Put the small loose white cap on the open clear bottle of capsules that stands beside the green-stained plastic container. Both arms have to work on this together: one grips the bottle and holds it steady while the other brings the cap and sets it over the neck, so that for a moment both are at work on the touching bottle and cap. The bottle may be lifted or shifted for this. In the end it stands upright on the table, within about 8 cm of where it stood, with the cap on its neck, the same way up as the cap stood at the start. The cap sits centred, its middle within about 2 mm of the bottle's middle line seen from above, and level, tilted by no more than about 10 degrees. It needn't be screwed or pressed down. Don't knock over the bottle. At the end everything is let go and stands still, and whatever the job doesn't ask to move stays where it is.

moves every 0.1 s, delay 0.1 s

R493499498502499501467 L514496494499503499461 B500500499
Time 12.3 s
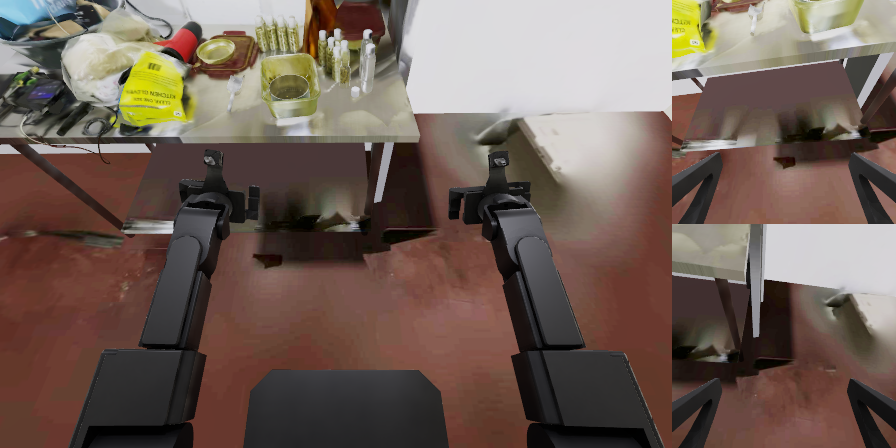C559 R578632351509554584599484500099e584608233 L445631351494552585599514498099e437608233

R487500496503498503467 L526492489497506499461
R484501494502497503480 L532488487498507498474
R478503492502497504500 L536488485498508497494
R473502492503496505500 L537488484498508497500
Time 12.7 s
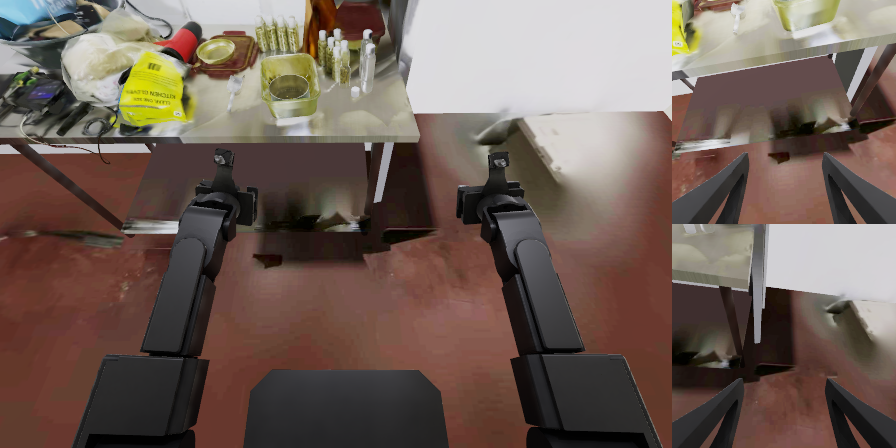C559 R576630351507549587599485500065e583608232 L453628348500556583599513491057e438608232

R471502492503496505500 L539487484498508497500
R481503493501497503500 L527491489499505498500
R482502494501497503500 L527490489499505498500
R480500494503497504500 L530491486497507498500
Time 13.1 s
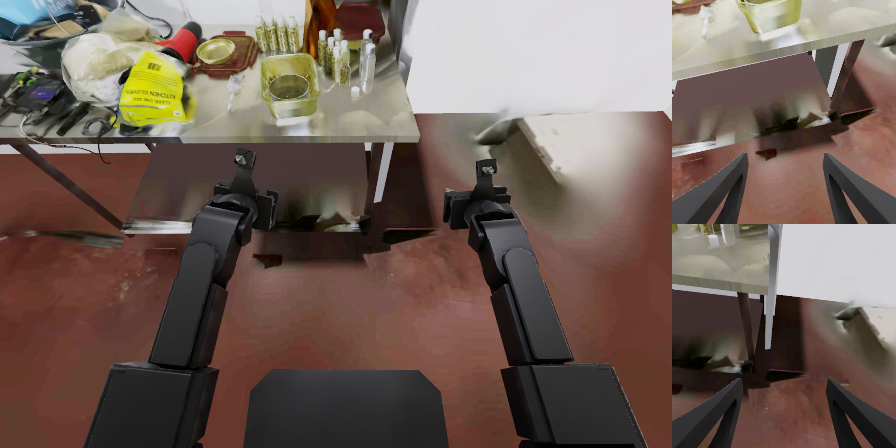C559 R569630349502546589599488504066e580609229 L464625344508559580598511482058e440609230

R473501492503496505500 L540488483498509497500
R479504492501497504500 L527491489499505497500
R480503493502497504500 L526491488499505497500
R480500494503497504500 L530491485497507497500
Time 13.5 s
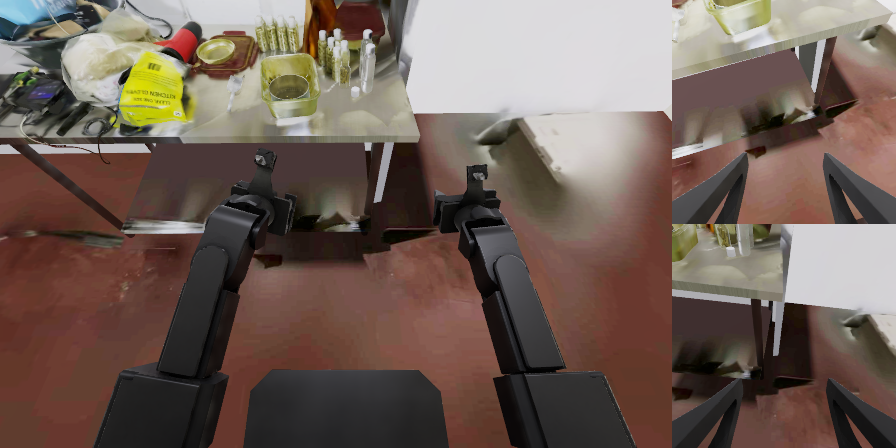C559 R563629348497540592599491507066e578609227 L475622339516562577596509473058e443610230

R474502491502496505500 L540488482497509497500
R479503493501497504500 L527490489499505497500
R482502493501497504500 L525490489499505497500
R483501494502497504500 L527492486497506498500
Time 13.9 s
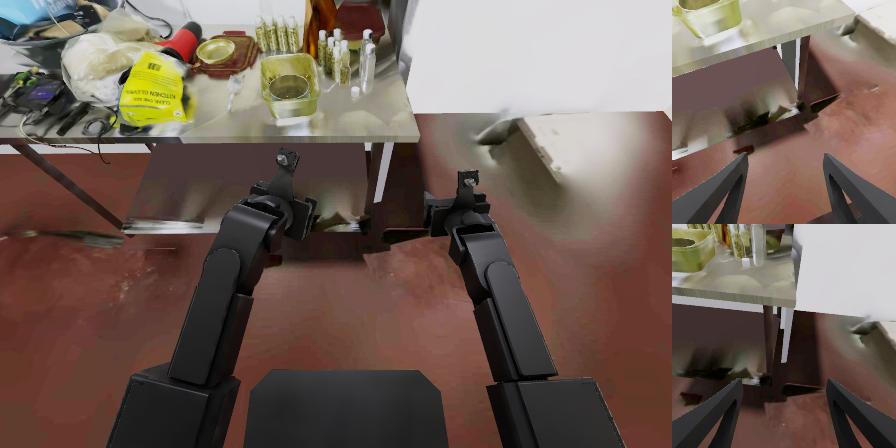C559 R557629346493536593599494510066e576610226 L485619335523564573594506465058e445610230

R482503493501497504500 L533490485498507497500
R482503493501498503500 L529490487499506497500
R488502495 L516494491499503498500
R489503495499498502500 L512495493499502498500
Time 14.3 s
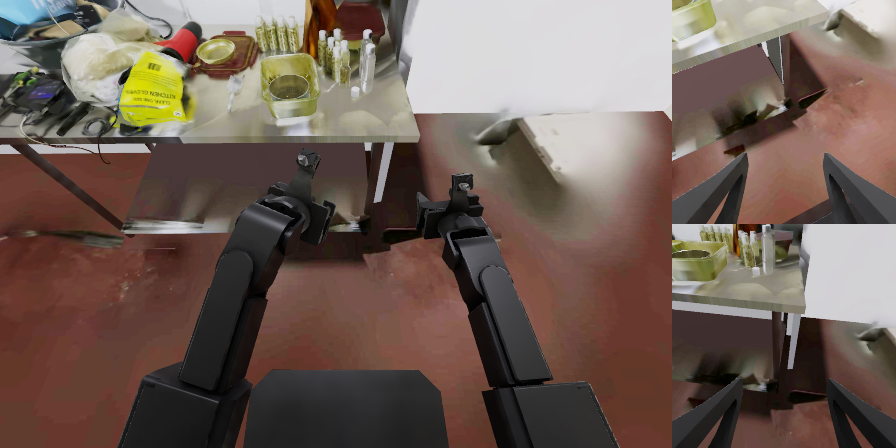C559 R553628345490533594599496512066e575610225 L494617331529566570591504459058e448610230

R490503496500498502500 L514496492499503498500e497499502
R489502496 L516495492499503498500e497499503
R490504495 L512495493499503499500
R490504495499499502500 L507494497
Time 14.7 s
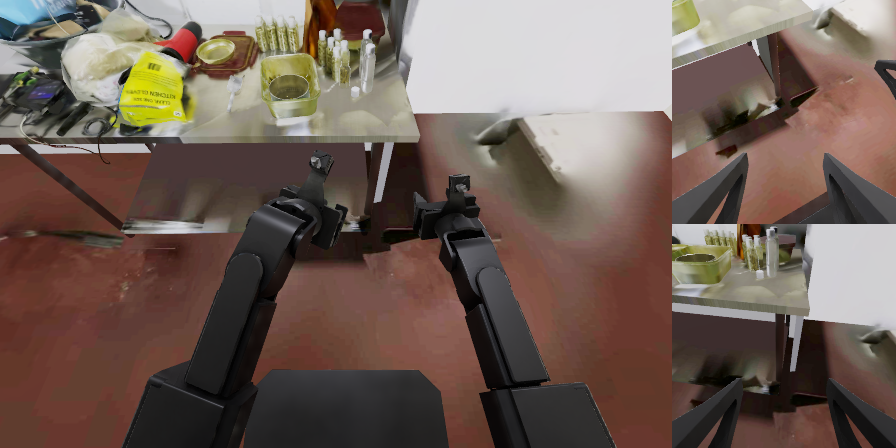C559 R551628345488531594599497513066e575610224 L499616329532567567590501456058e449610231

R490503495500498502500 L508493497500502499500
R490503495 L508494497
R491504495 L508493497501502499500
R492504496 L508494498e495499505
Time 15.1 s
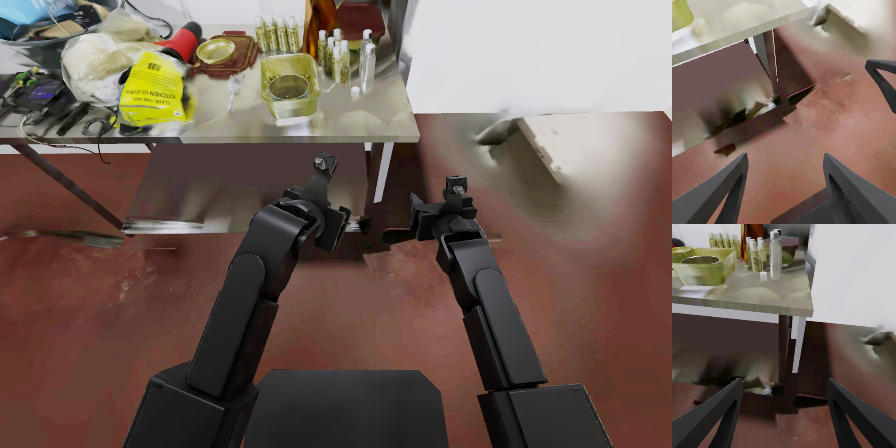C559 R550628345487530594599497514066e574610224 L501616327533568566589501454058e449610231

R493503496 L506494499e495499505
R493503496e502499499 L503495499
R494503496e502499499 L498495502
R494503496 L498495502
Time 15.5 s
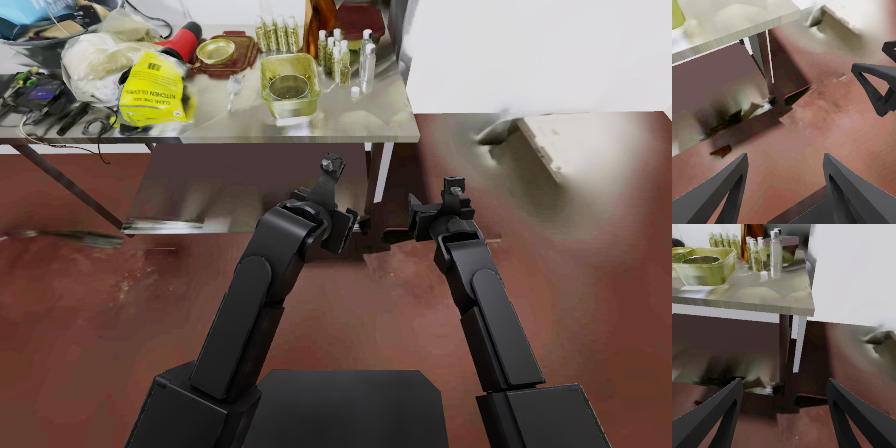C559 R547628344486530594599498515066e574610224 L503615326535567565588500453058e449610231

R501502498 L498495502
L498496502
L499496502
L500497501
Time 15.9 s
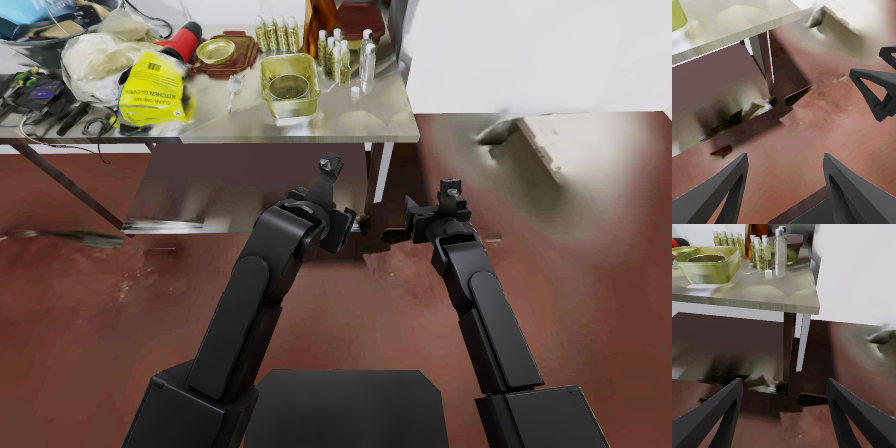C559 R547629344486531594599499515066e574610224 L502615326535567565588500453058e448610231

L501498501
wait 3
B505500500
B510499500
B515499500
B519499499
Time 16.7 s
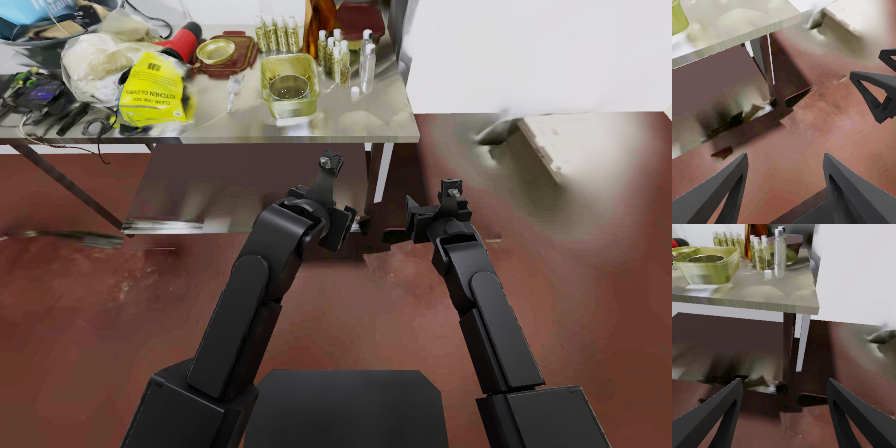C559 R548629345486531594599499515066e574610225 L503614327535567566588500453058e448610233

B521499499
B522498500
B522498500
B521498500
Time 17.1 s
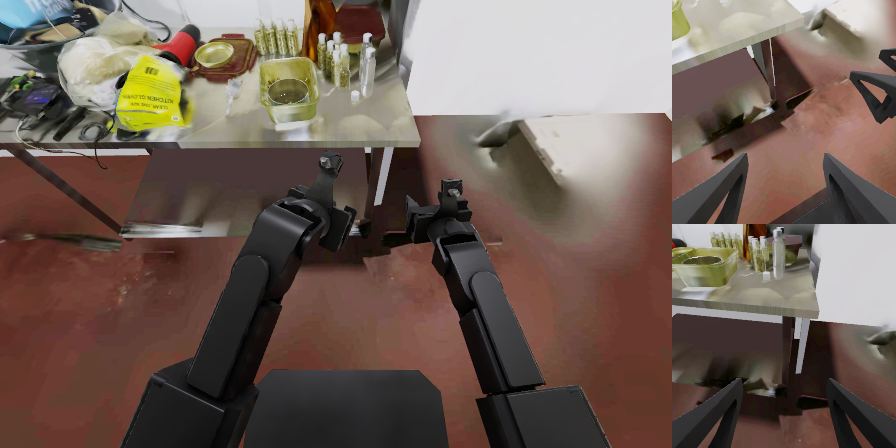C560 R546626343486531594599499515066e573607223 L501611325535567566588500453058e447607230

B521498500
B521498500
B521498500
B521498500
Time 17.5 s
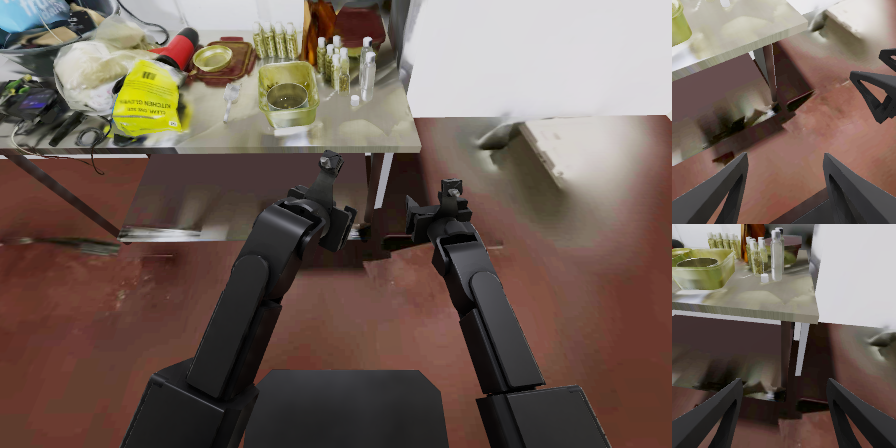C560 R544625340486531594599499515066e571606220 L499610323535567566588500453058e444606229

B521498500
B521498500
B521498500
B521498500
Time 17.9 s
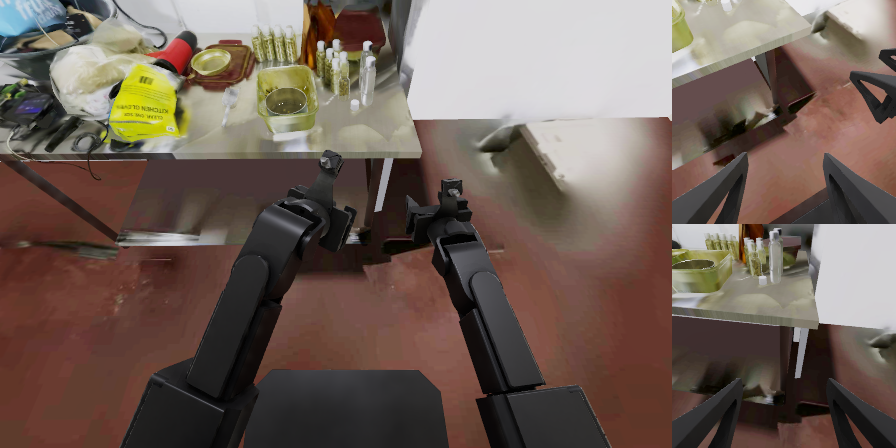C559 R543625344485531594599499516066e570607224 L498611326534567566589500454058e444607231

B521498500
B521498500
B522498500
B522498500
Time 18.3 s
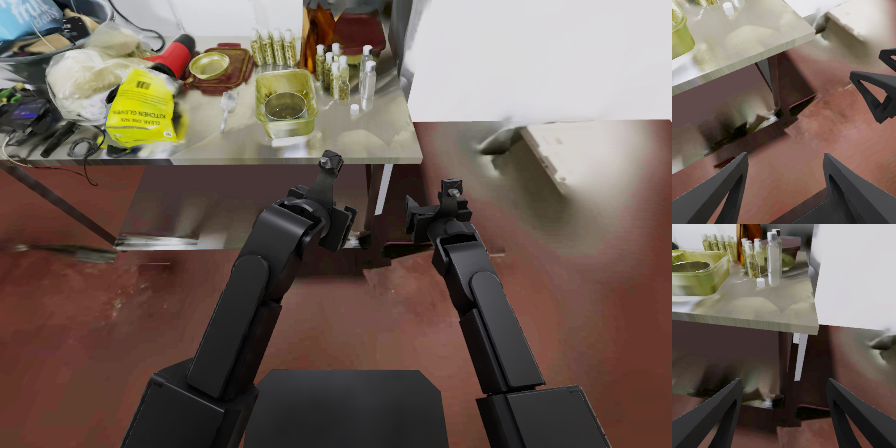C560 R547629343486531594599499515066e573610223 L502614326535567566588500453058e447610231

B522498500
B521498500
B521498500
B521498500
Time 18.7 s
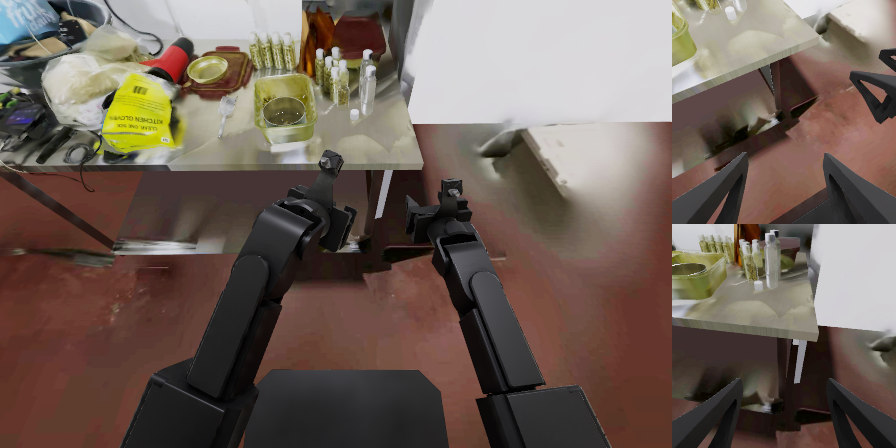C559 R542627339487531594599499514066e568608219 L497612323535567566588500452058e442608228

B521498500
B521498500
B521498500
B521498500
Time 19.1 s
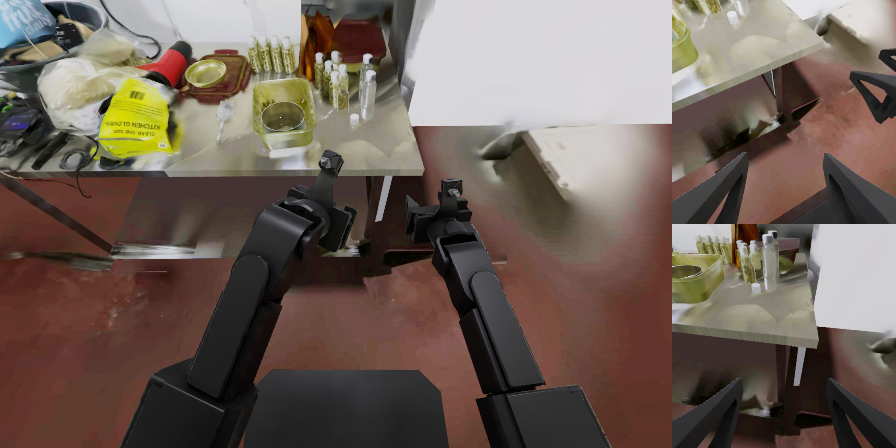C559 R541626345486531594599499515066e567608225 L496612327535567566588500453058e441608232

B521498500
B521498500
B521498500
B521498500
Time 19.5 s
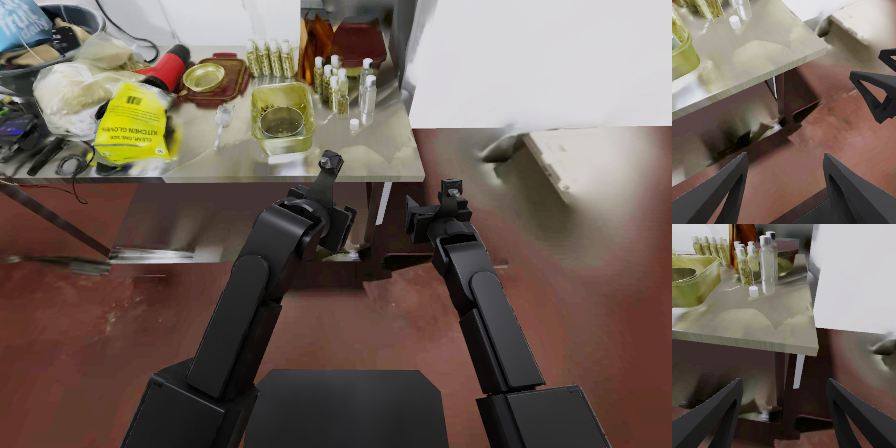C560 R542628343485531594599499516066e571609224 L498614326534567566589500454058e444610230

B521498500
B521498500
B521498500
B521498500
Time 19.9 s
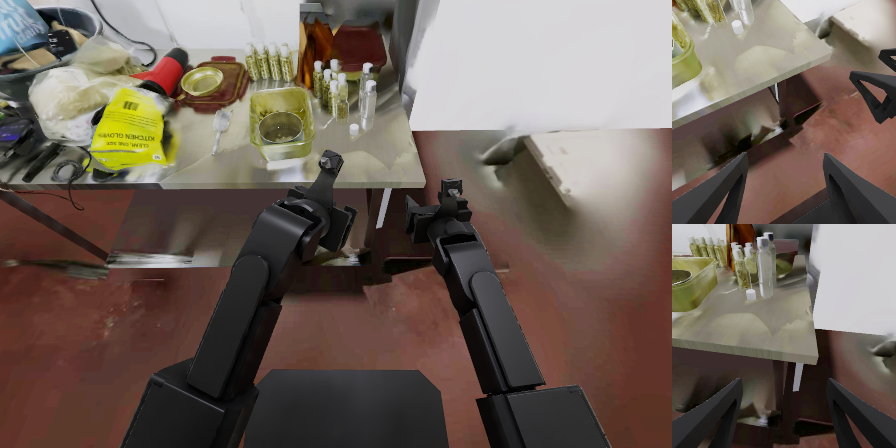C559 R545624347485531594599499516066e573606227 L500610329534567566589500454058e446606234

B522498500
B522498500
B522498500
B521498500
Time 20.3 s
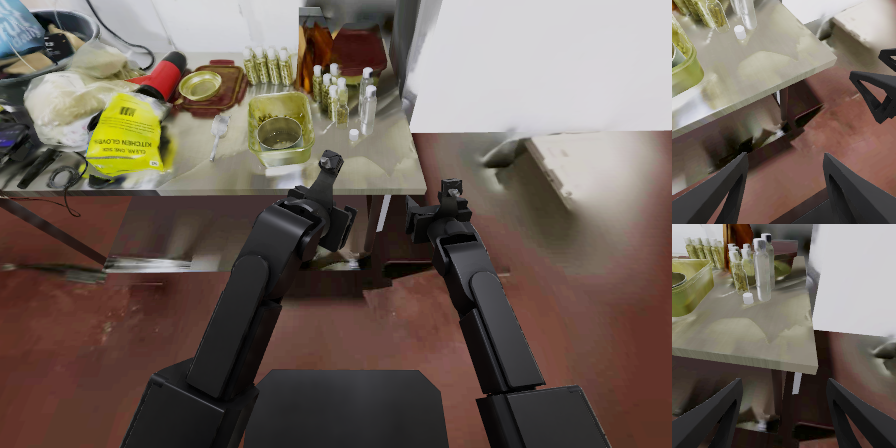C560 R544629340486531594599499515066e570610220 L499614323535567566588500453058e444610229

B521498500
B521498500
B521498500
B521498500
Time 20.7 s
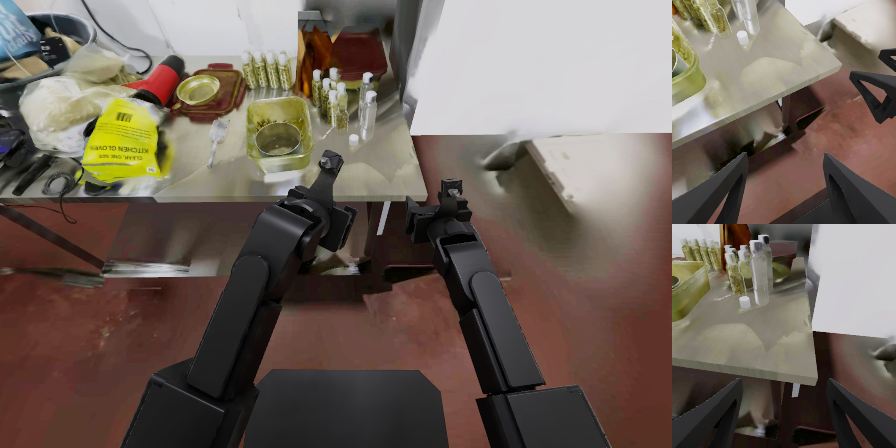C559 R546627343486531594599499515066e573608223 L501613326535567566588500453058e446609231

B521498500
B521498500
B521498500
B521498500
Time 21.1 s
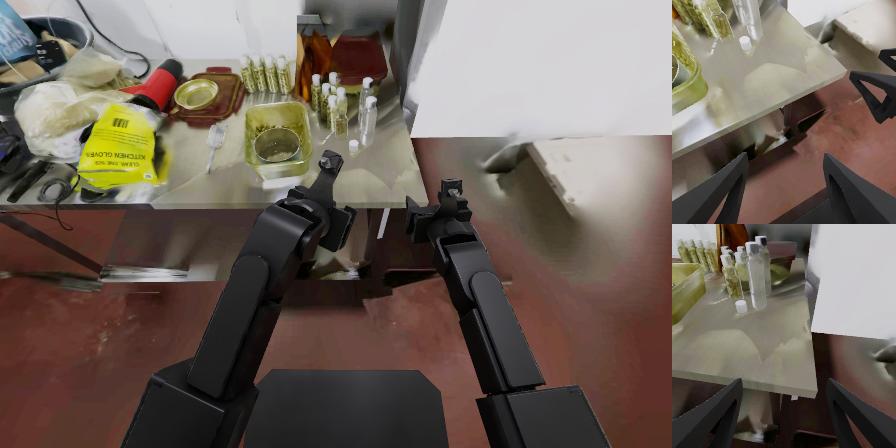C559 R546624339487531594599499514066e572606219 L501610323535567566588500452058e446606228

B521498500
B521498500
B521498500
B521498500
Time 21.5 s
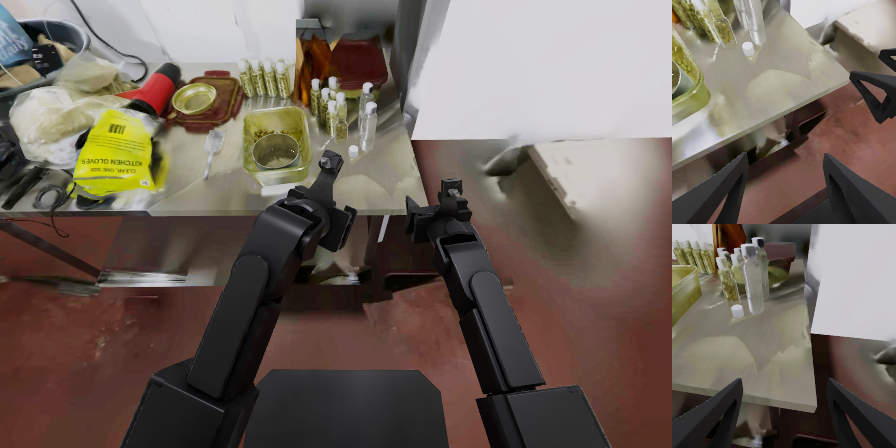C560 R545627342485531594599499516066e572609222 L500613325535567566589500453058e446609229

B522498500
B522498500
B522498500
B521498500
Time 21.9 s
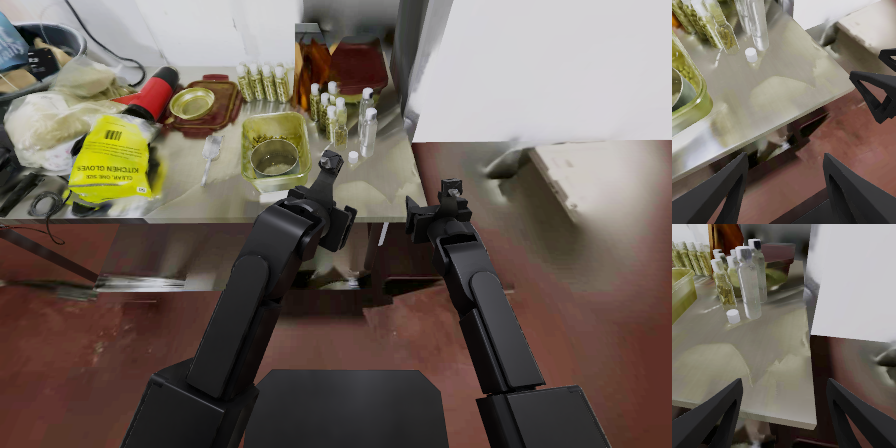C559 R544627344487531594599499514066e569609223 L499613327536567565588500452058e443609233

B521498500
B521499500
B521499500
B521498500
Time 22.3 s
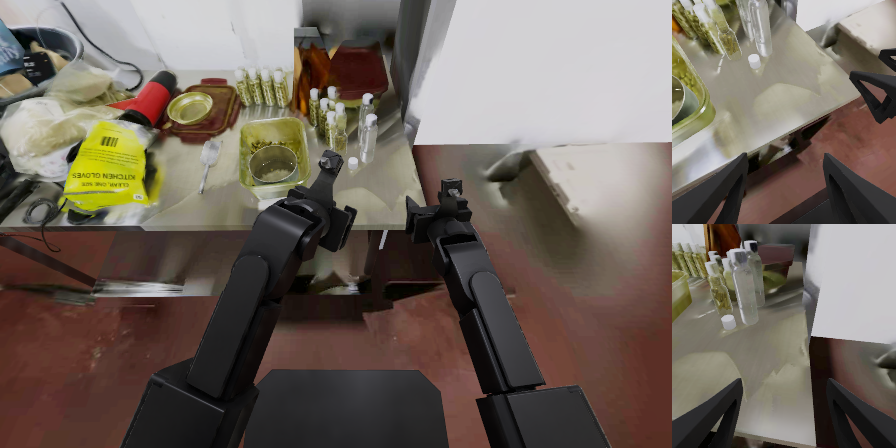C560 R544630346486531594599499515066e571611226 L499615329535567566588500453058e444611234

B521498500
B521498500
B521498500
B521498500
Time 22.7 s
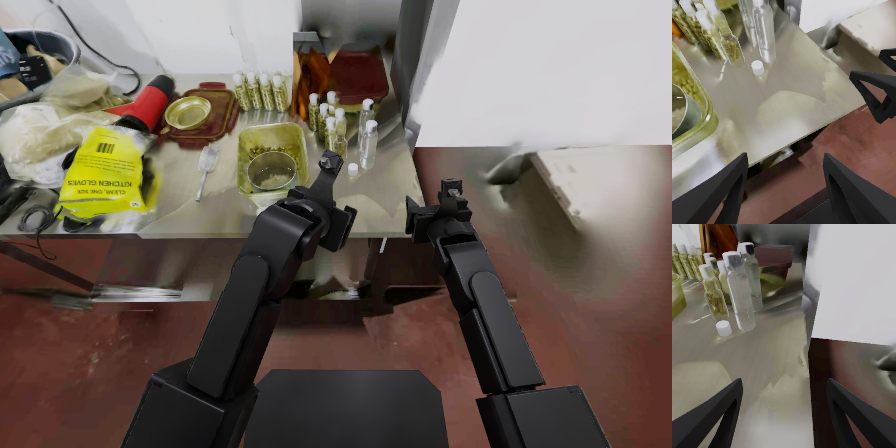C560 R547631341486531594599499516066e574613221 L502617323535567566588500453058e448613228

B521498500
B521498500
B521498500
B521498500
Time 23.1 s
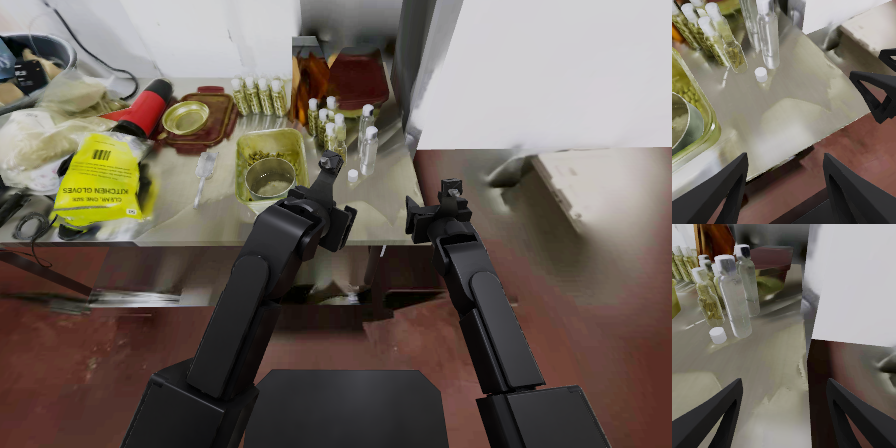C559 R549631344486531594599499515066e575612223 L504617327535567566588500453058e449613232

B522498500
B522498500
B522498500
B521498500
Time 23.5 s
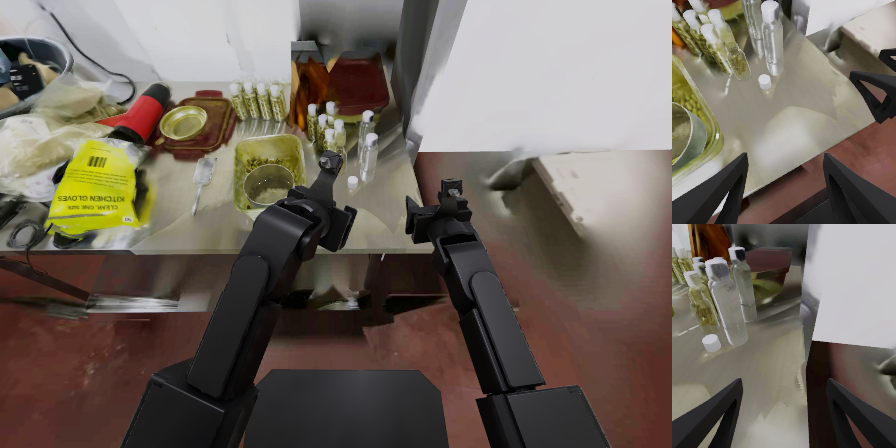C560 R544628341485531594599499516066e572610221 L499614323534567566589500454058e445610228

B521498500
B521498500
B521498500
B521498500
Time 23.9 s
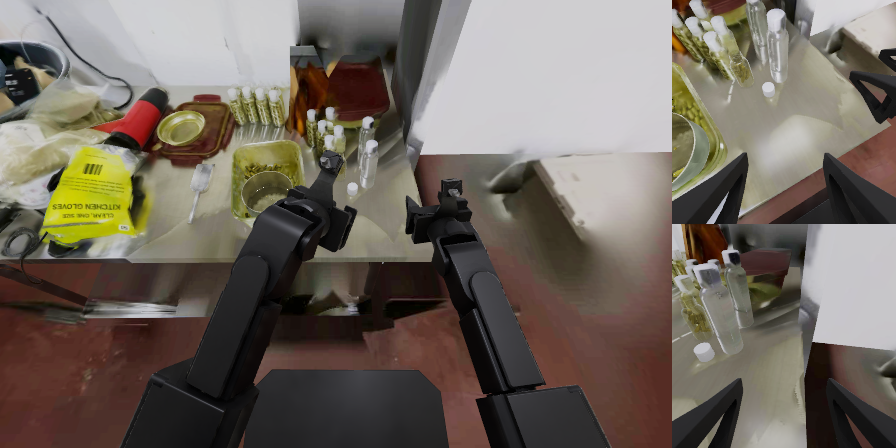C560 R546629343486531594599499515066e572611223 L501615326535567566588500453058e446611231

B521498500
B521498500
B521498500
B521498500
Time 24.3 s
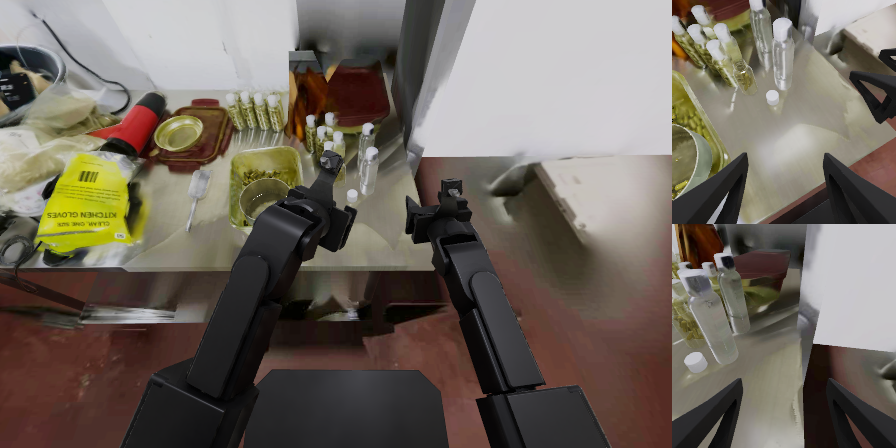C560 R544628343487531594599499514066e570610222 L499614326535567566588500452058e443610232

B521498500
B516499500
B511499500
B507499500
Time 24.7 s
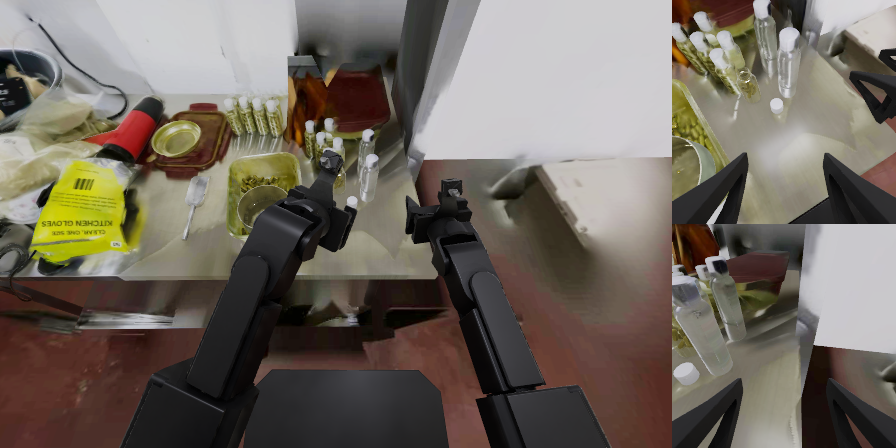C560 R545627342486531594599499515066e572609222 L500613325535567566588500453058e446609230

hold
hold
hold
hold
L503510510499501500485
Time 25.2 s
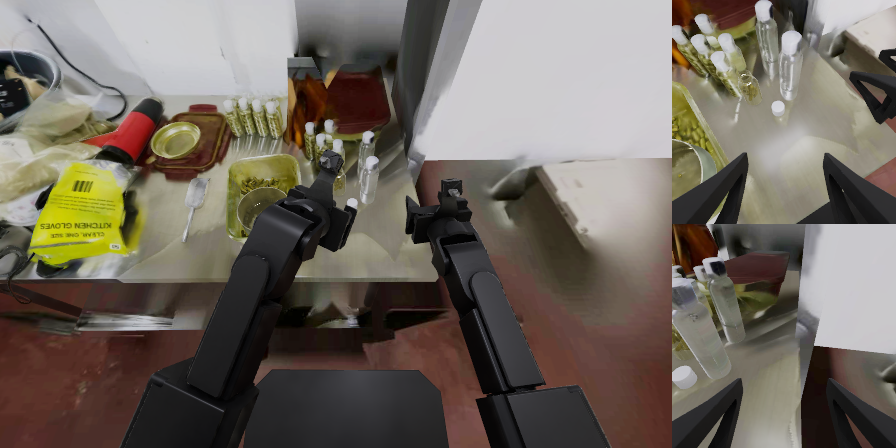C559 R539625340487531594599499514066e565607220 L494611324536567565588500452058e439607231

L506521520499501500485
L504522520499500501492
L504527518
L506530520
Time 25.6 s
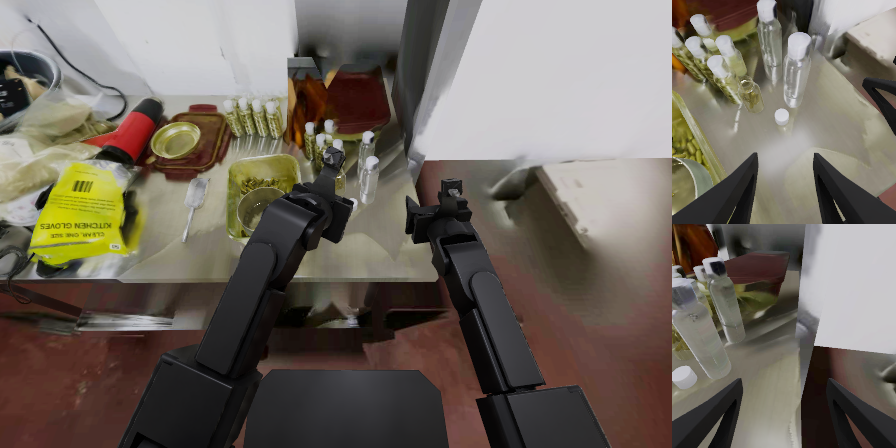C559 R539625340487531594599499514066e565607220 L496616330536566566588500452042e439606235

L507529521
L508530520
L509530518e502496520
L508530516497500501500e501495520
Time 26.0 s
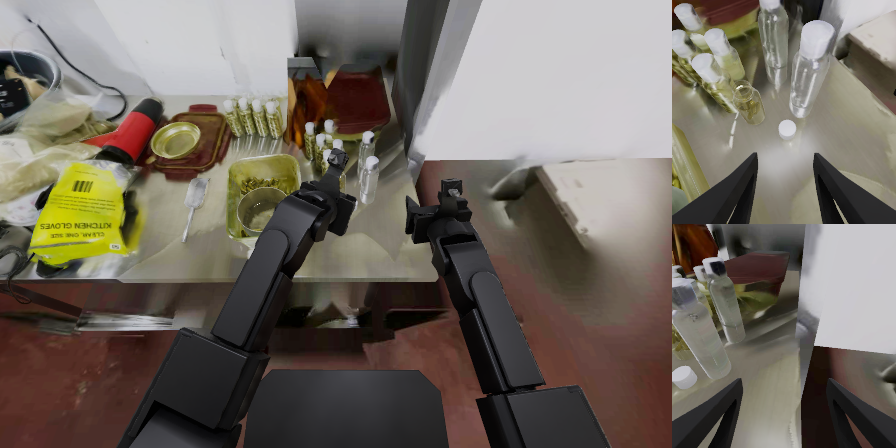C559 R539625340487531594599499514066e565607220 L498625339536565567588500452043e440606240

L505519508
L501517506
L502517505
L503517506
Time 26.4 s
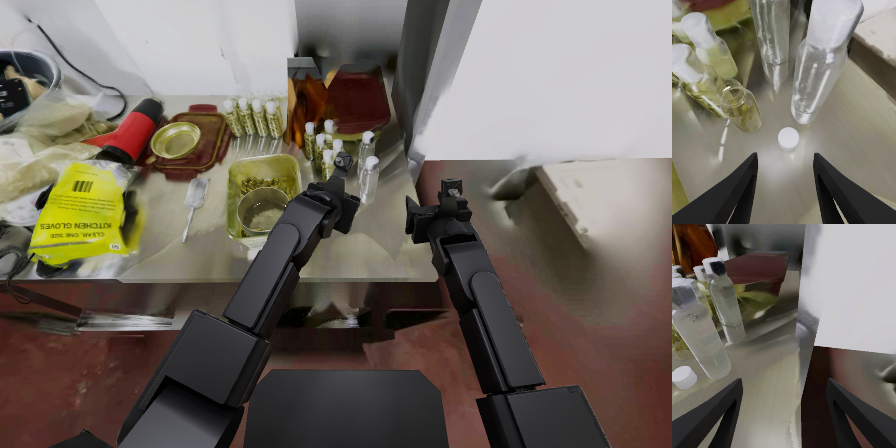C559 R539625340487531594599499514066e565607220 L500632343536566566588500452043e440605245

L504514506
L505509504
L505508502e498497508
L505508501e497497507
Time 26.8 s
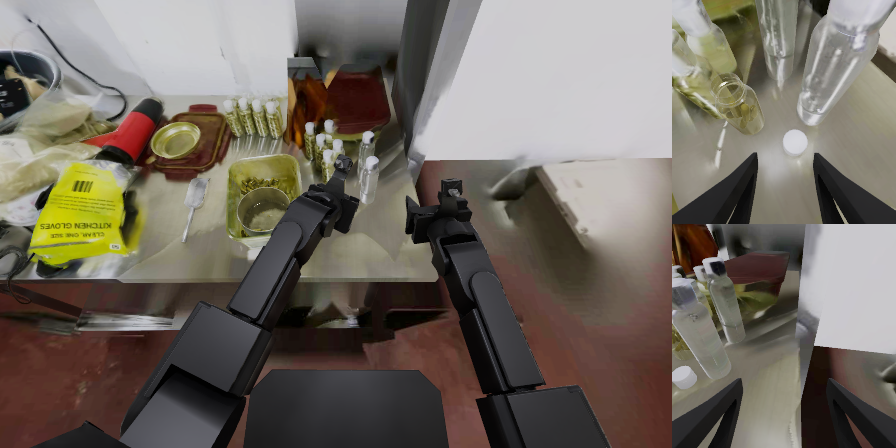C559 R539625340487531594599499514066e565607220 L500635345536567565588500452043e441604247

L503510502
L498512503
L498512503
L499508501
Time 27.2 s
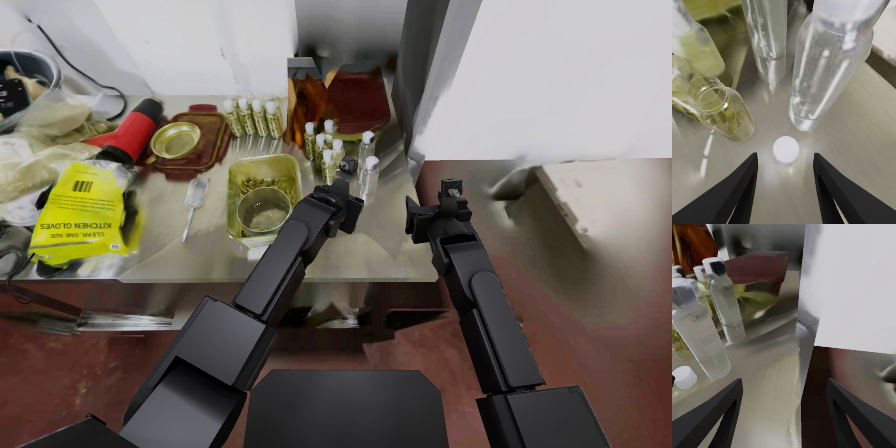C559 R539625340487531594599499514066e565607220 L502638346537566565587499451043e441604249

L499505500
L500503500
L500503500
L500503500
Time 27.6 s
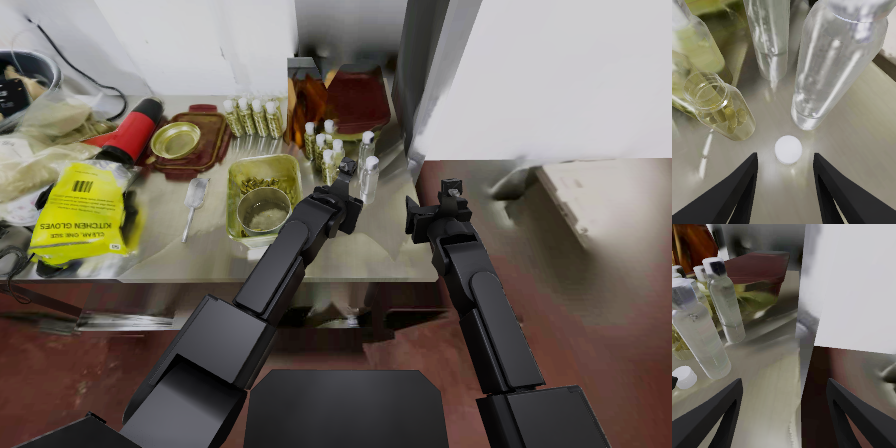C559 R539625340487531594599499514066e565607220 L502638346537567565587499451043e441603250

hold
hold
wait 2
L501503501
L503506502
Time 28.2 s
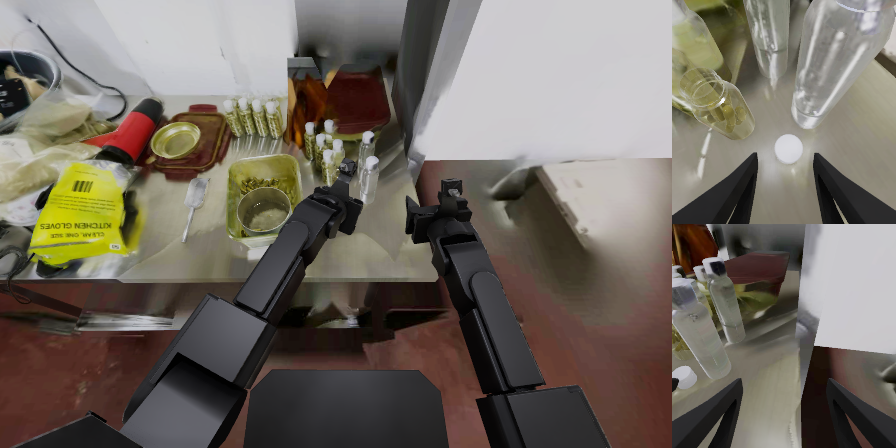C559 R539625340487531594599499514066e565607220 L502639346537567565587499451043e441603250

L502508503
L503508503
L503504502
L505503501
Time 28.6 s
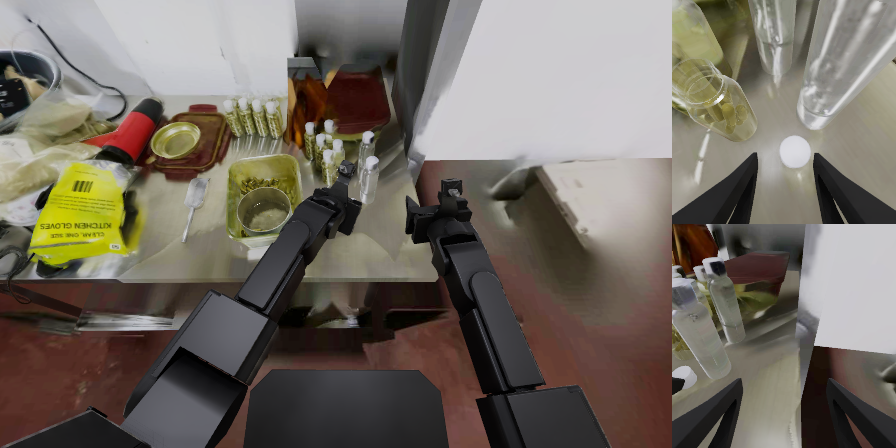C559 R539625340487531594599499514066e565607220 L501642347536567565588500452043e441603251

L506503502
L506504502e499497508
L505503502e498497508
L503502500
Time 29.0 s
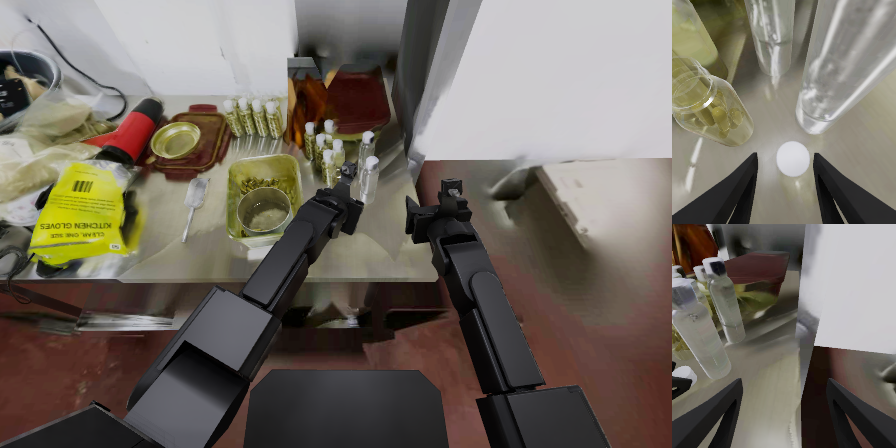C559 R539625340487531594599499514066e565607220 L504643348536567565588499452043e442602253

L498503501
L498502500500500500495
L498501500500500500495
L498500500500500500490
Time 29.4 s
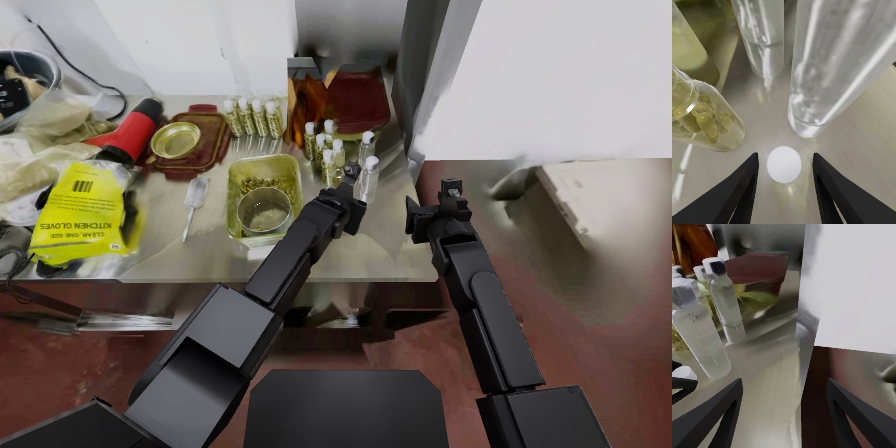C559 R539625340487531594599499514066e565607220 L505644348537567565587499451040e442602254

L498500500500500500490
L498500500500500500490
L498500500500500500490
L498500500500500500490
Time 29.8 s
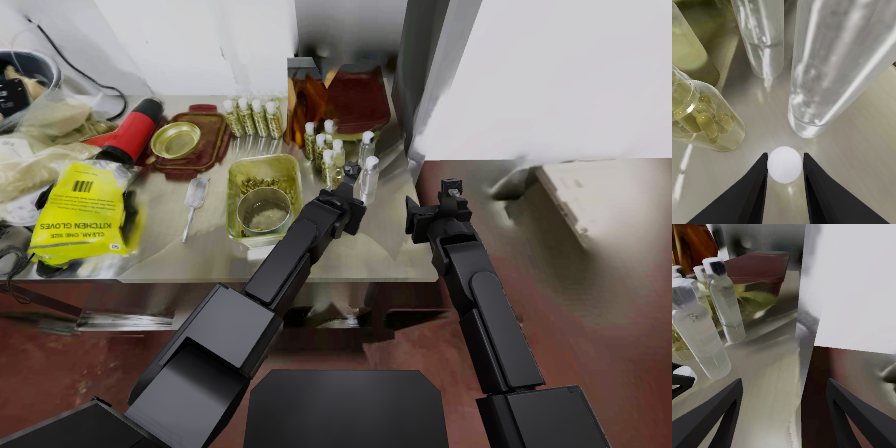C559 R539625340487531594599499514066e565607220 L504644348537567565587499451026e442602254

L498501500500500500490
L498500500500500501495
L499500500500500500495
L500500500500500500495
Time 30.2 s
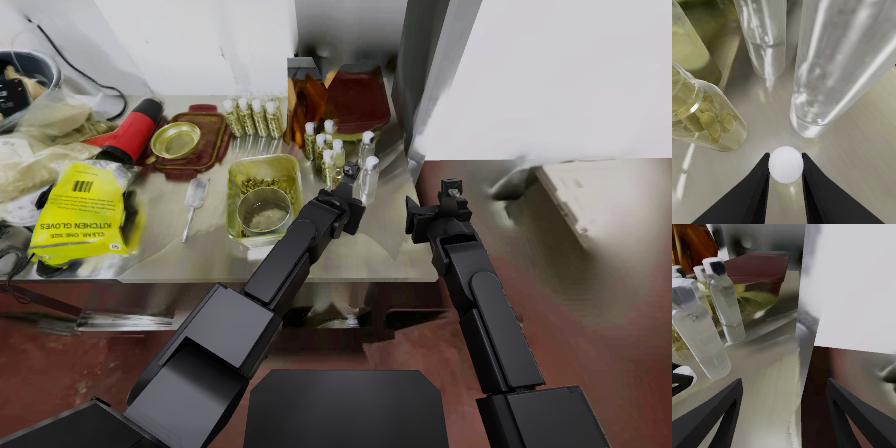C559 R539625340487531594599499514066e565607220 L504644348537566565587499451024e441602254

L499500500500500500505
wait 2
R500500500501500501488 L499497499
R500500500501500501488 L499493498
R500501499499500500493 L498485495
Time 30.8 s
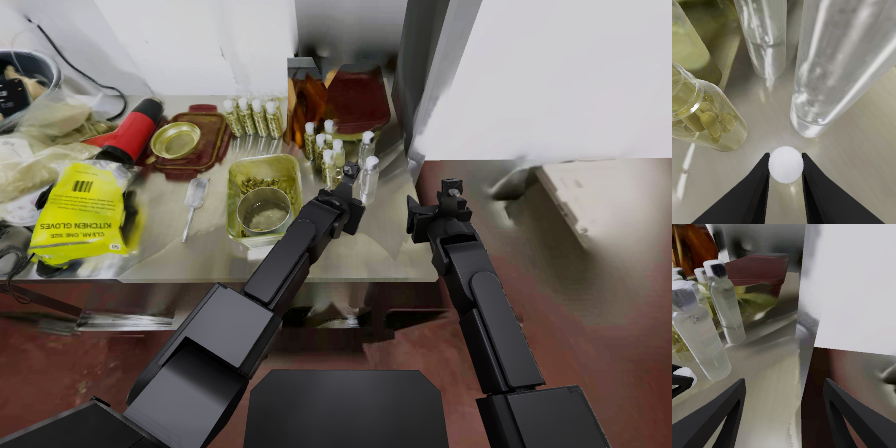C559 R539625341487530595599499514057e565607220 L504644348537567565587500451024e441602254

L498478494
L501469497503504497500
L501469496503508495500
L494474499504512495500
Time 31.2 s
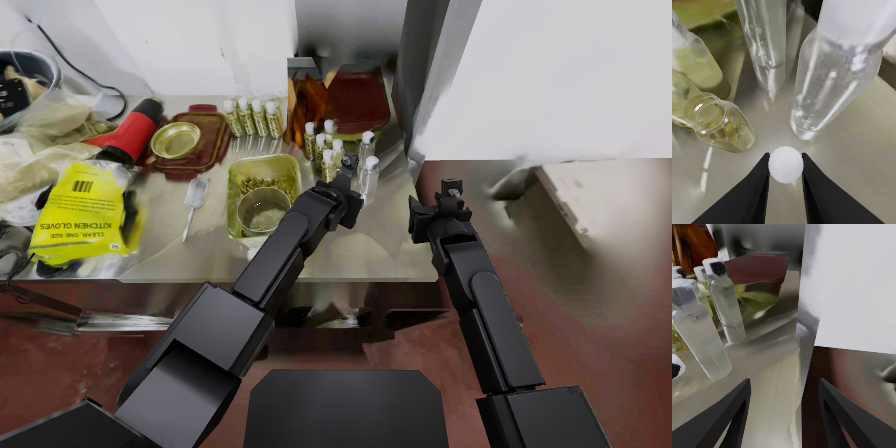C559 R539625340487531594599499514053e565607220 L503636348540566563585499447024e438601254

L491476504506515495500
R486504498501502500500 L488478508507516495500
R471507497503503500500 L489476512507515494500
R467509495 L492487509504509498500
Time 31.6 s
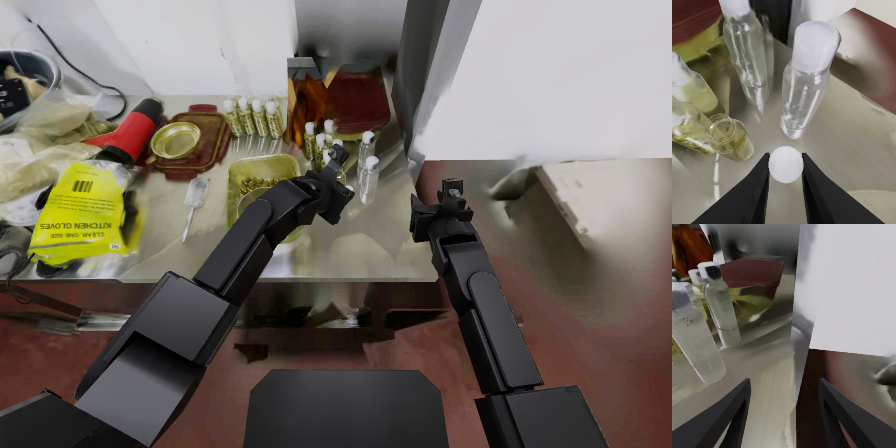C559 R538624341492526596599497510053e563607220 L501626348562556554568496427024e426598258

R463513494499500503500e483501502 L492496506502507499500
R468512496501503500500e484501505 L496496502502510497500
R458514497501502500500 L491494506503510497500
R452512500501501502500 L488494508503510497500
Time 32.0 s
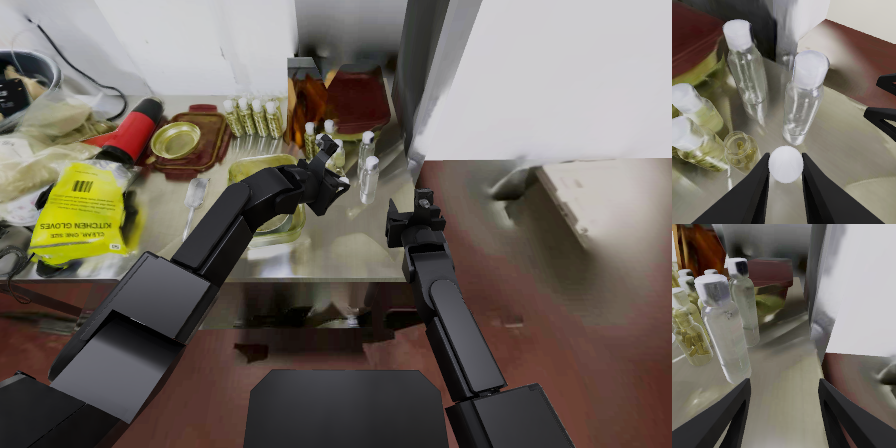C559 R528628339494525597600497507053e556608221 L499624349570552549559497419024e421594262

R452512502501502502500 L490496507502511497500
R458510505502503501500e478499520 L490497506502511498500
R471506504e494499519 L493500505501506499500
R468506507501498500500 L492500505501506499500
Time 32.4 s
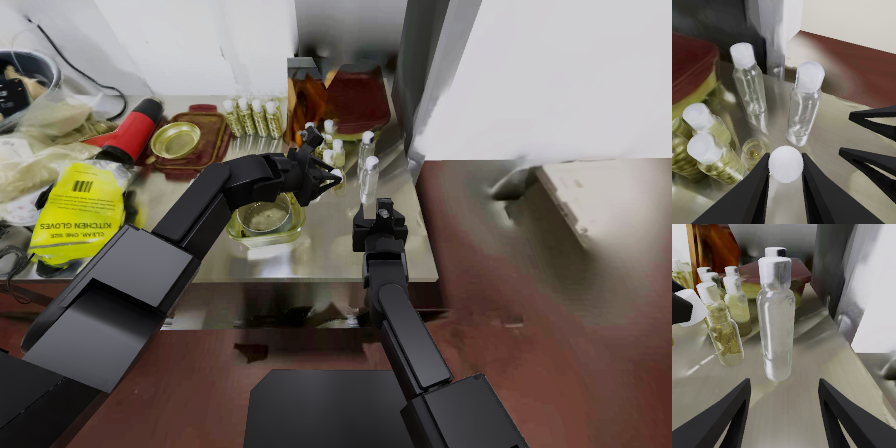C559 R510632340497522598600500503053e544608225 L494620352579546540546498411024e415587270

R471508511502502500500 L495500502502510497500
R462510513501502500500 L490500508502510498500
R467504509e486496526 L490501508501505500500
R479504511e498496528 L491505506500503501500
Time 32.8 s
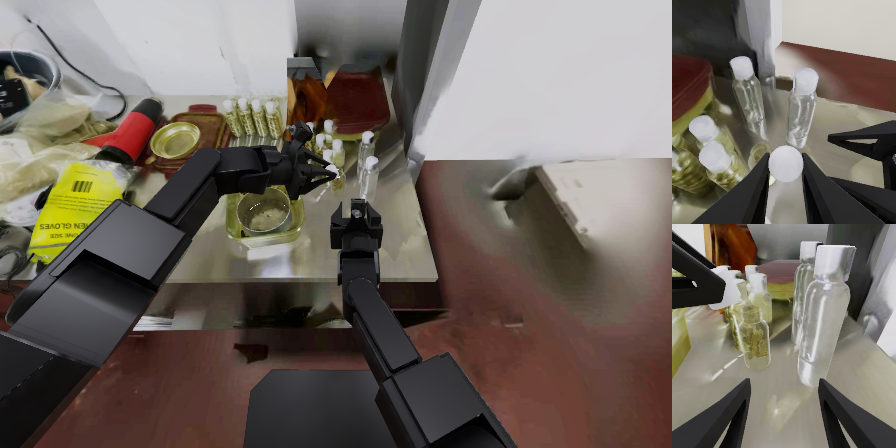C559 R502635343501519598600500498053e539607232 L492619353586541531534499406024e414582275

R487504514501499498500 L494507500500504500500
R490505516 L493506504
R487504513e495494525 L493503505500502501500
R488502509e499495522 L496503502
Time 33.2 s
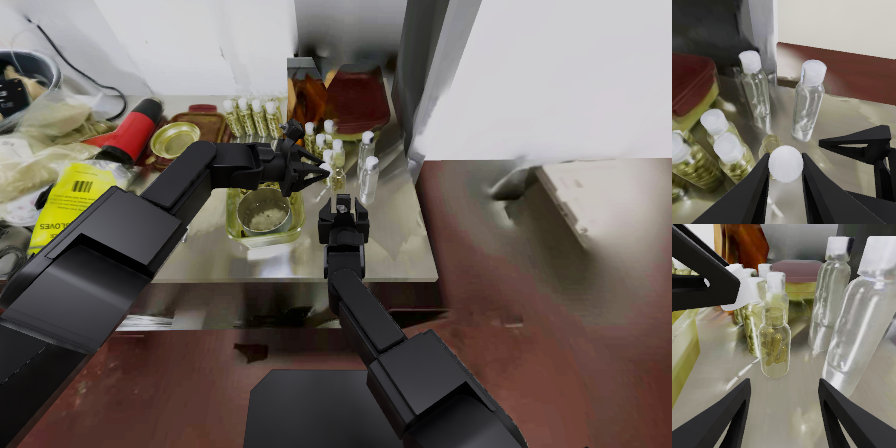C559 R498637347502519598600500498053e538605240 L490620354588540527530499405024e413579279

R489497510502498498500 L499503502
R497500509 L500503500
R498502509 L501502499
R497500510e504495518 L501501499
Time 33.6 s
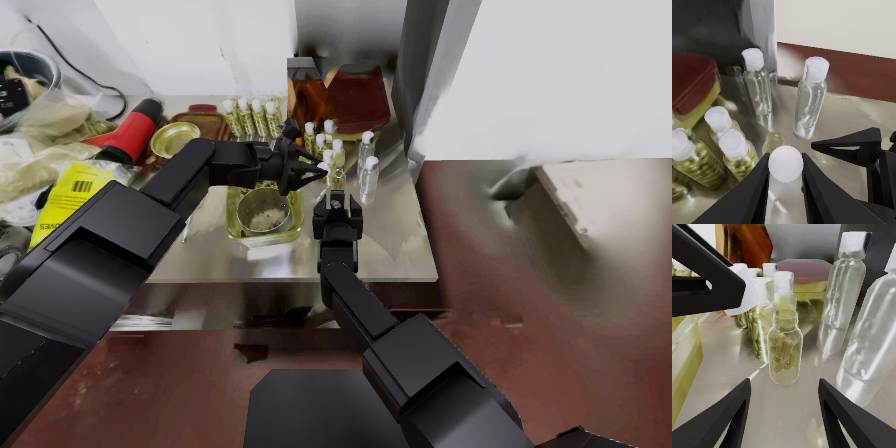C559 R496637350502518598600499498053e537604246 L489620355588540527530499404024e413578280

R497498511e505494521 L502501499
R494494511502497498500
R500498507
R501501502
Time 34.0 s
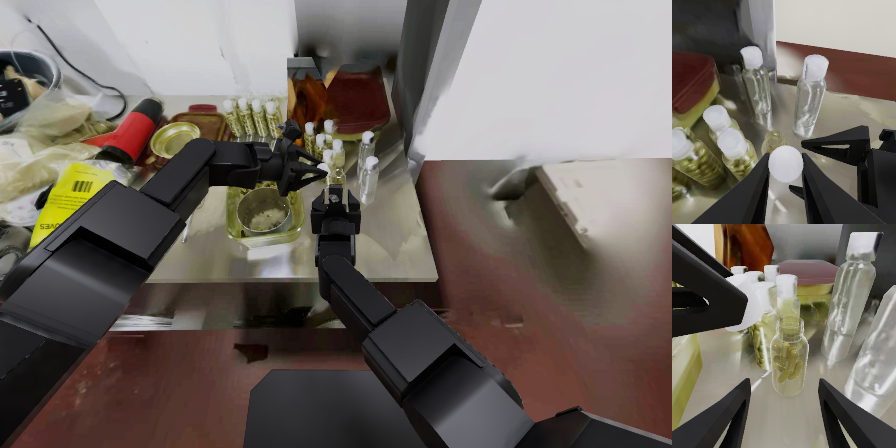C559 R495637353502518598600500498053e538602251 L489620354588540526529499404024e413578280

hold
hold
hold
R499499502
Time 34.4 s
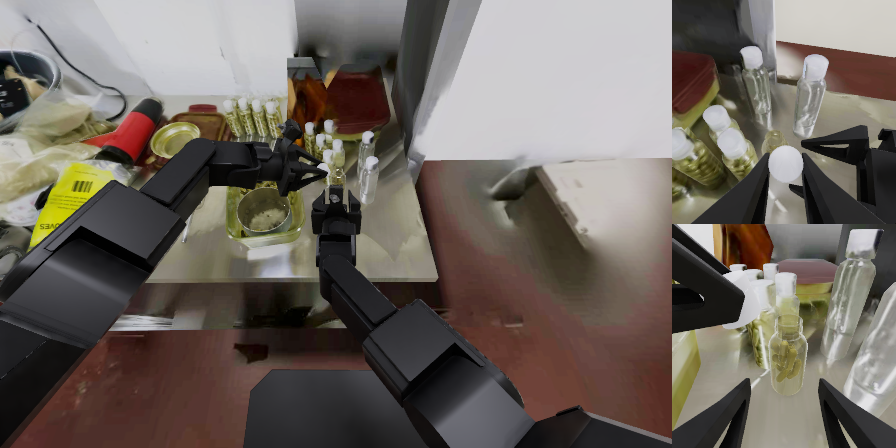C559 R495637352502518598600500498053e538602251 L489620354588540526529499404024e413578280

R500498502
R500498502
hold
hold
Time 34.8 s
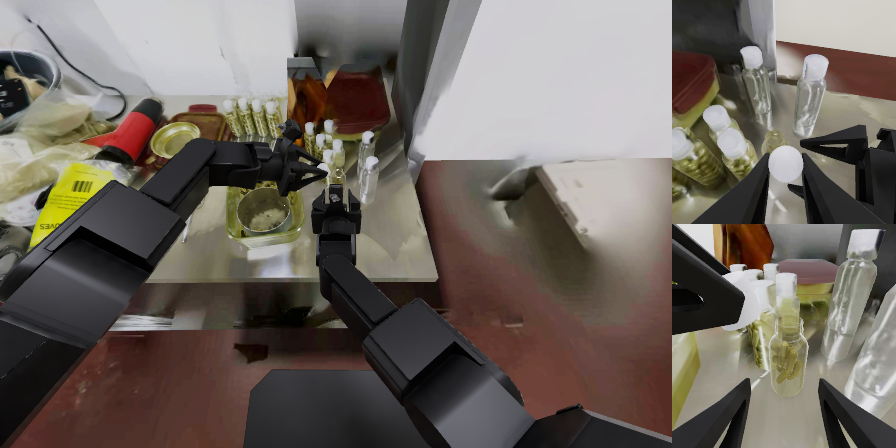C559 R495637353502518598600499498053e538602251 L489620354588541526529499404024e413578280

R501500505
R502501509
R503501512
R503502511
R502503506e503495513
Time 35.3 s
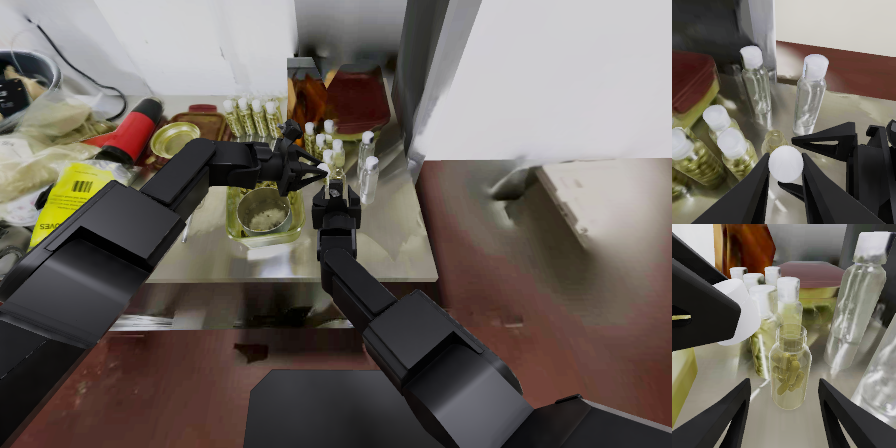C559 R495637356500517598600499500053e539601255 L489620354588541526529499404024e413578280

R502503505e504495513
R498499507
R499500505
R499501503
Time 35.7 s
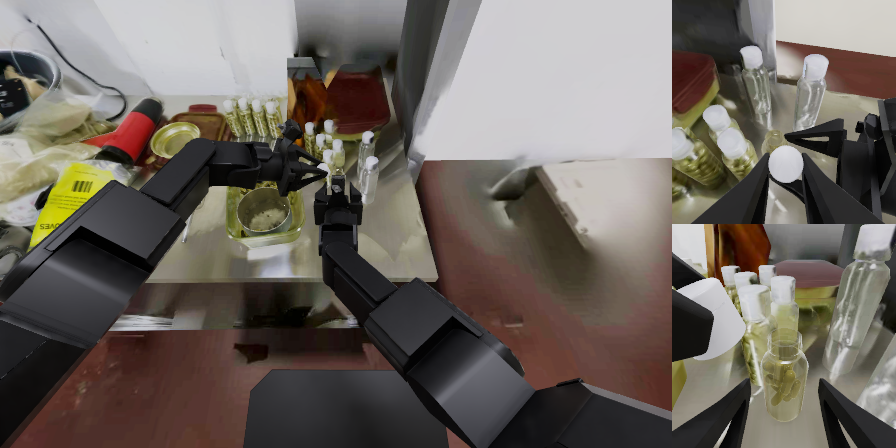C559 R496637359502518598600499498053e539599259 L489620354588541526529499404024e413578280

R499502503
R499500504e501495511
R499499505e502495511
R497497503501499498495
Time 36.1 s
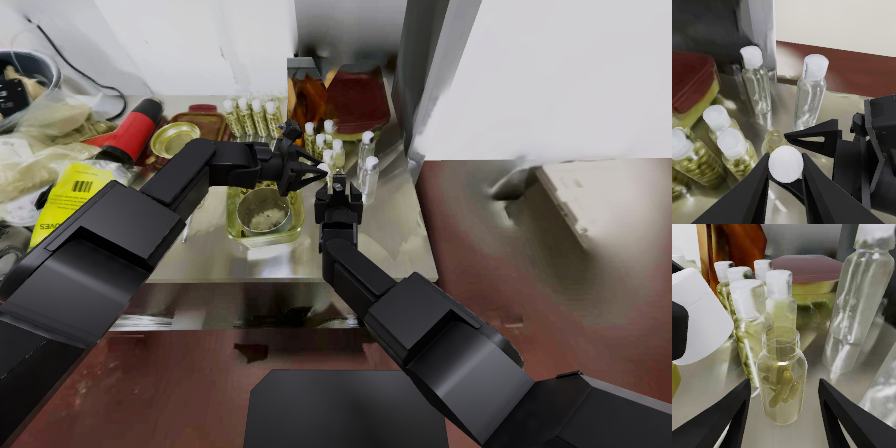C559 R495638360501518598600500498053e540598261 L489620354588541526529499404024e413578280

R501500500500500499495
R499501498500500500490
R499501499500500500490
R499501498500500500490
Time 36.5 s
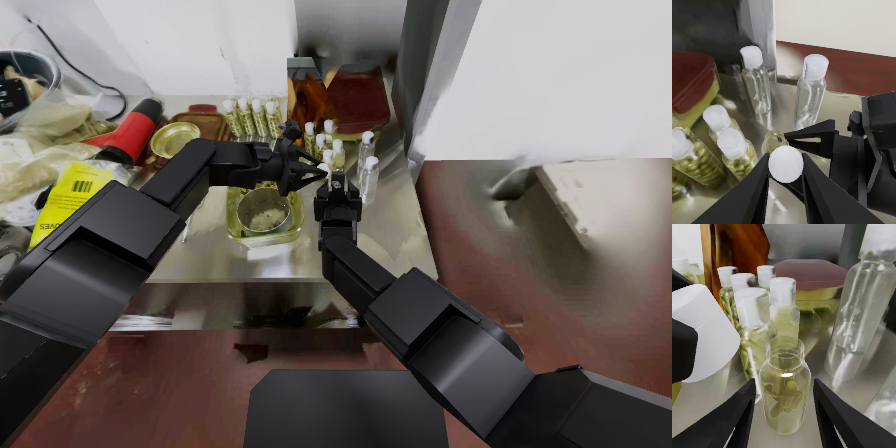C559 R496638361502518598600500498039e540598263 L489620354587541526529499404024e413578280

R499501499500500500490
R499500499500500500490
R499500499500500500490
R500500499500500500490
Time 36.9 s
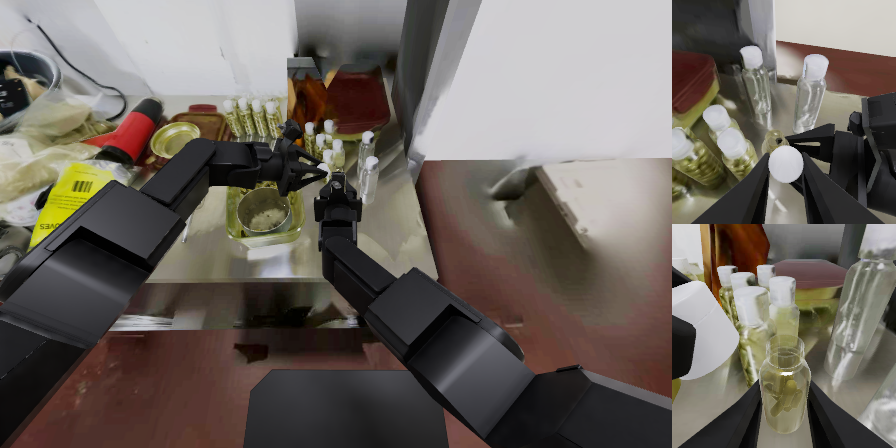C559 R496638361502518598600500498033e540598263 L489620354587541526529499404024e413578280

R500500500500500500490
R500499500500500500505
hold
hold
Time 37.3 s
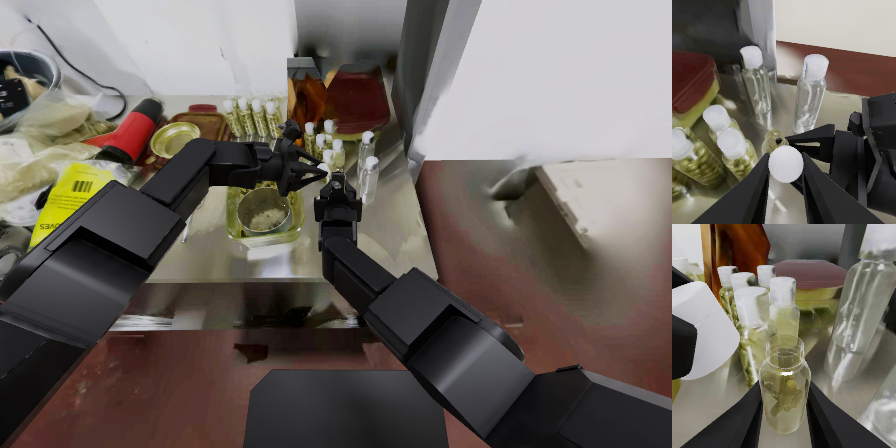C559 R496638361502518598600499498032e540598263 L489620354587541526529499404024e413578280

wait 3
R499498499
R499496499
R498495495500495501500
R496495492500491501500
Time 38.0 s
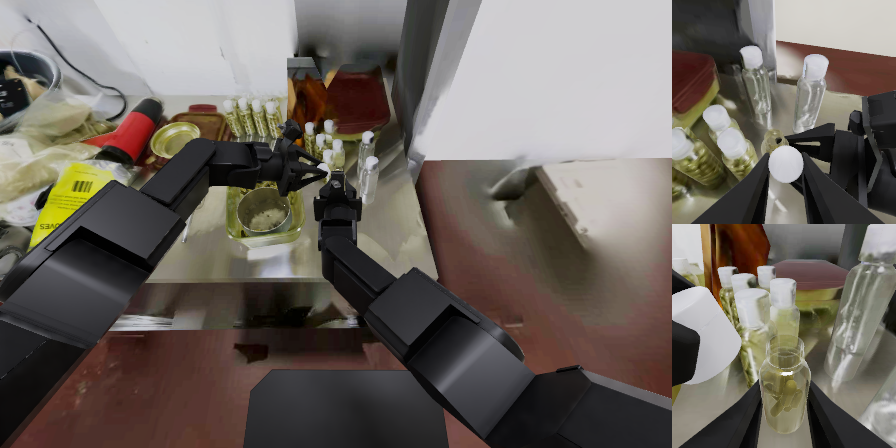C559 R495637361501519598600500499033e541598262 L489620354587541526529499404024e413578280

R500497489501486499500 L501500499
R499498489501482499500 L502500499
R500496494502489500500 L502500498
R500497495502491500500 L503500497
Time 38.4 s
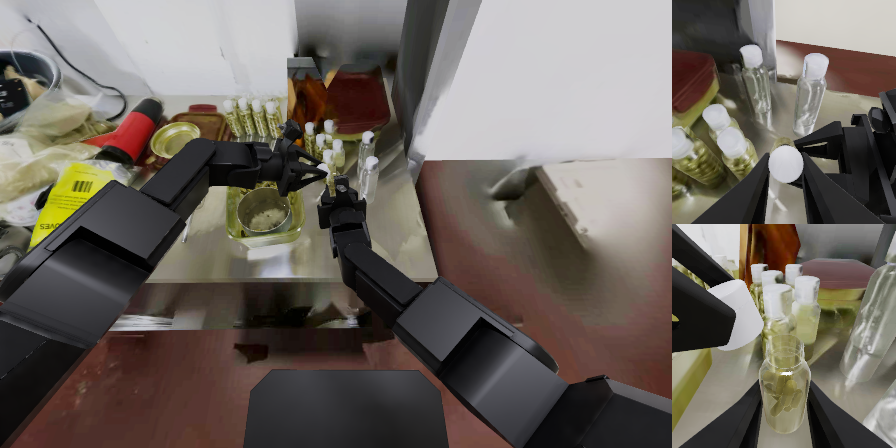C559 R496637357482519596598498519033e552600260 L489621354587541526529499404024e413578280

R492499493500487501500e521496505 L505500496
R497500494500490500500e519496506 L506501495
R507503499501495498500 L508502494
R502500502 L509503493
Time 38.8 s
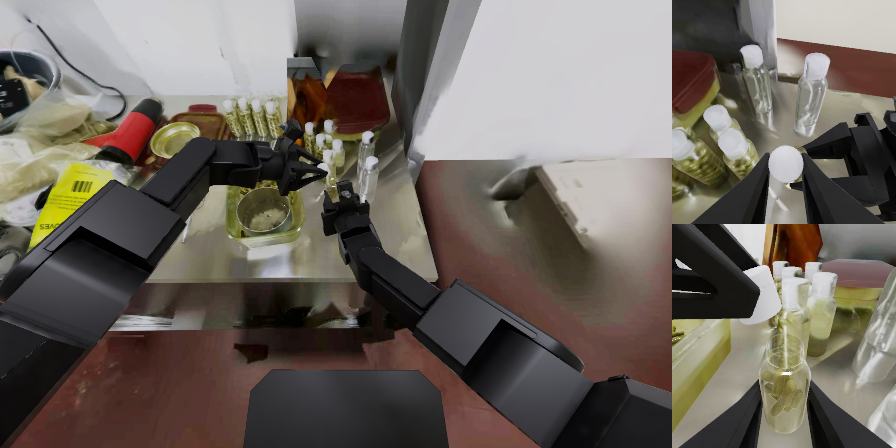C559 R493638355469518593595499532033e557599260 L489620355587542527530500405024e413578280

R499501501 L510505491
R500501502 L509506491
R500501502 L508506491
L506506492
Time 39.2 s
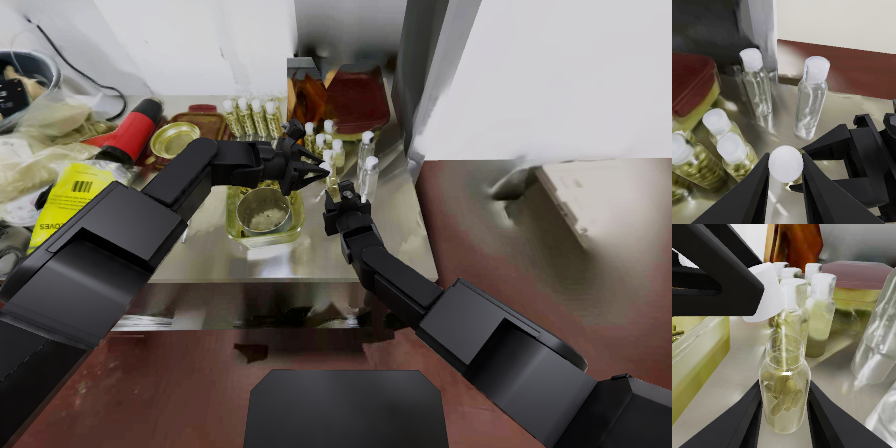C559 R493638354468518593595499532033e558599260 L490620355587541527530501405024e413578280

L506505492
L506506492
L506505492
L505504493
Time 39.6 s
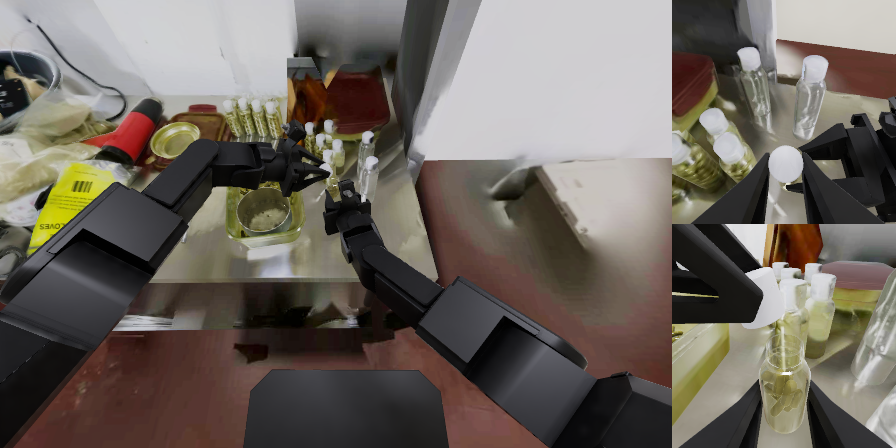C559 R493638355468518593595499532033e558599261 L490621354587541527530500405024e413579279

L503501497
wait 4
L502500500
L504501499
L504503499
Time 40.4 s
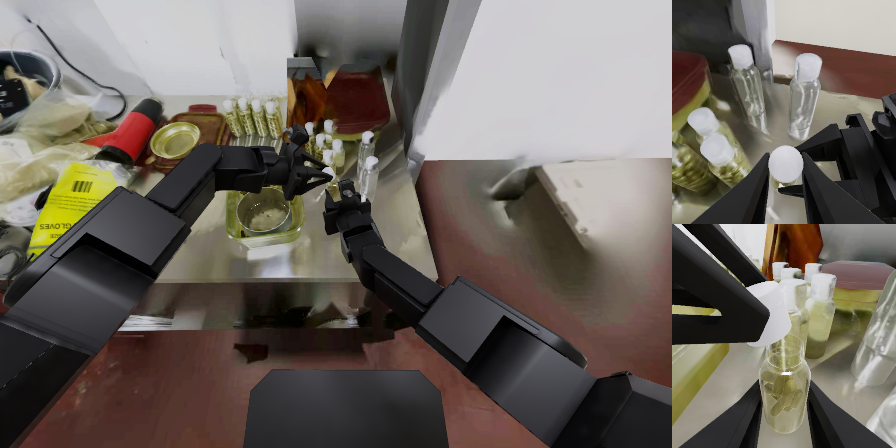C559 R493638355468518593595499532033e558599261 L492622353587541527529500404024e414579279

L503505499
L501506500
L500507500
L498508501
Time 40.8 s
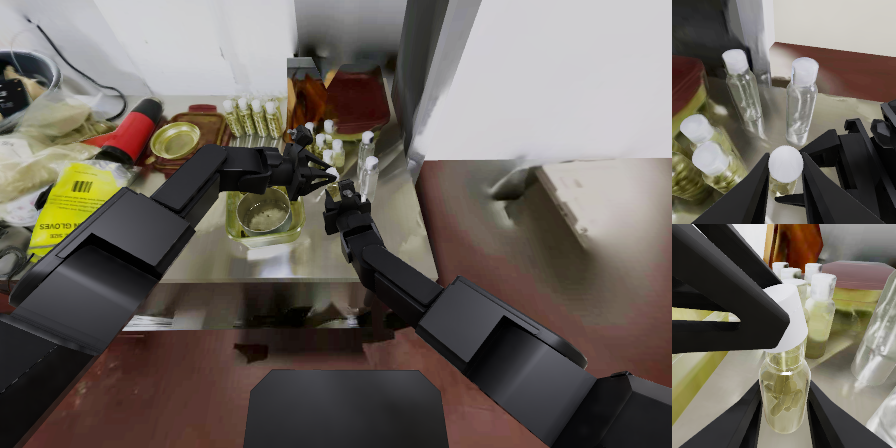C559 R493638355468518593595499532033e558599261 L494622352588540526529500404024e415580279

L497509501
L496508502
L497507503499500503500
L498506503498500505500
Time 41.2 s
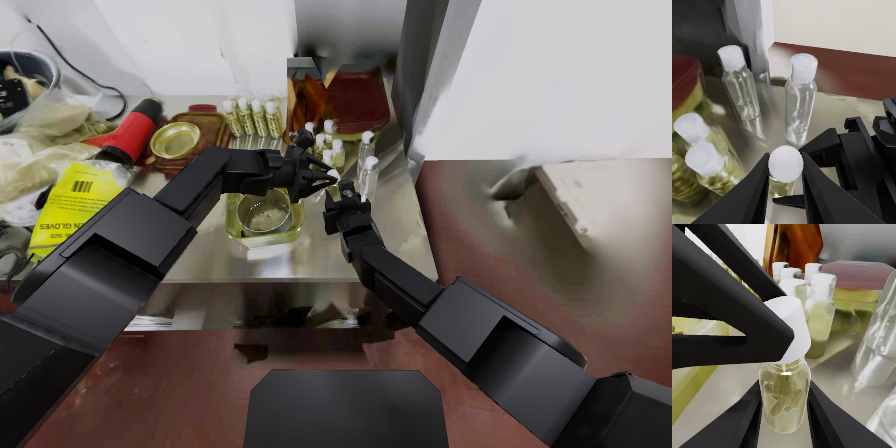C559 R493638355468518593595499532033e558599261 L494623352588540526528500404024e416580279

L498506503498499506500
L499506503497499507500
L499505503497499508500
L499506503497499508500
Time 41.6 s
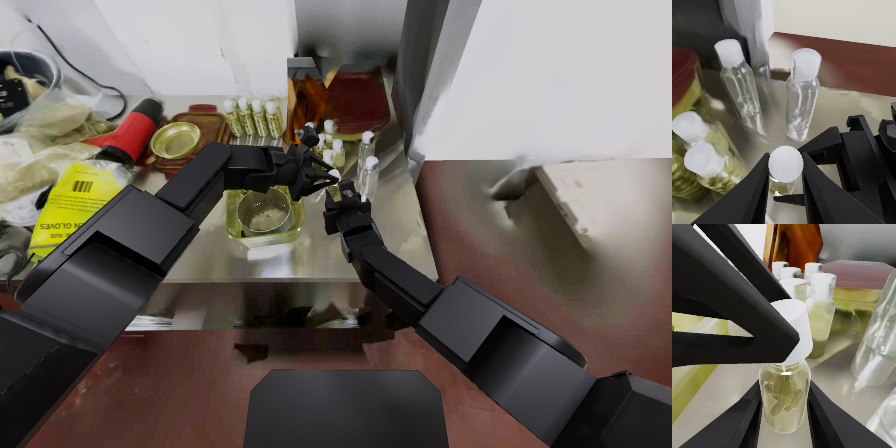C559 R493638355468518593595499532033e558599261 L495624353584548525528501404024e416580280

L499506503497499508500
L498506502497499506500
L497506501498499503500
L496506501
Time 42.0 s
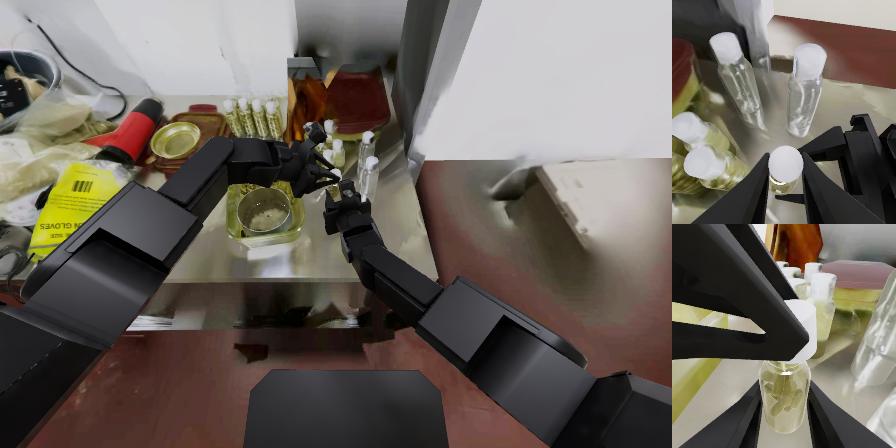C559 R493638355468518593595499532033e558599261 L495624353581553525528501404024e417580281

L496506501
L496506501
L496506501
L496506501
L497506501
L497506500
L496506500
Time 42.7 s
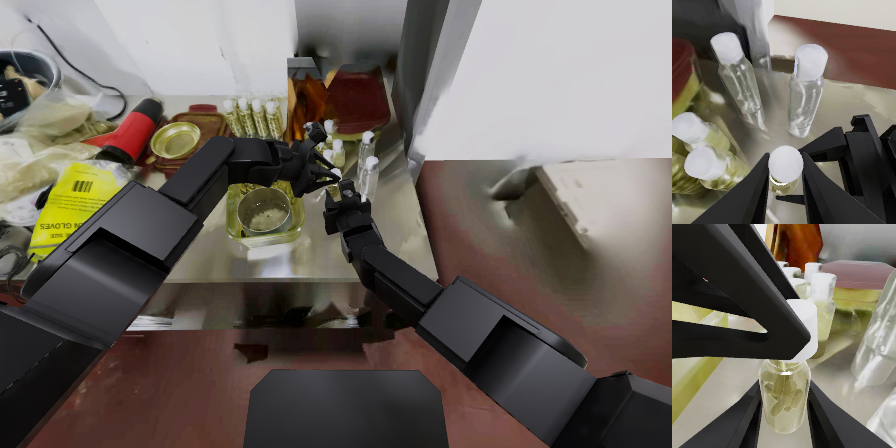C559 R493638355468518593595499532033e558599261 L495624354581553525529501404024e417579281

L496506500
L496506500
L496505499
L496505499
L495502499499500500500
L495499499500500499500
L493497500501500497500
L493494499502500494500
L491493498502500492500
L486495497502499492500
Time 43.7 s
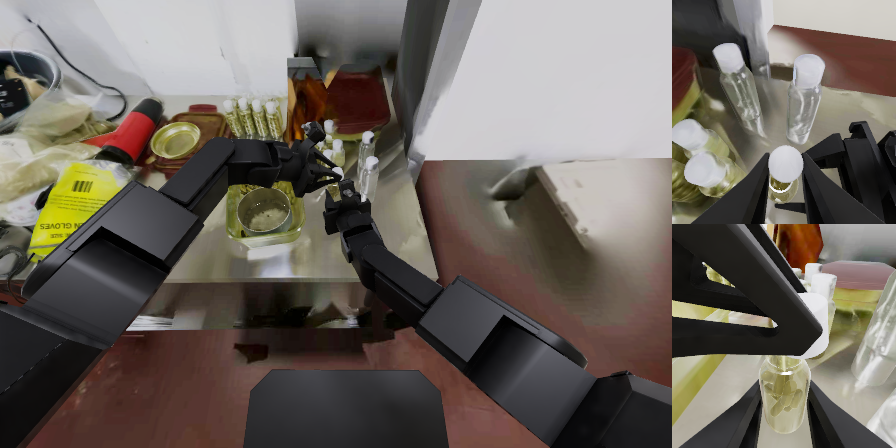C559 R493638355468518593595499532033e558599261 L496622353585547525528500404024e417579281

L485500498501499496500
L487501498501499498500
L490498500502499497500
L492499500
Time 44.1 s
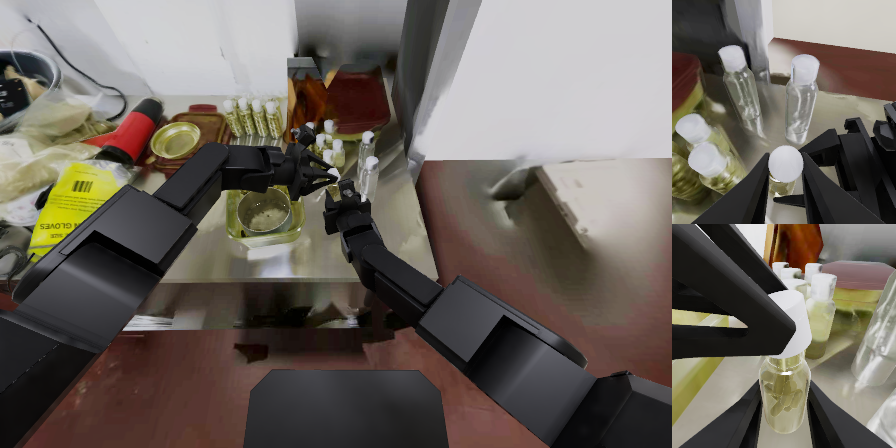C559 R493638355468518593595499532033e558599261 L494622353588541526528500404024e416580280

L493500500
L496500501
L497500501
L498499501
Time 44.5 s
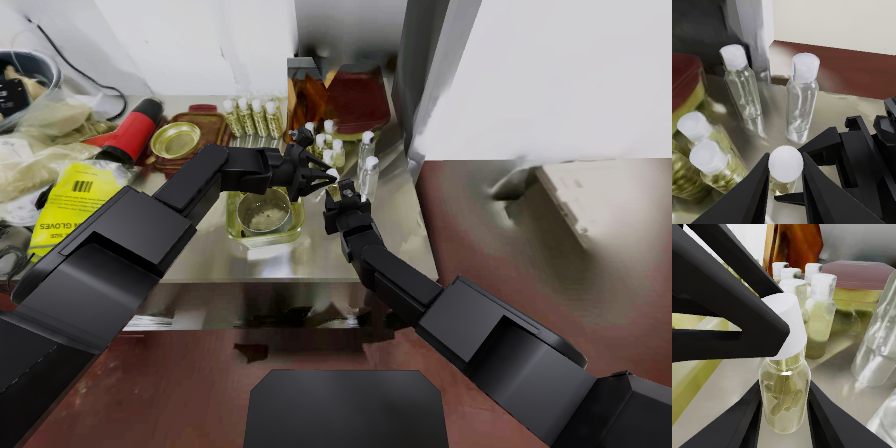C559 R493638355468518593595499532033e558599261 L493623353587541526529500404024e415580279

L498497501
L497496501
L497496501
L497496501
L499496501
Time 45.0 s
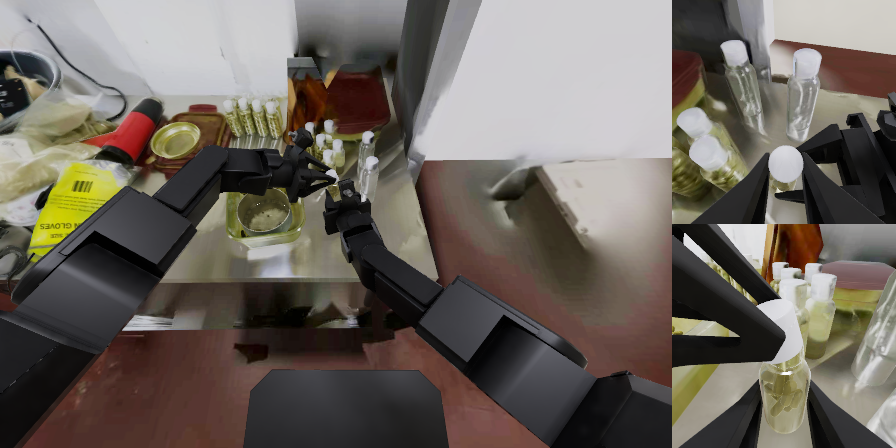C559 R493638355468518593595499532033e558599261 L493623353587541526529500404024e415580279

L500496501
L500497501
L500497500
L499497500
L499498501
L499498501
L499499501
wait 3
L498497500
L496496500
L494495499
L494497498
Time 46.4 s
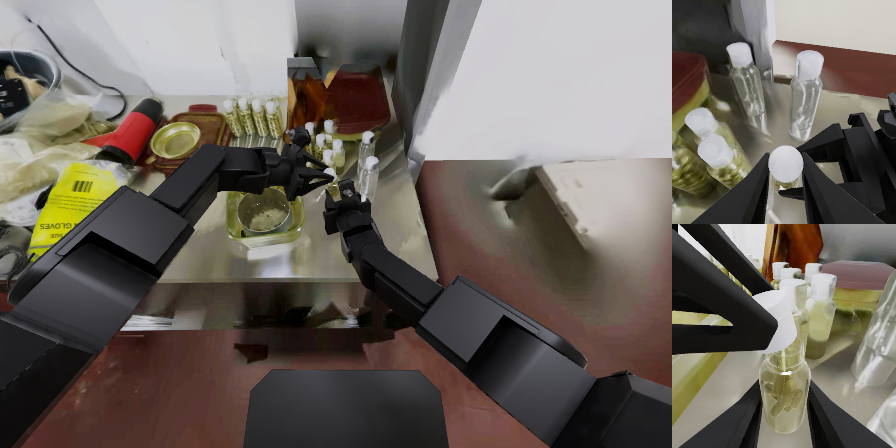C559 R493638355468518593595499532033e558599261 L492623353587541527529501404024e415579279

L496498497
L497501496
L502501497
L505503498
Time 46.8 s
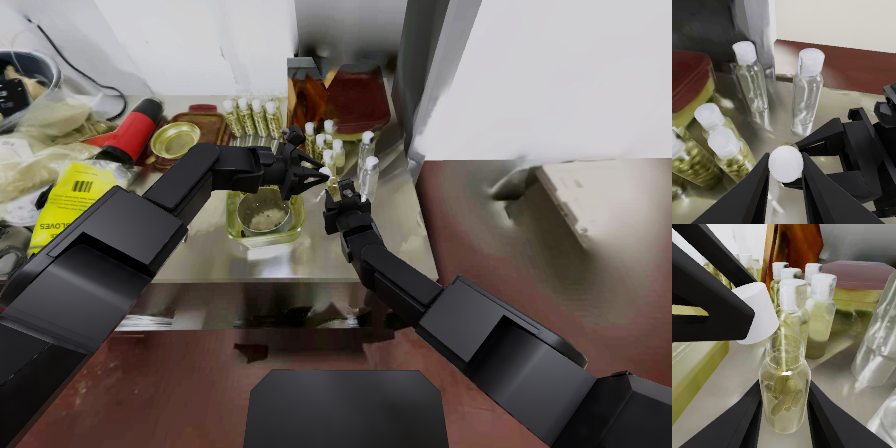C559 R493638355468518593595499532033e558599261 L490622353587541527529501404024e413579279

L508504499
L509505499
L508505500
L509505500
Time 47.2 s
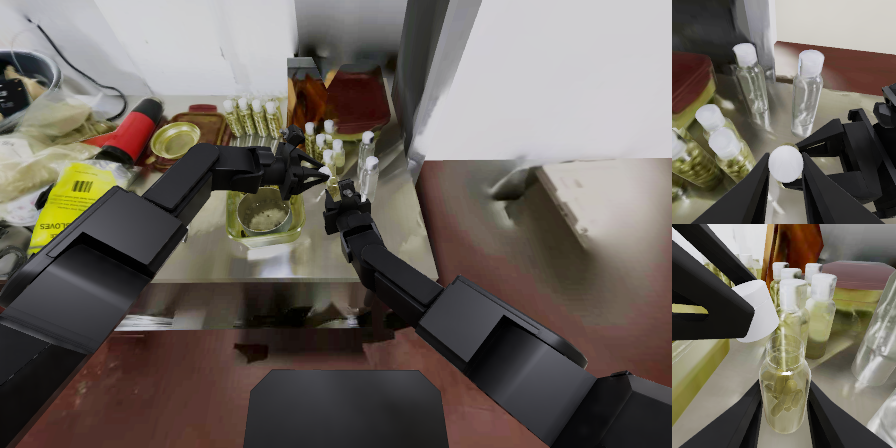C559 R493638355468518593595499532033e558599261 L490622353587540527529502404024e413579279

L509504500
L508503499
L507503499
L507503499
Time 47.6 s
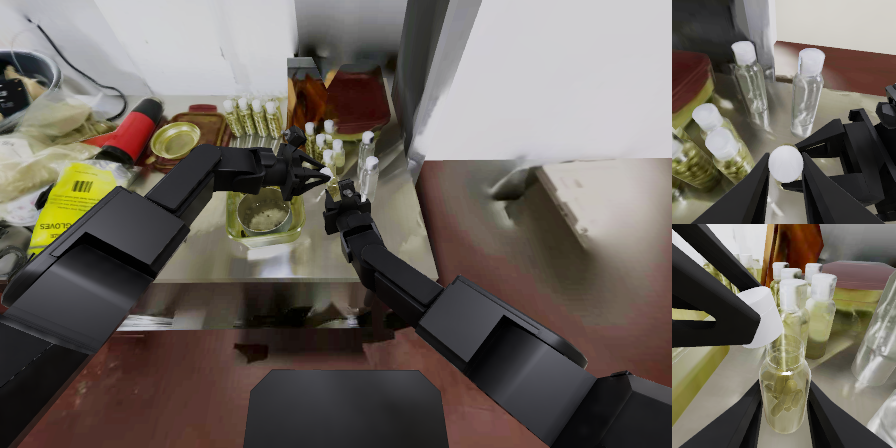C559 R493638355468518593595499532033e558599261 L490622353587540527529501404024e414579279

L507502500
L505502499
L502501500
hold
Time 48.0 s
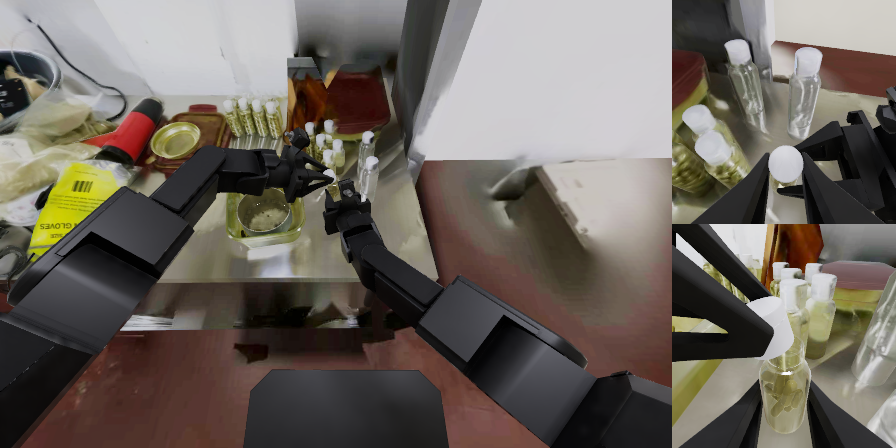C559 R493638355468518593595499532033e558599261 L492623353588540526529500404024e415579279

hold
hold
hold
L501499502
L502499503
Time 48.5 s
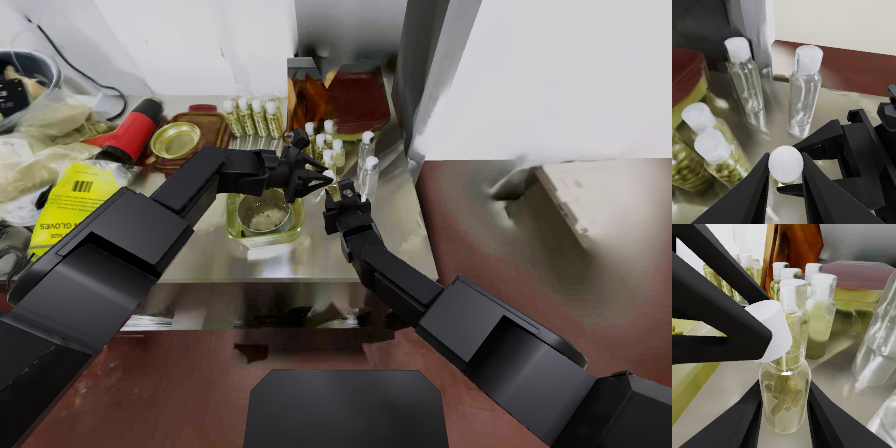C559 R493638355468518593595499532033e558599261 L492624353587541526529500404024e415579279

L503499503
L503499503
L502500503
L501501503
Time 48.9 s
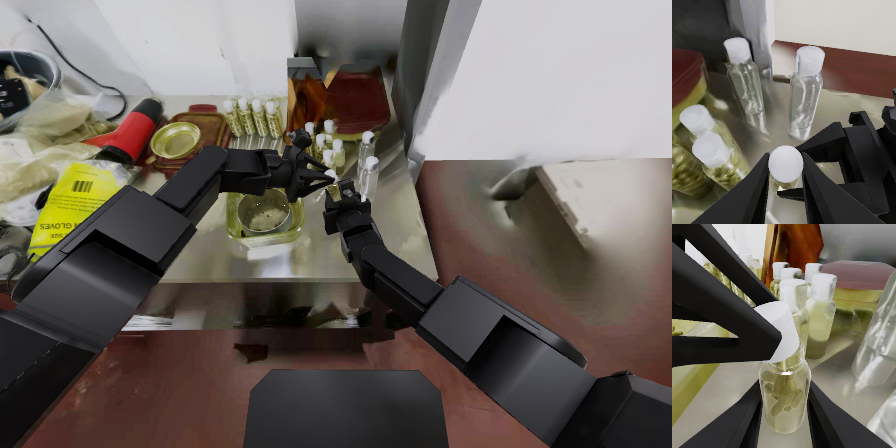C559 R493638355468518593595499532033e558599261 L493624353588540526529500404024e416579280

L502501502499500501500
L502502501499500502500
hold
hold
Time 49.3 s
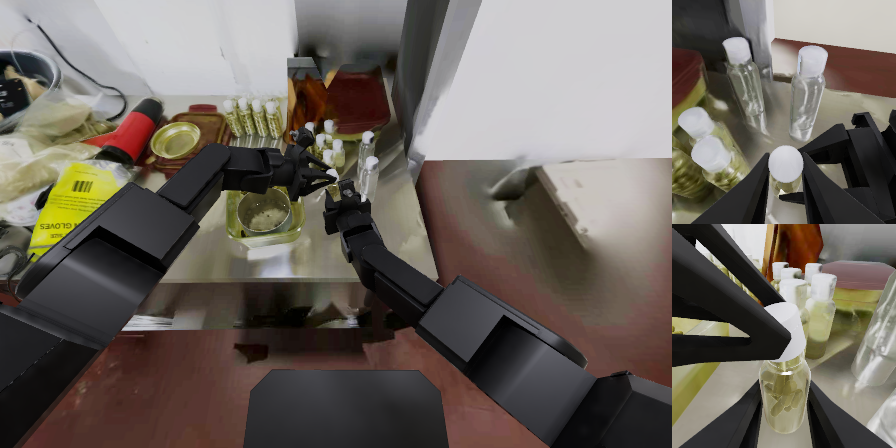C559 R493638355468518593595499532033e558599261 L493625354587542526529500404024e417579281

hold
hold
L500500500499500501500
L500500501499500502500
L500500501499500504500
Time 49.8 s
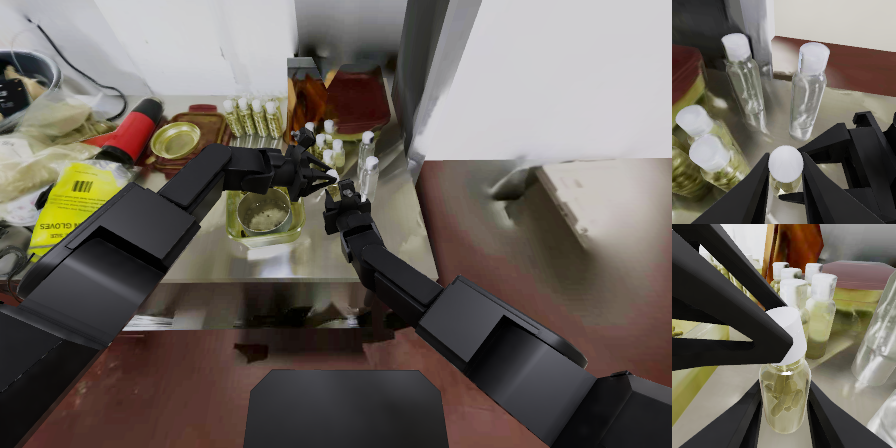C559 R493638355468518593595499532033e558599261 L494625354586543526529500404024e417579281

L501500501499500505500
L501500501499500507500
L501500501498500507500
L501501501498500507500
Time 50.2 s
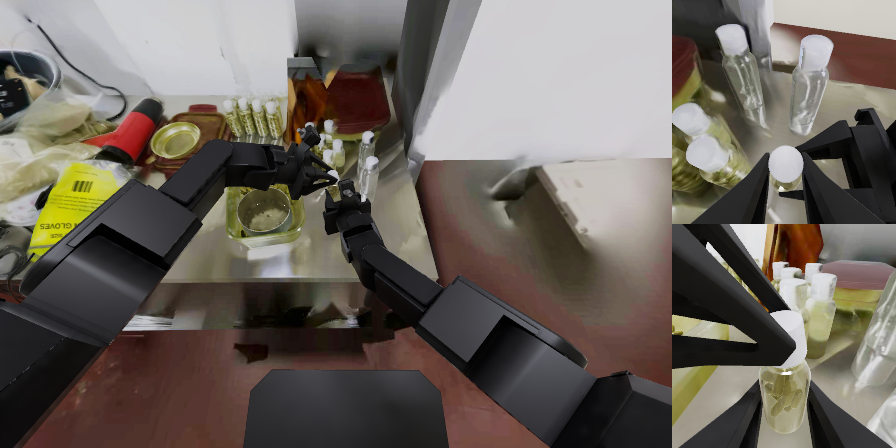C559 R493638355468518593595499532033e558599261 L494626354583550524528499404024e417579282

L500502501498500508500
L500502500498500509500
L500500500498500508500
L500500500499500507500
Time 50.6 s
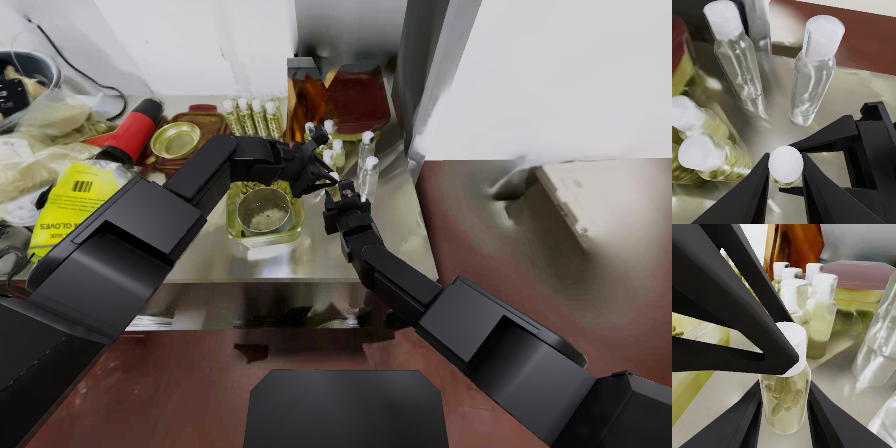C559 R493638355468518593595499533033e558599261 L494627354577560522529499404024e419578283

L500500500499500506500
L500500500499500504500
L500501500499500503500
hold
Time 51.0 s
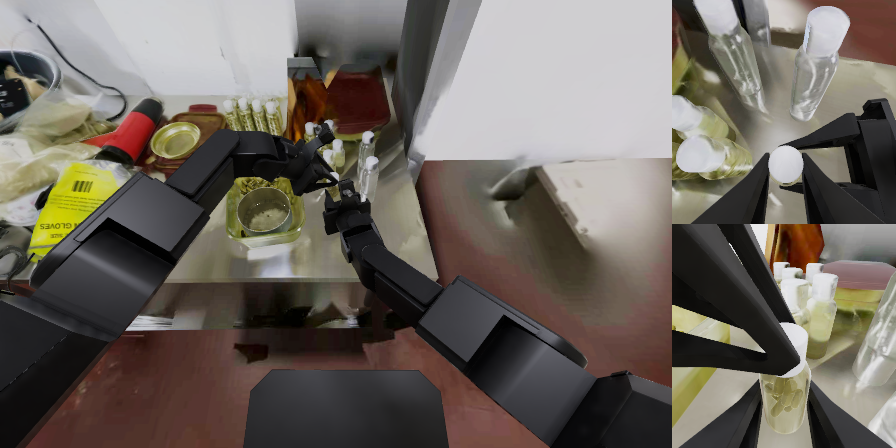C559 R493638355468518593595499533033e558599261 L494628354572566521528499404024e420578283

hold
hold
hold
hold
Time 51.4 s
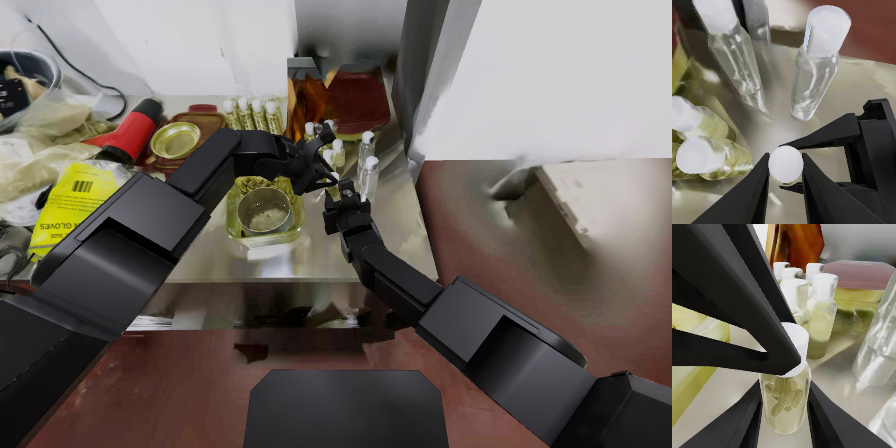C559 R493638355468518593595499533033e558599261 L494628354572566521528499404024e420578283

hold
L500501500500500501514
L500501500500500500514
L500499500500500499510
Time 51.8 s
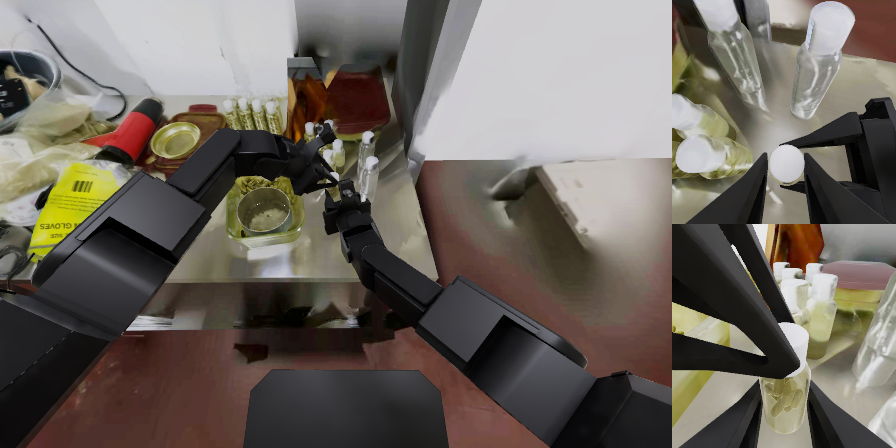C559 R493638355468518593595499533033e558599261 L494628354571567521529499404031e420578283

hold
hold
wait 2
R501500500500500500521 L498498499
R501500500500500500522 L497497499
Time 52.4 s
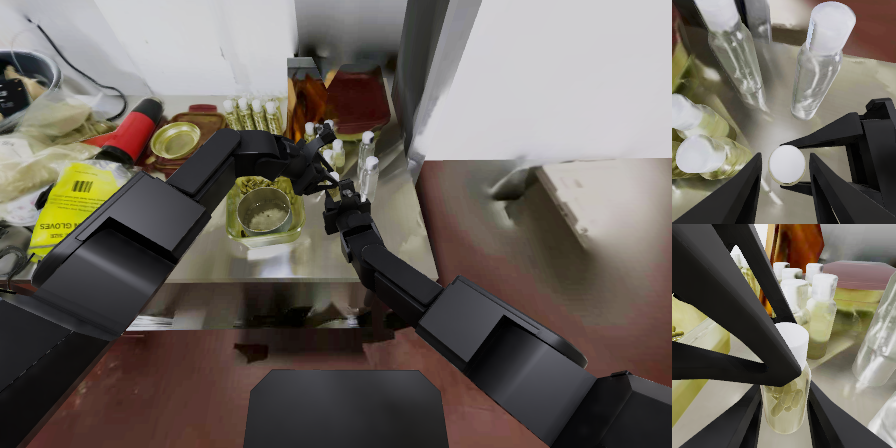C559 R493638355468518593595499533035e558599261 L494628354571567521529499404036e420578283

R501500499500500500515 L494493498
R501499499 L493488498
R503499495 L486482496
R504499492 L479480494
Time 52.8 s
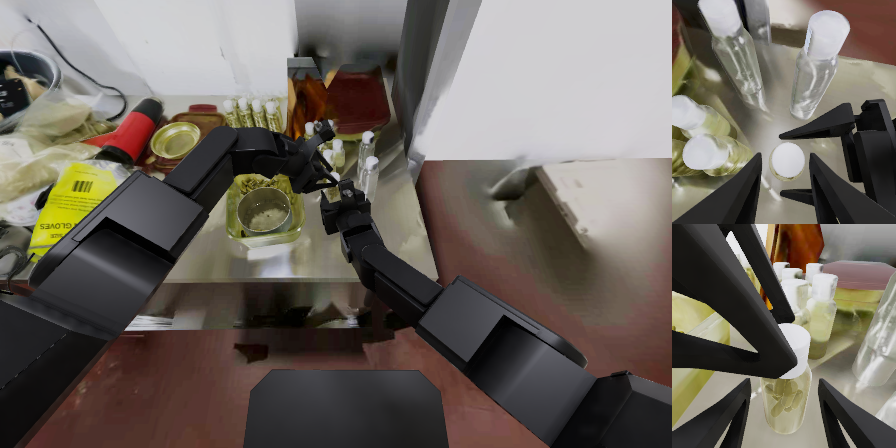C559 R493637355468518593595499532052e559599260 L492625354571567520529498404036e417578282

R506499485 L474479491
R506499482 L474478489
R503499485 L483484491
R502497483 L487488493
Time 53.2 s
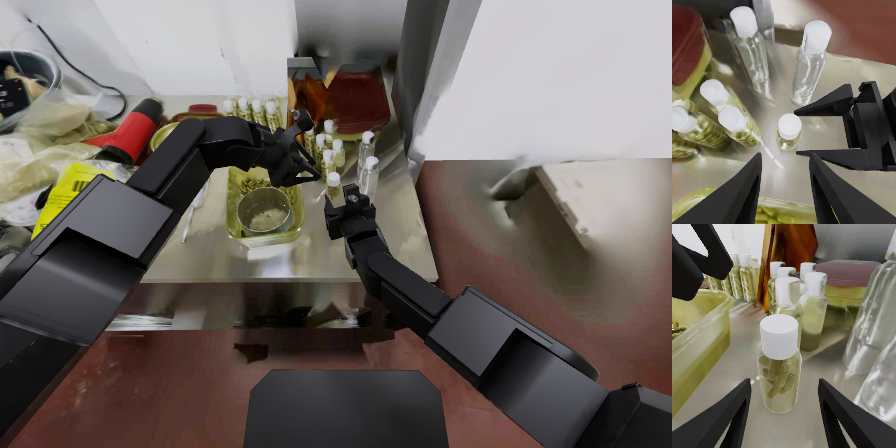C559 R495637351469518593595500532052e561600257 L483618352571567521529499404036e411577279

R503495480 L491489492
R505497478 L488489492
R503499483 L489492494
R501497487 L494496495
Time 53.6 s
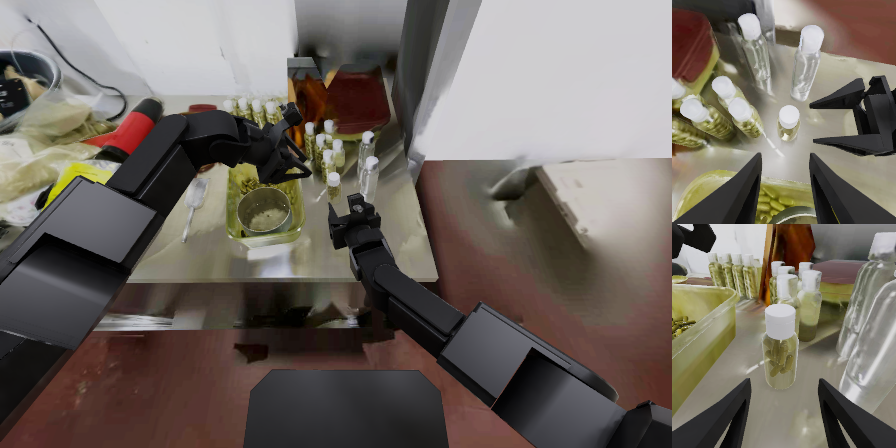C559 R498637344469519593595499532052e565601252 L479614351571567521529499404036e407577277

R500495488 L499499495
R501498487 L500499495
R502500488 L500500495
R501500489 L499499497
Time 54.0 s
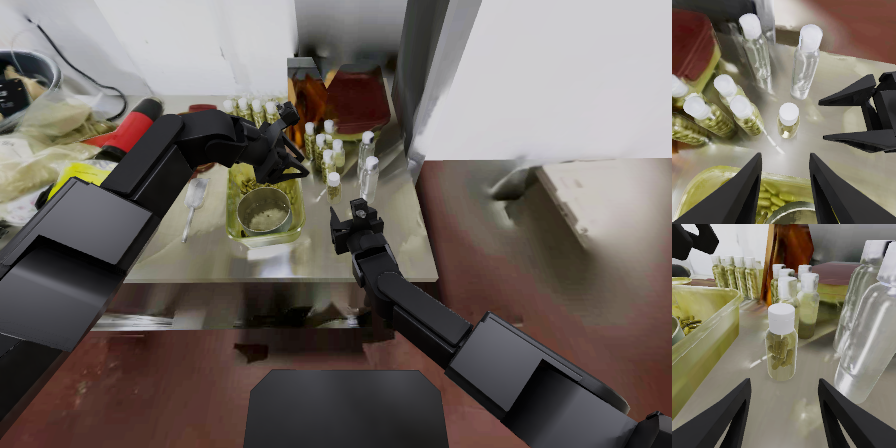C559 R498635341469518593595500532052e567602249 L479614350572567521529499404036e407576277

R501499489 L498499499
R501499489
R500500492
R499500495
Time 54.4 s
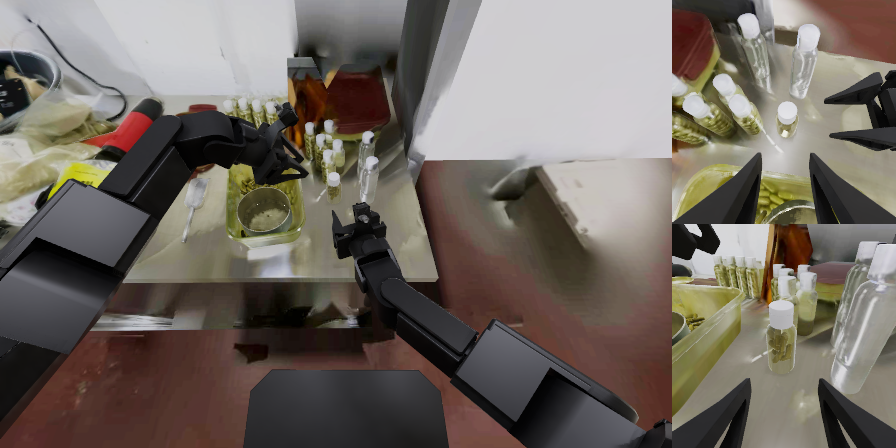C559 R499635339469518593595500532052e568602247 L479614350572567521529500404036e406577276

R498500496
R498500496
R498500497
R499501497
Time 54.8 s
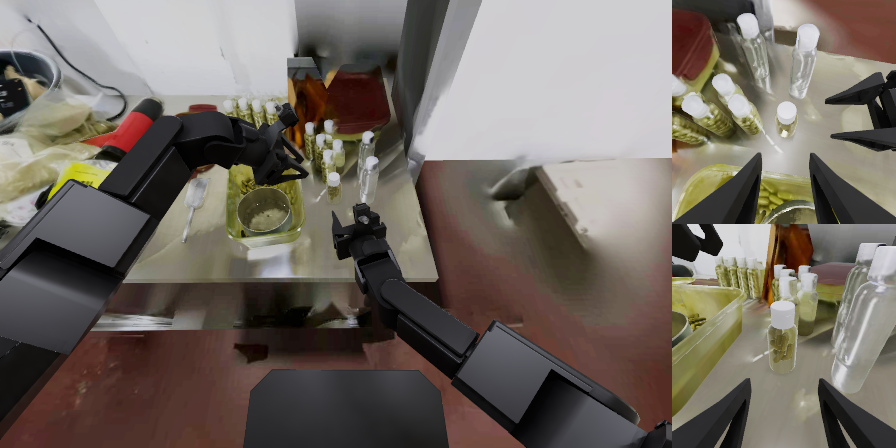C559 R499635339468518593595500532052e569602247 L479614350572567521529499404036e406577276

R500501498
hold
hold
hold
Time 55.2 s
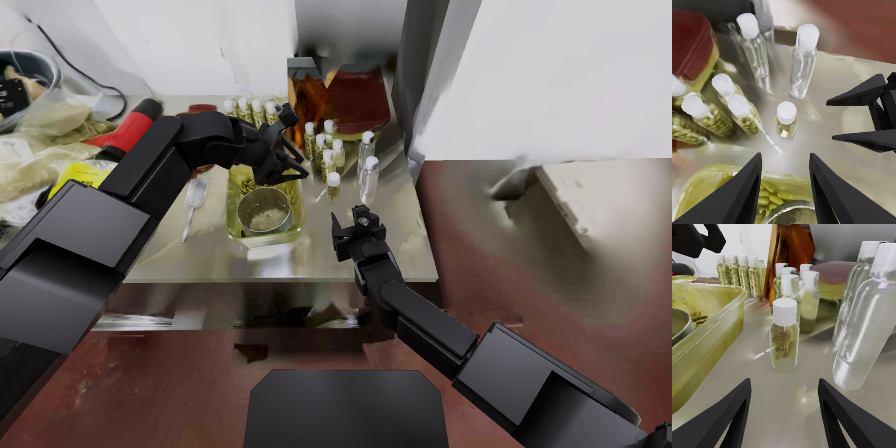C559 R499635338468518593595499533053e569602247 L479614350572567521529499404036e406577276

hold
hold
hold
hold
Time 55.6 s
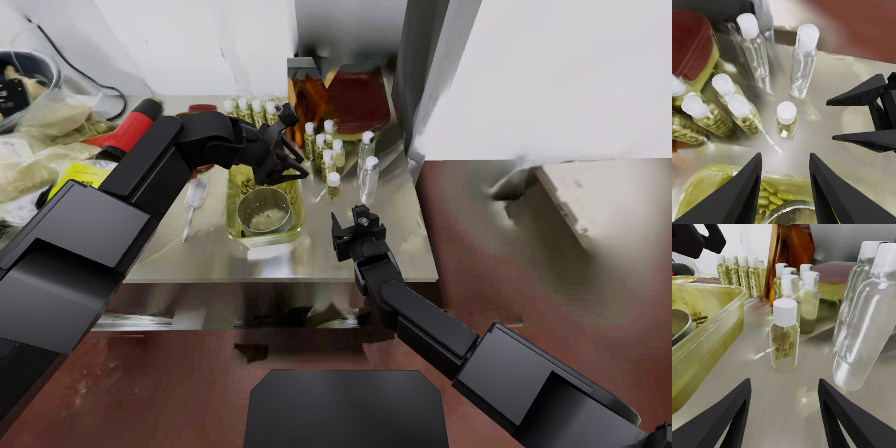C559 R499635338468518593595499533053e569602247 L479614350572567521529499404036e406577276

hold
hold
hold
hold
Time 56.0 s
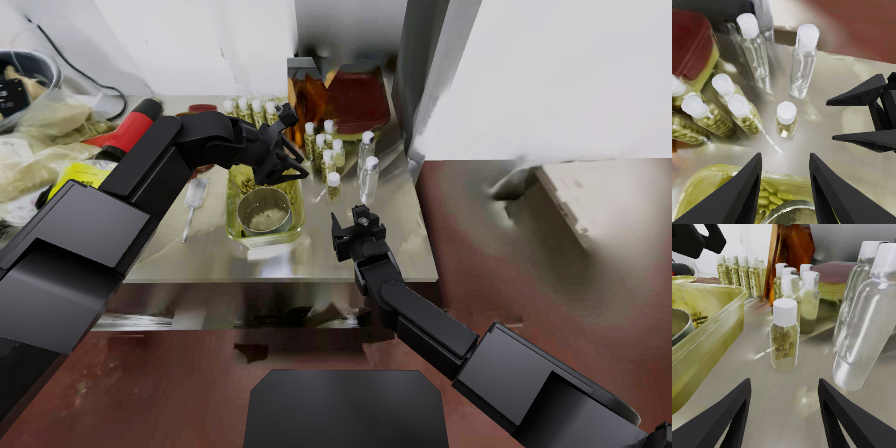C559 R499635338468518593595499533053e569602247 L479614350572567521529499404036e406577276

hold
hold
hold
hold
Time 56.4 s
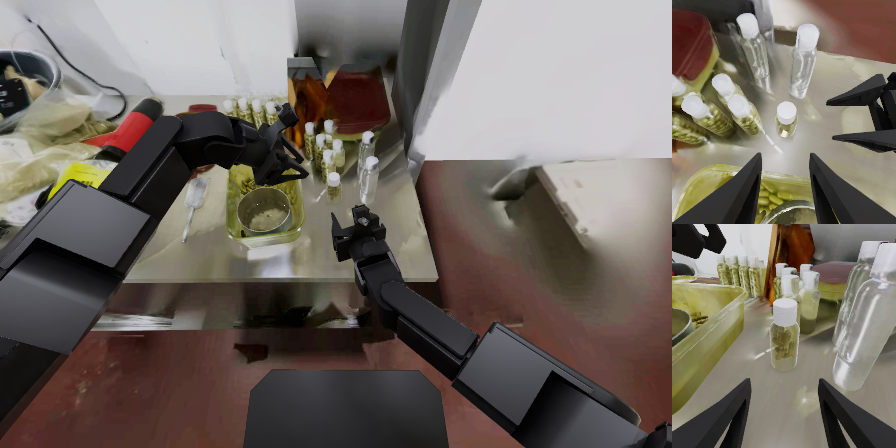C559 R499635338468518593595499533053e569602247 L479614350572567521529499404036e406577276

done
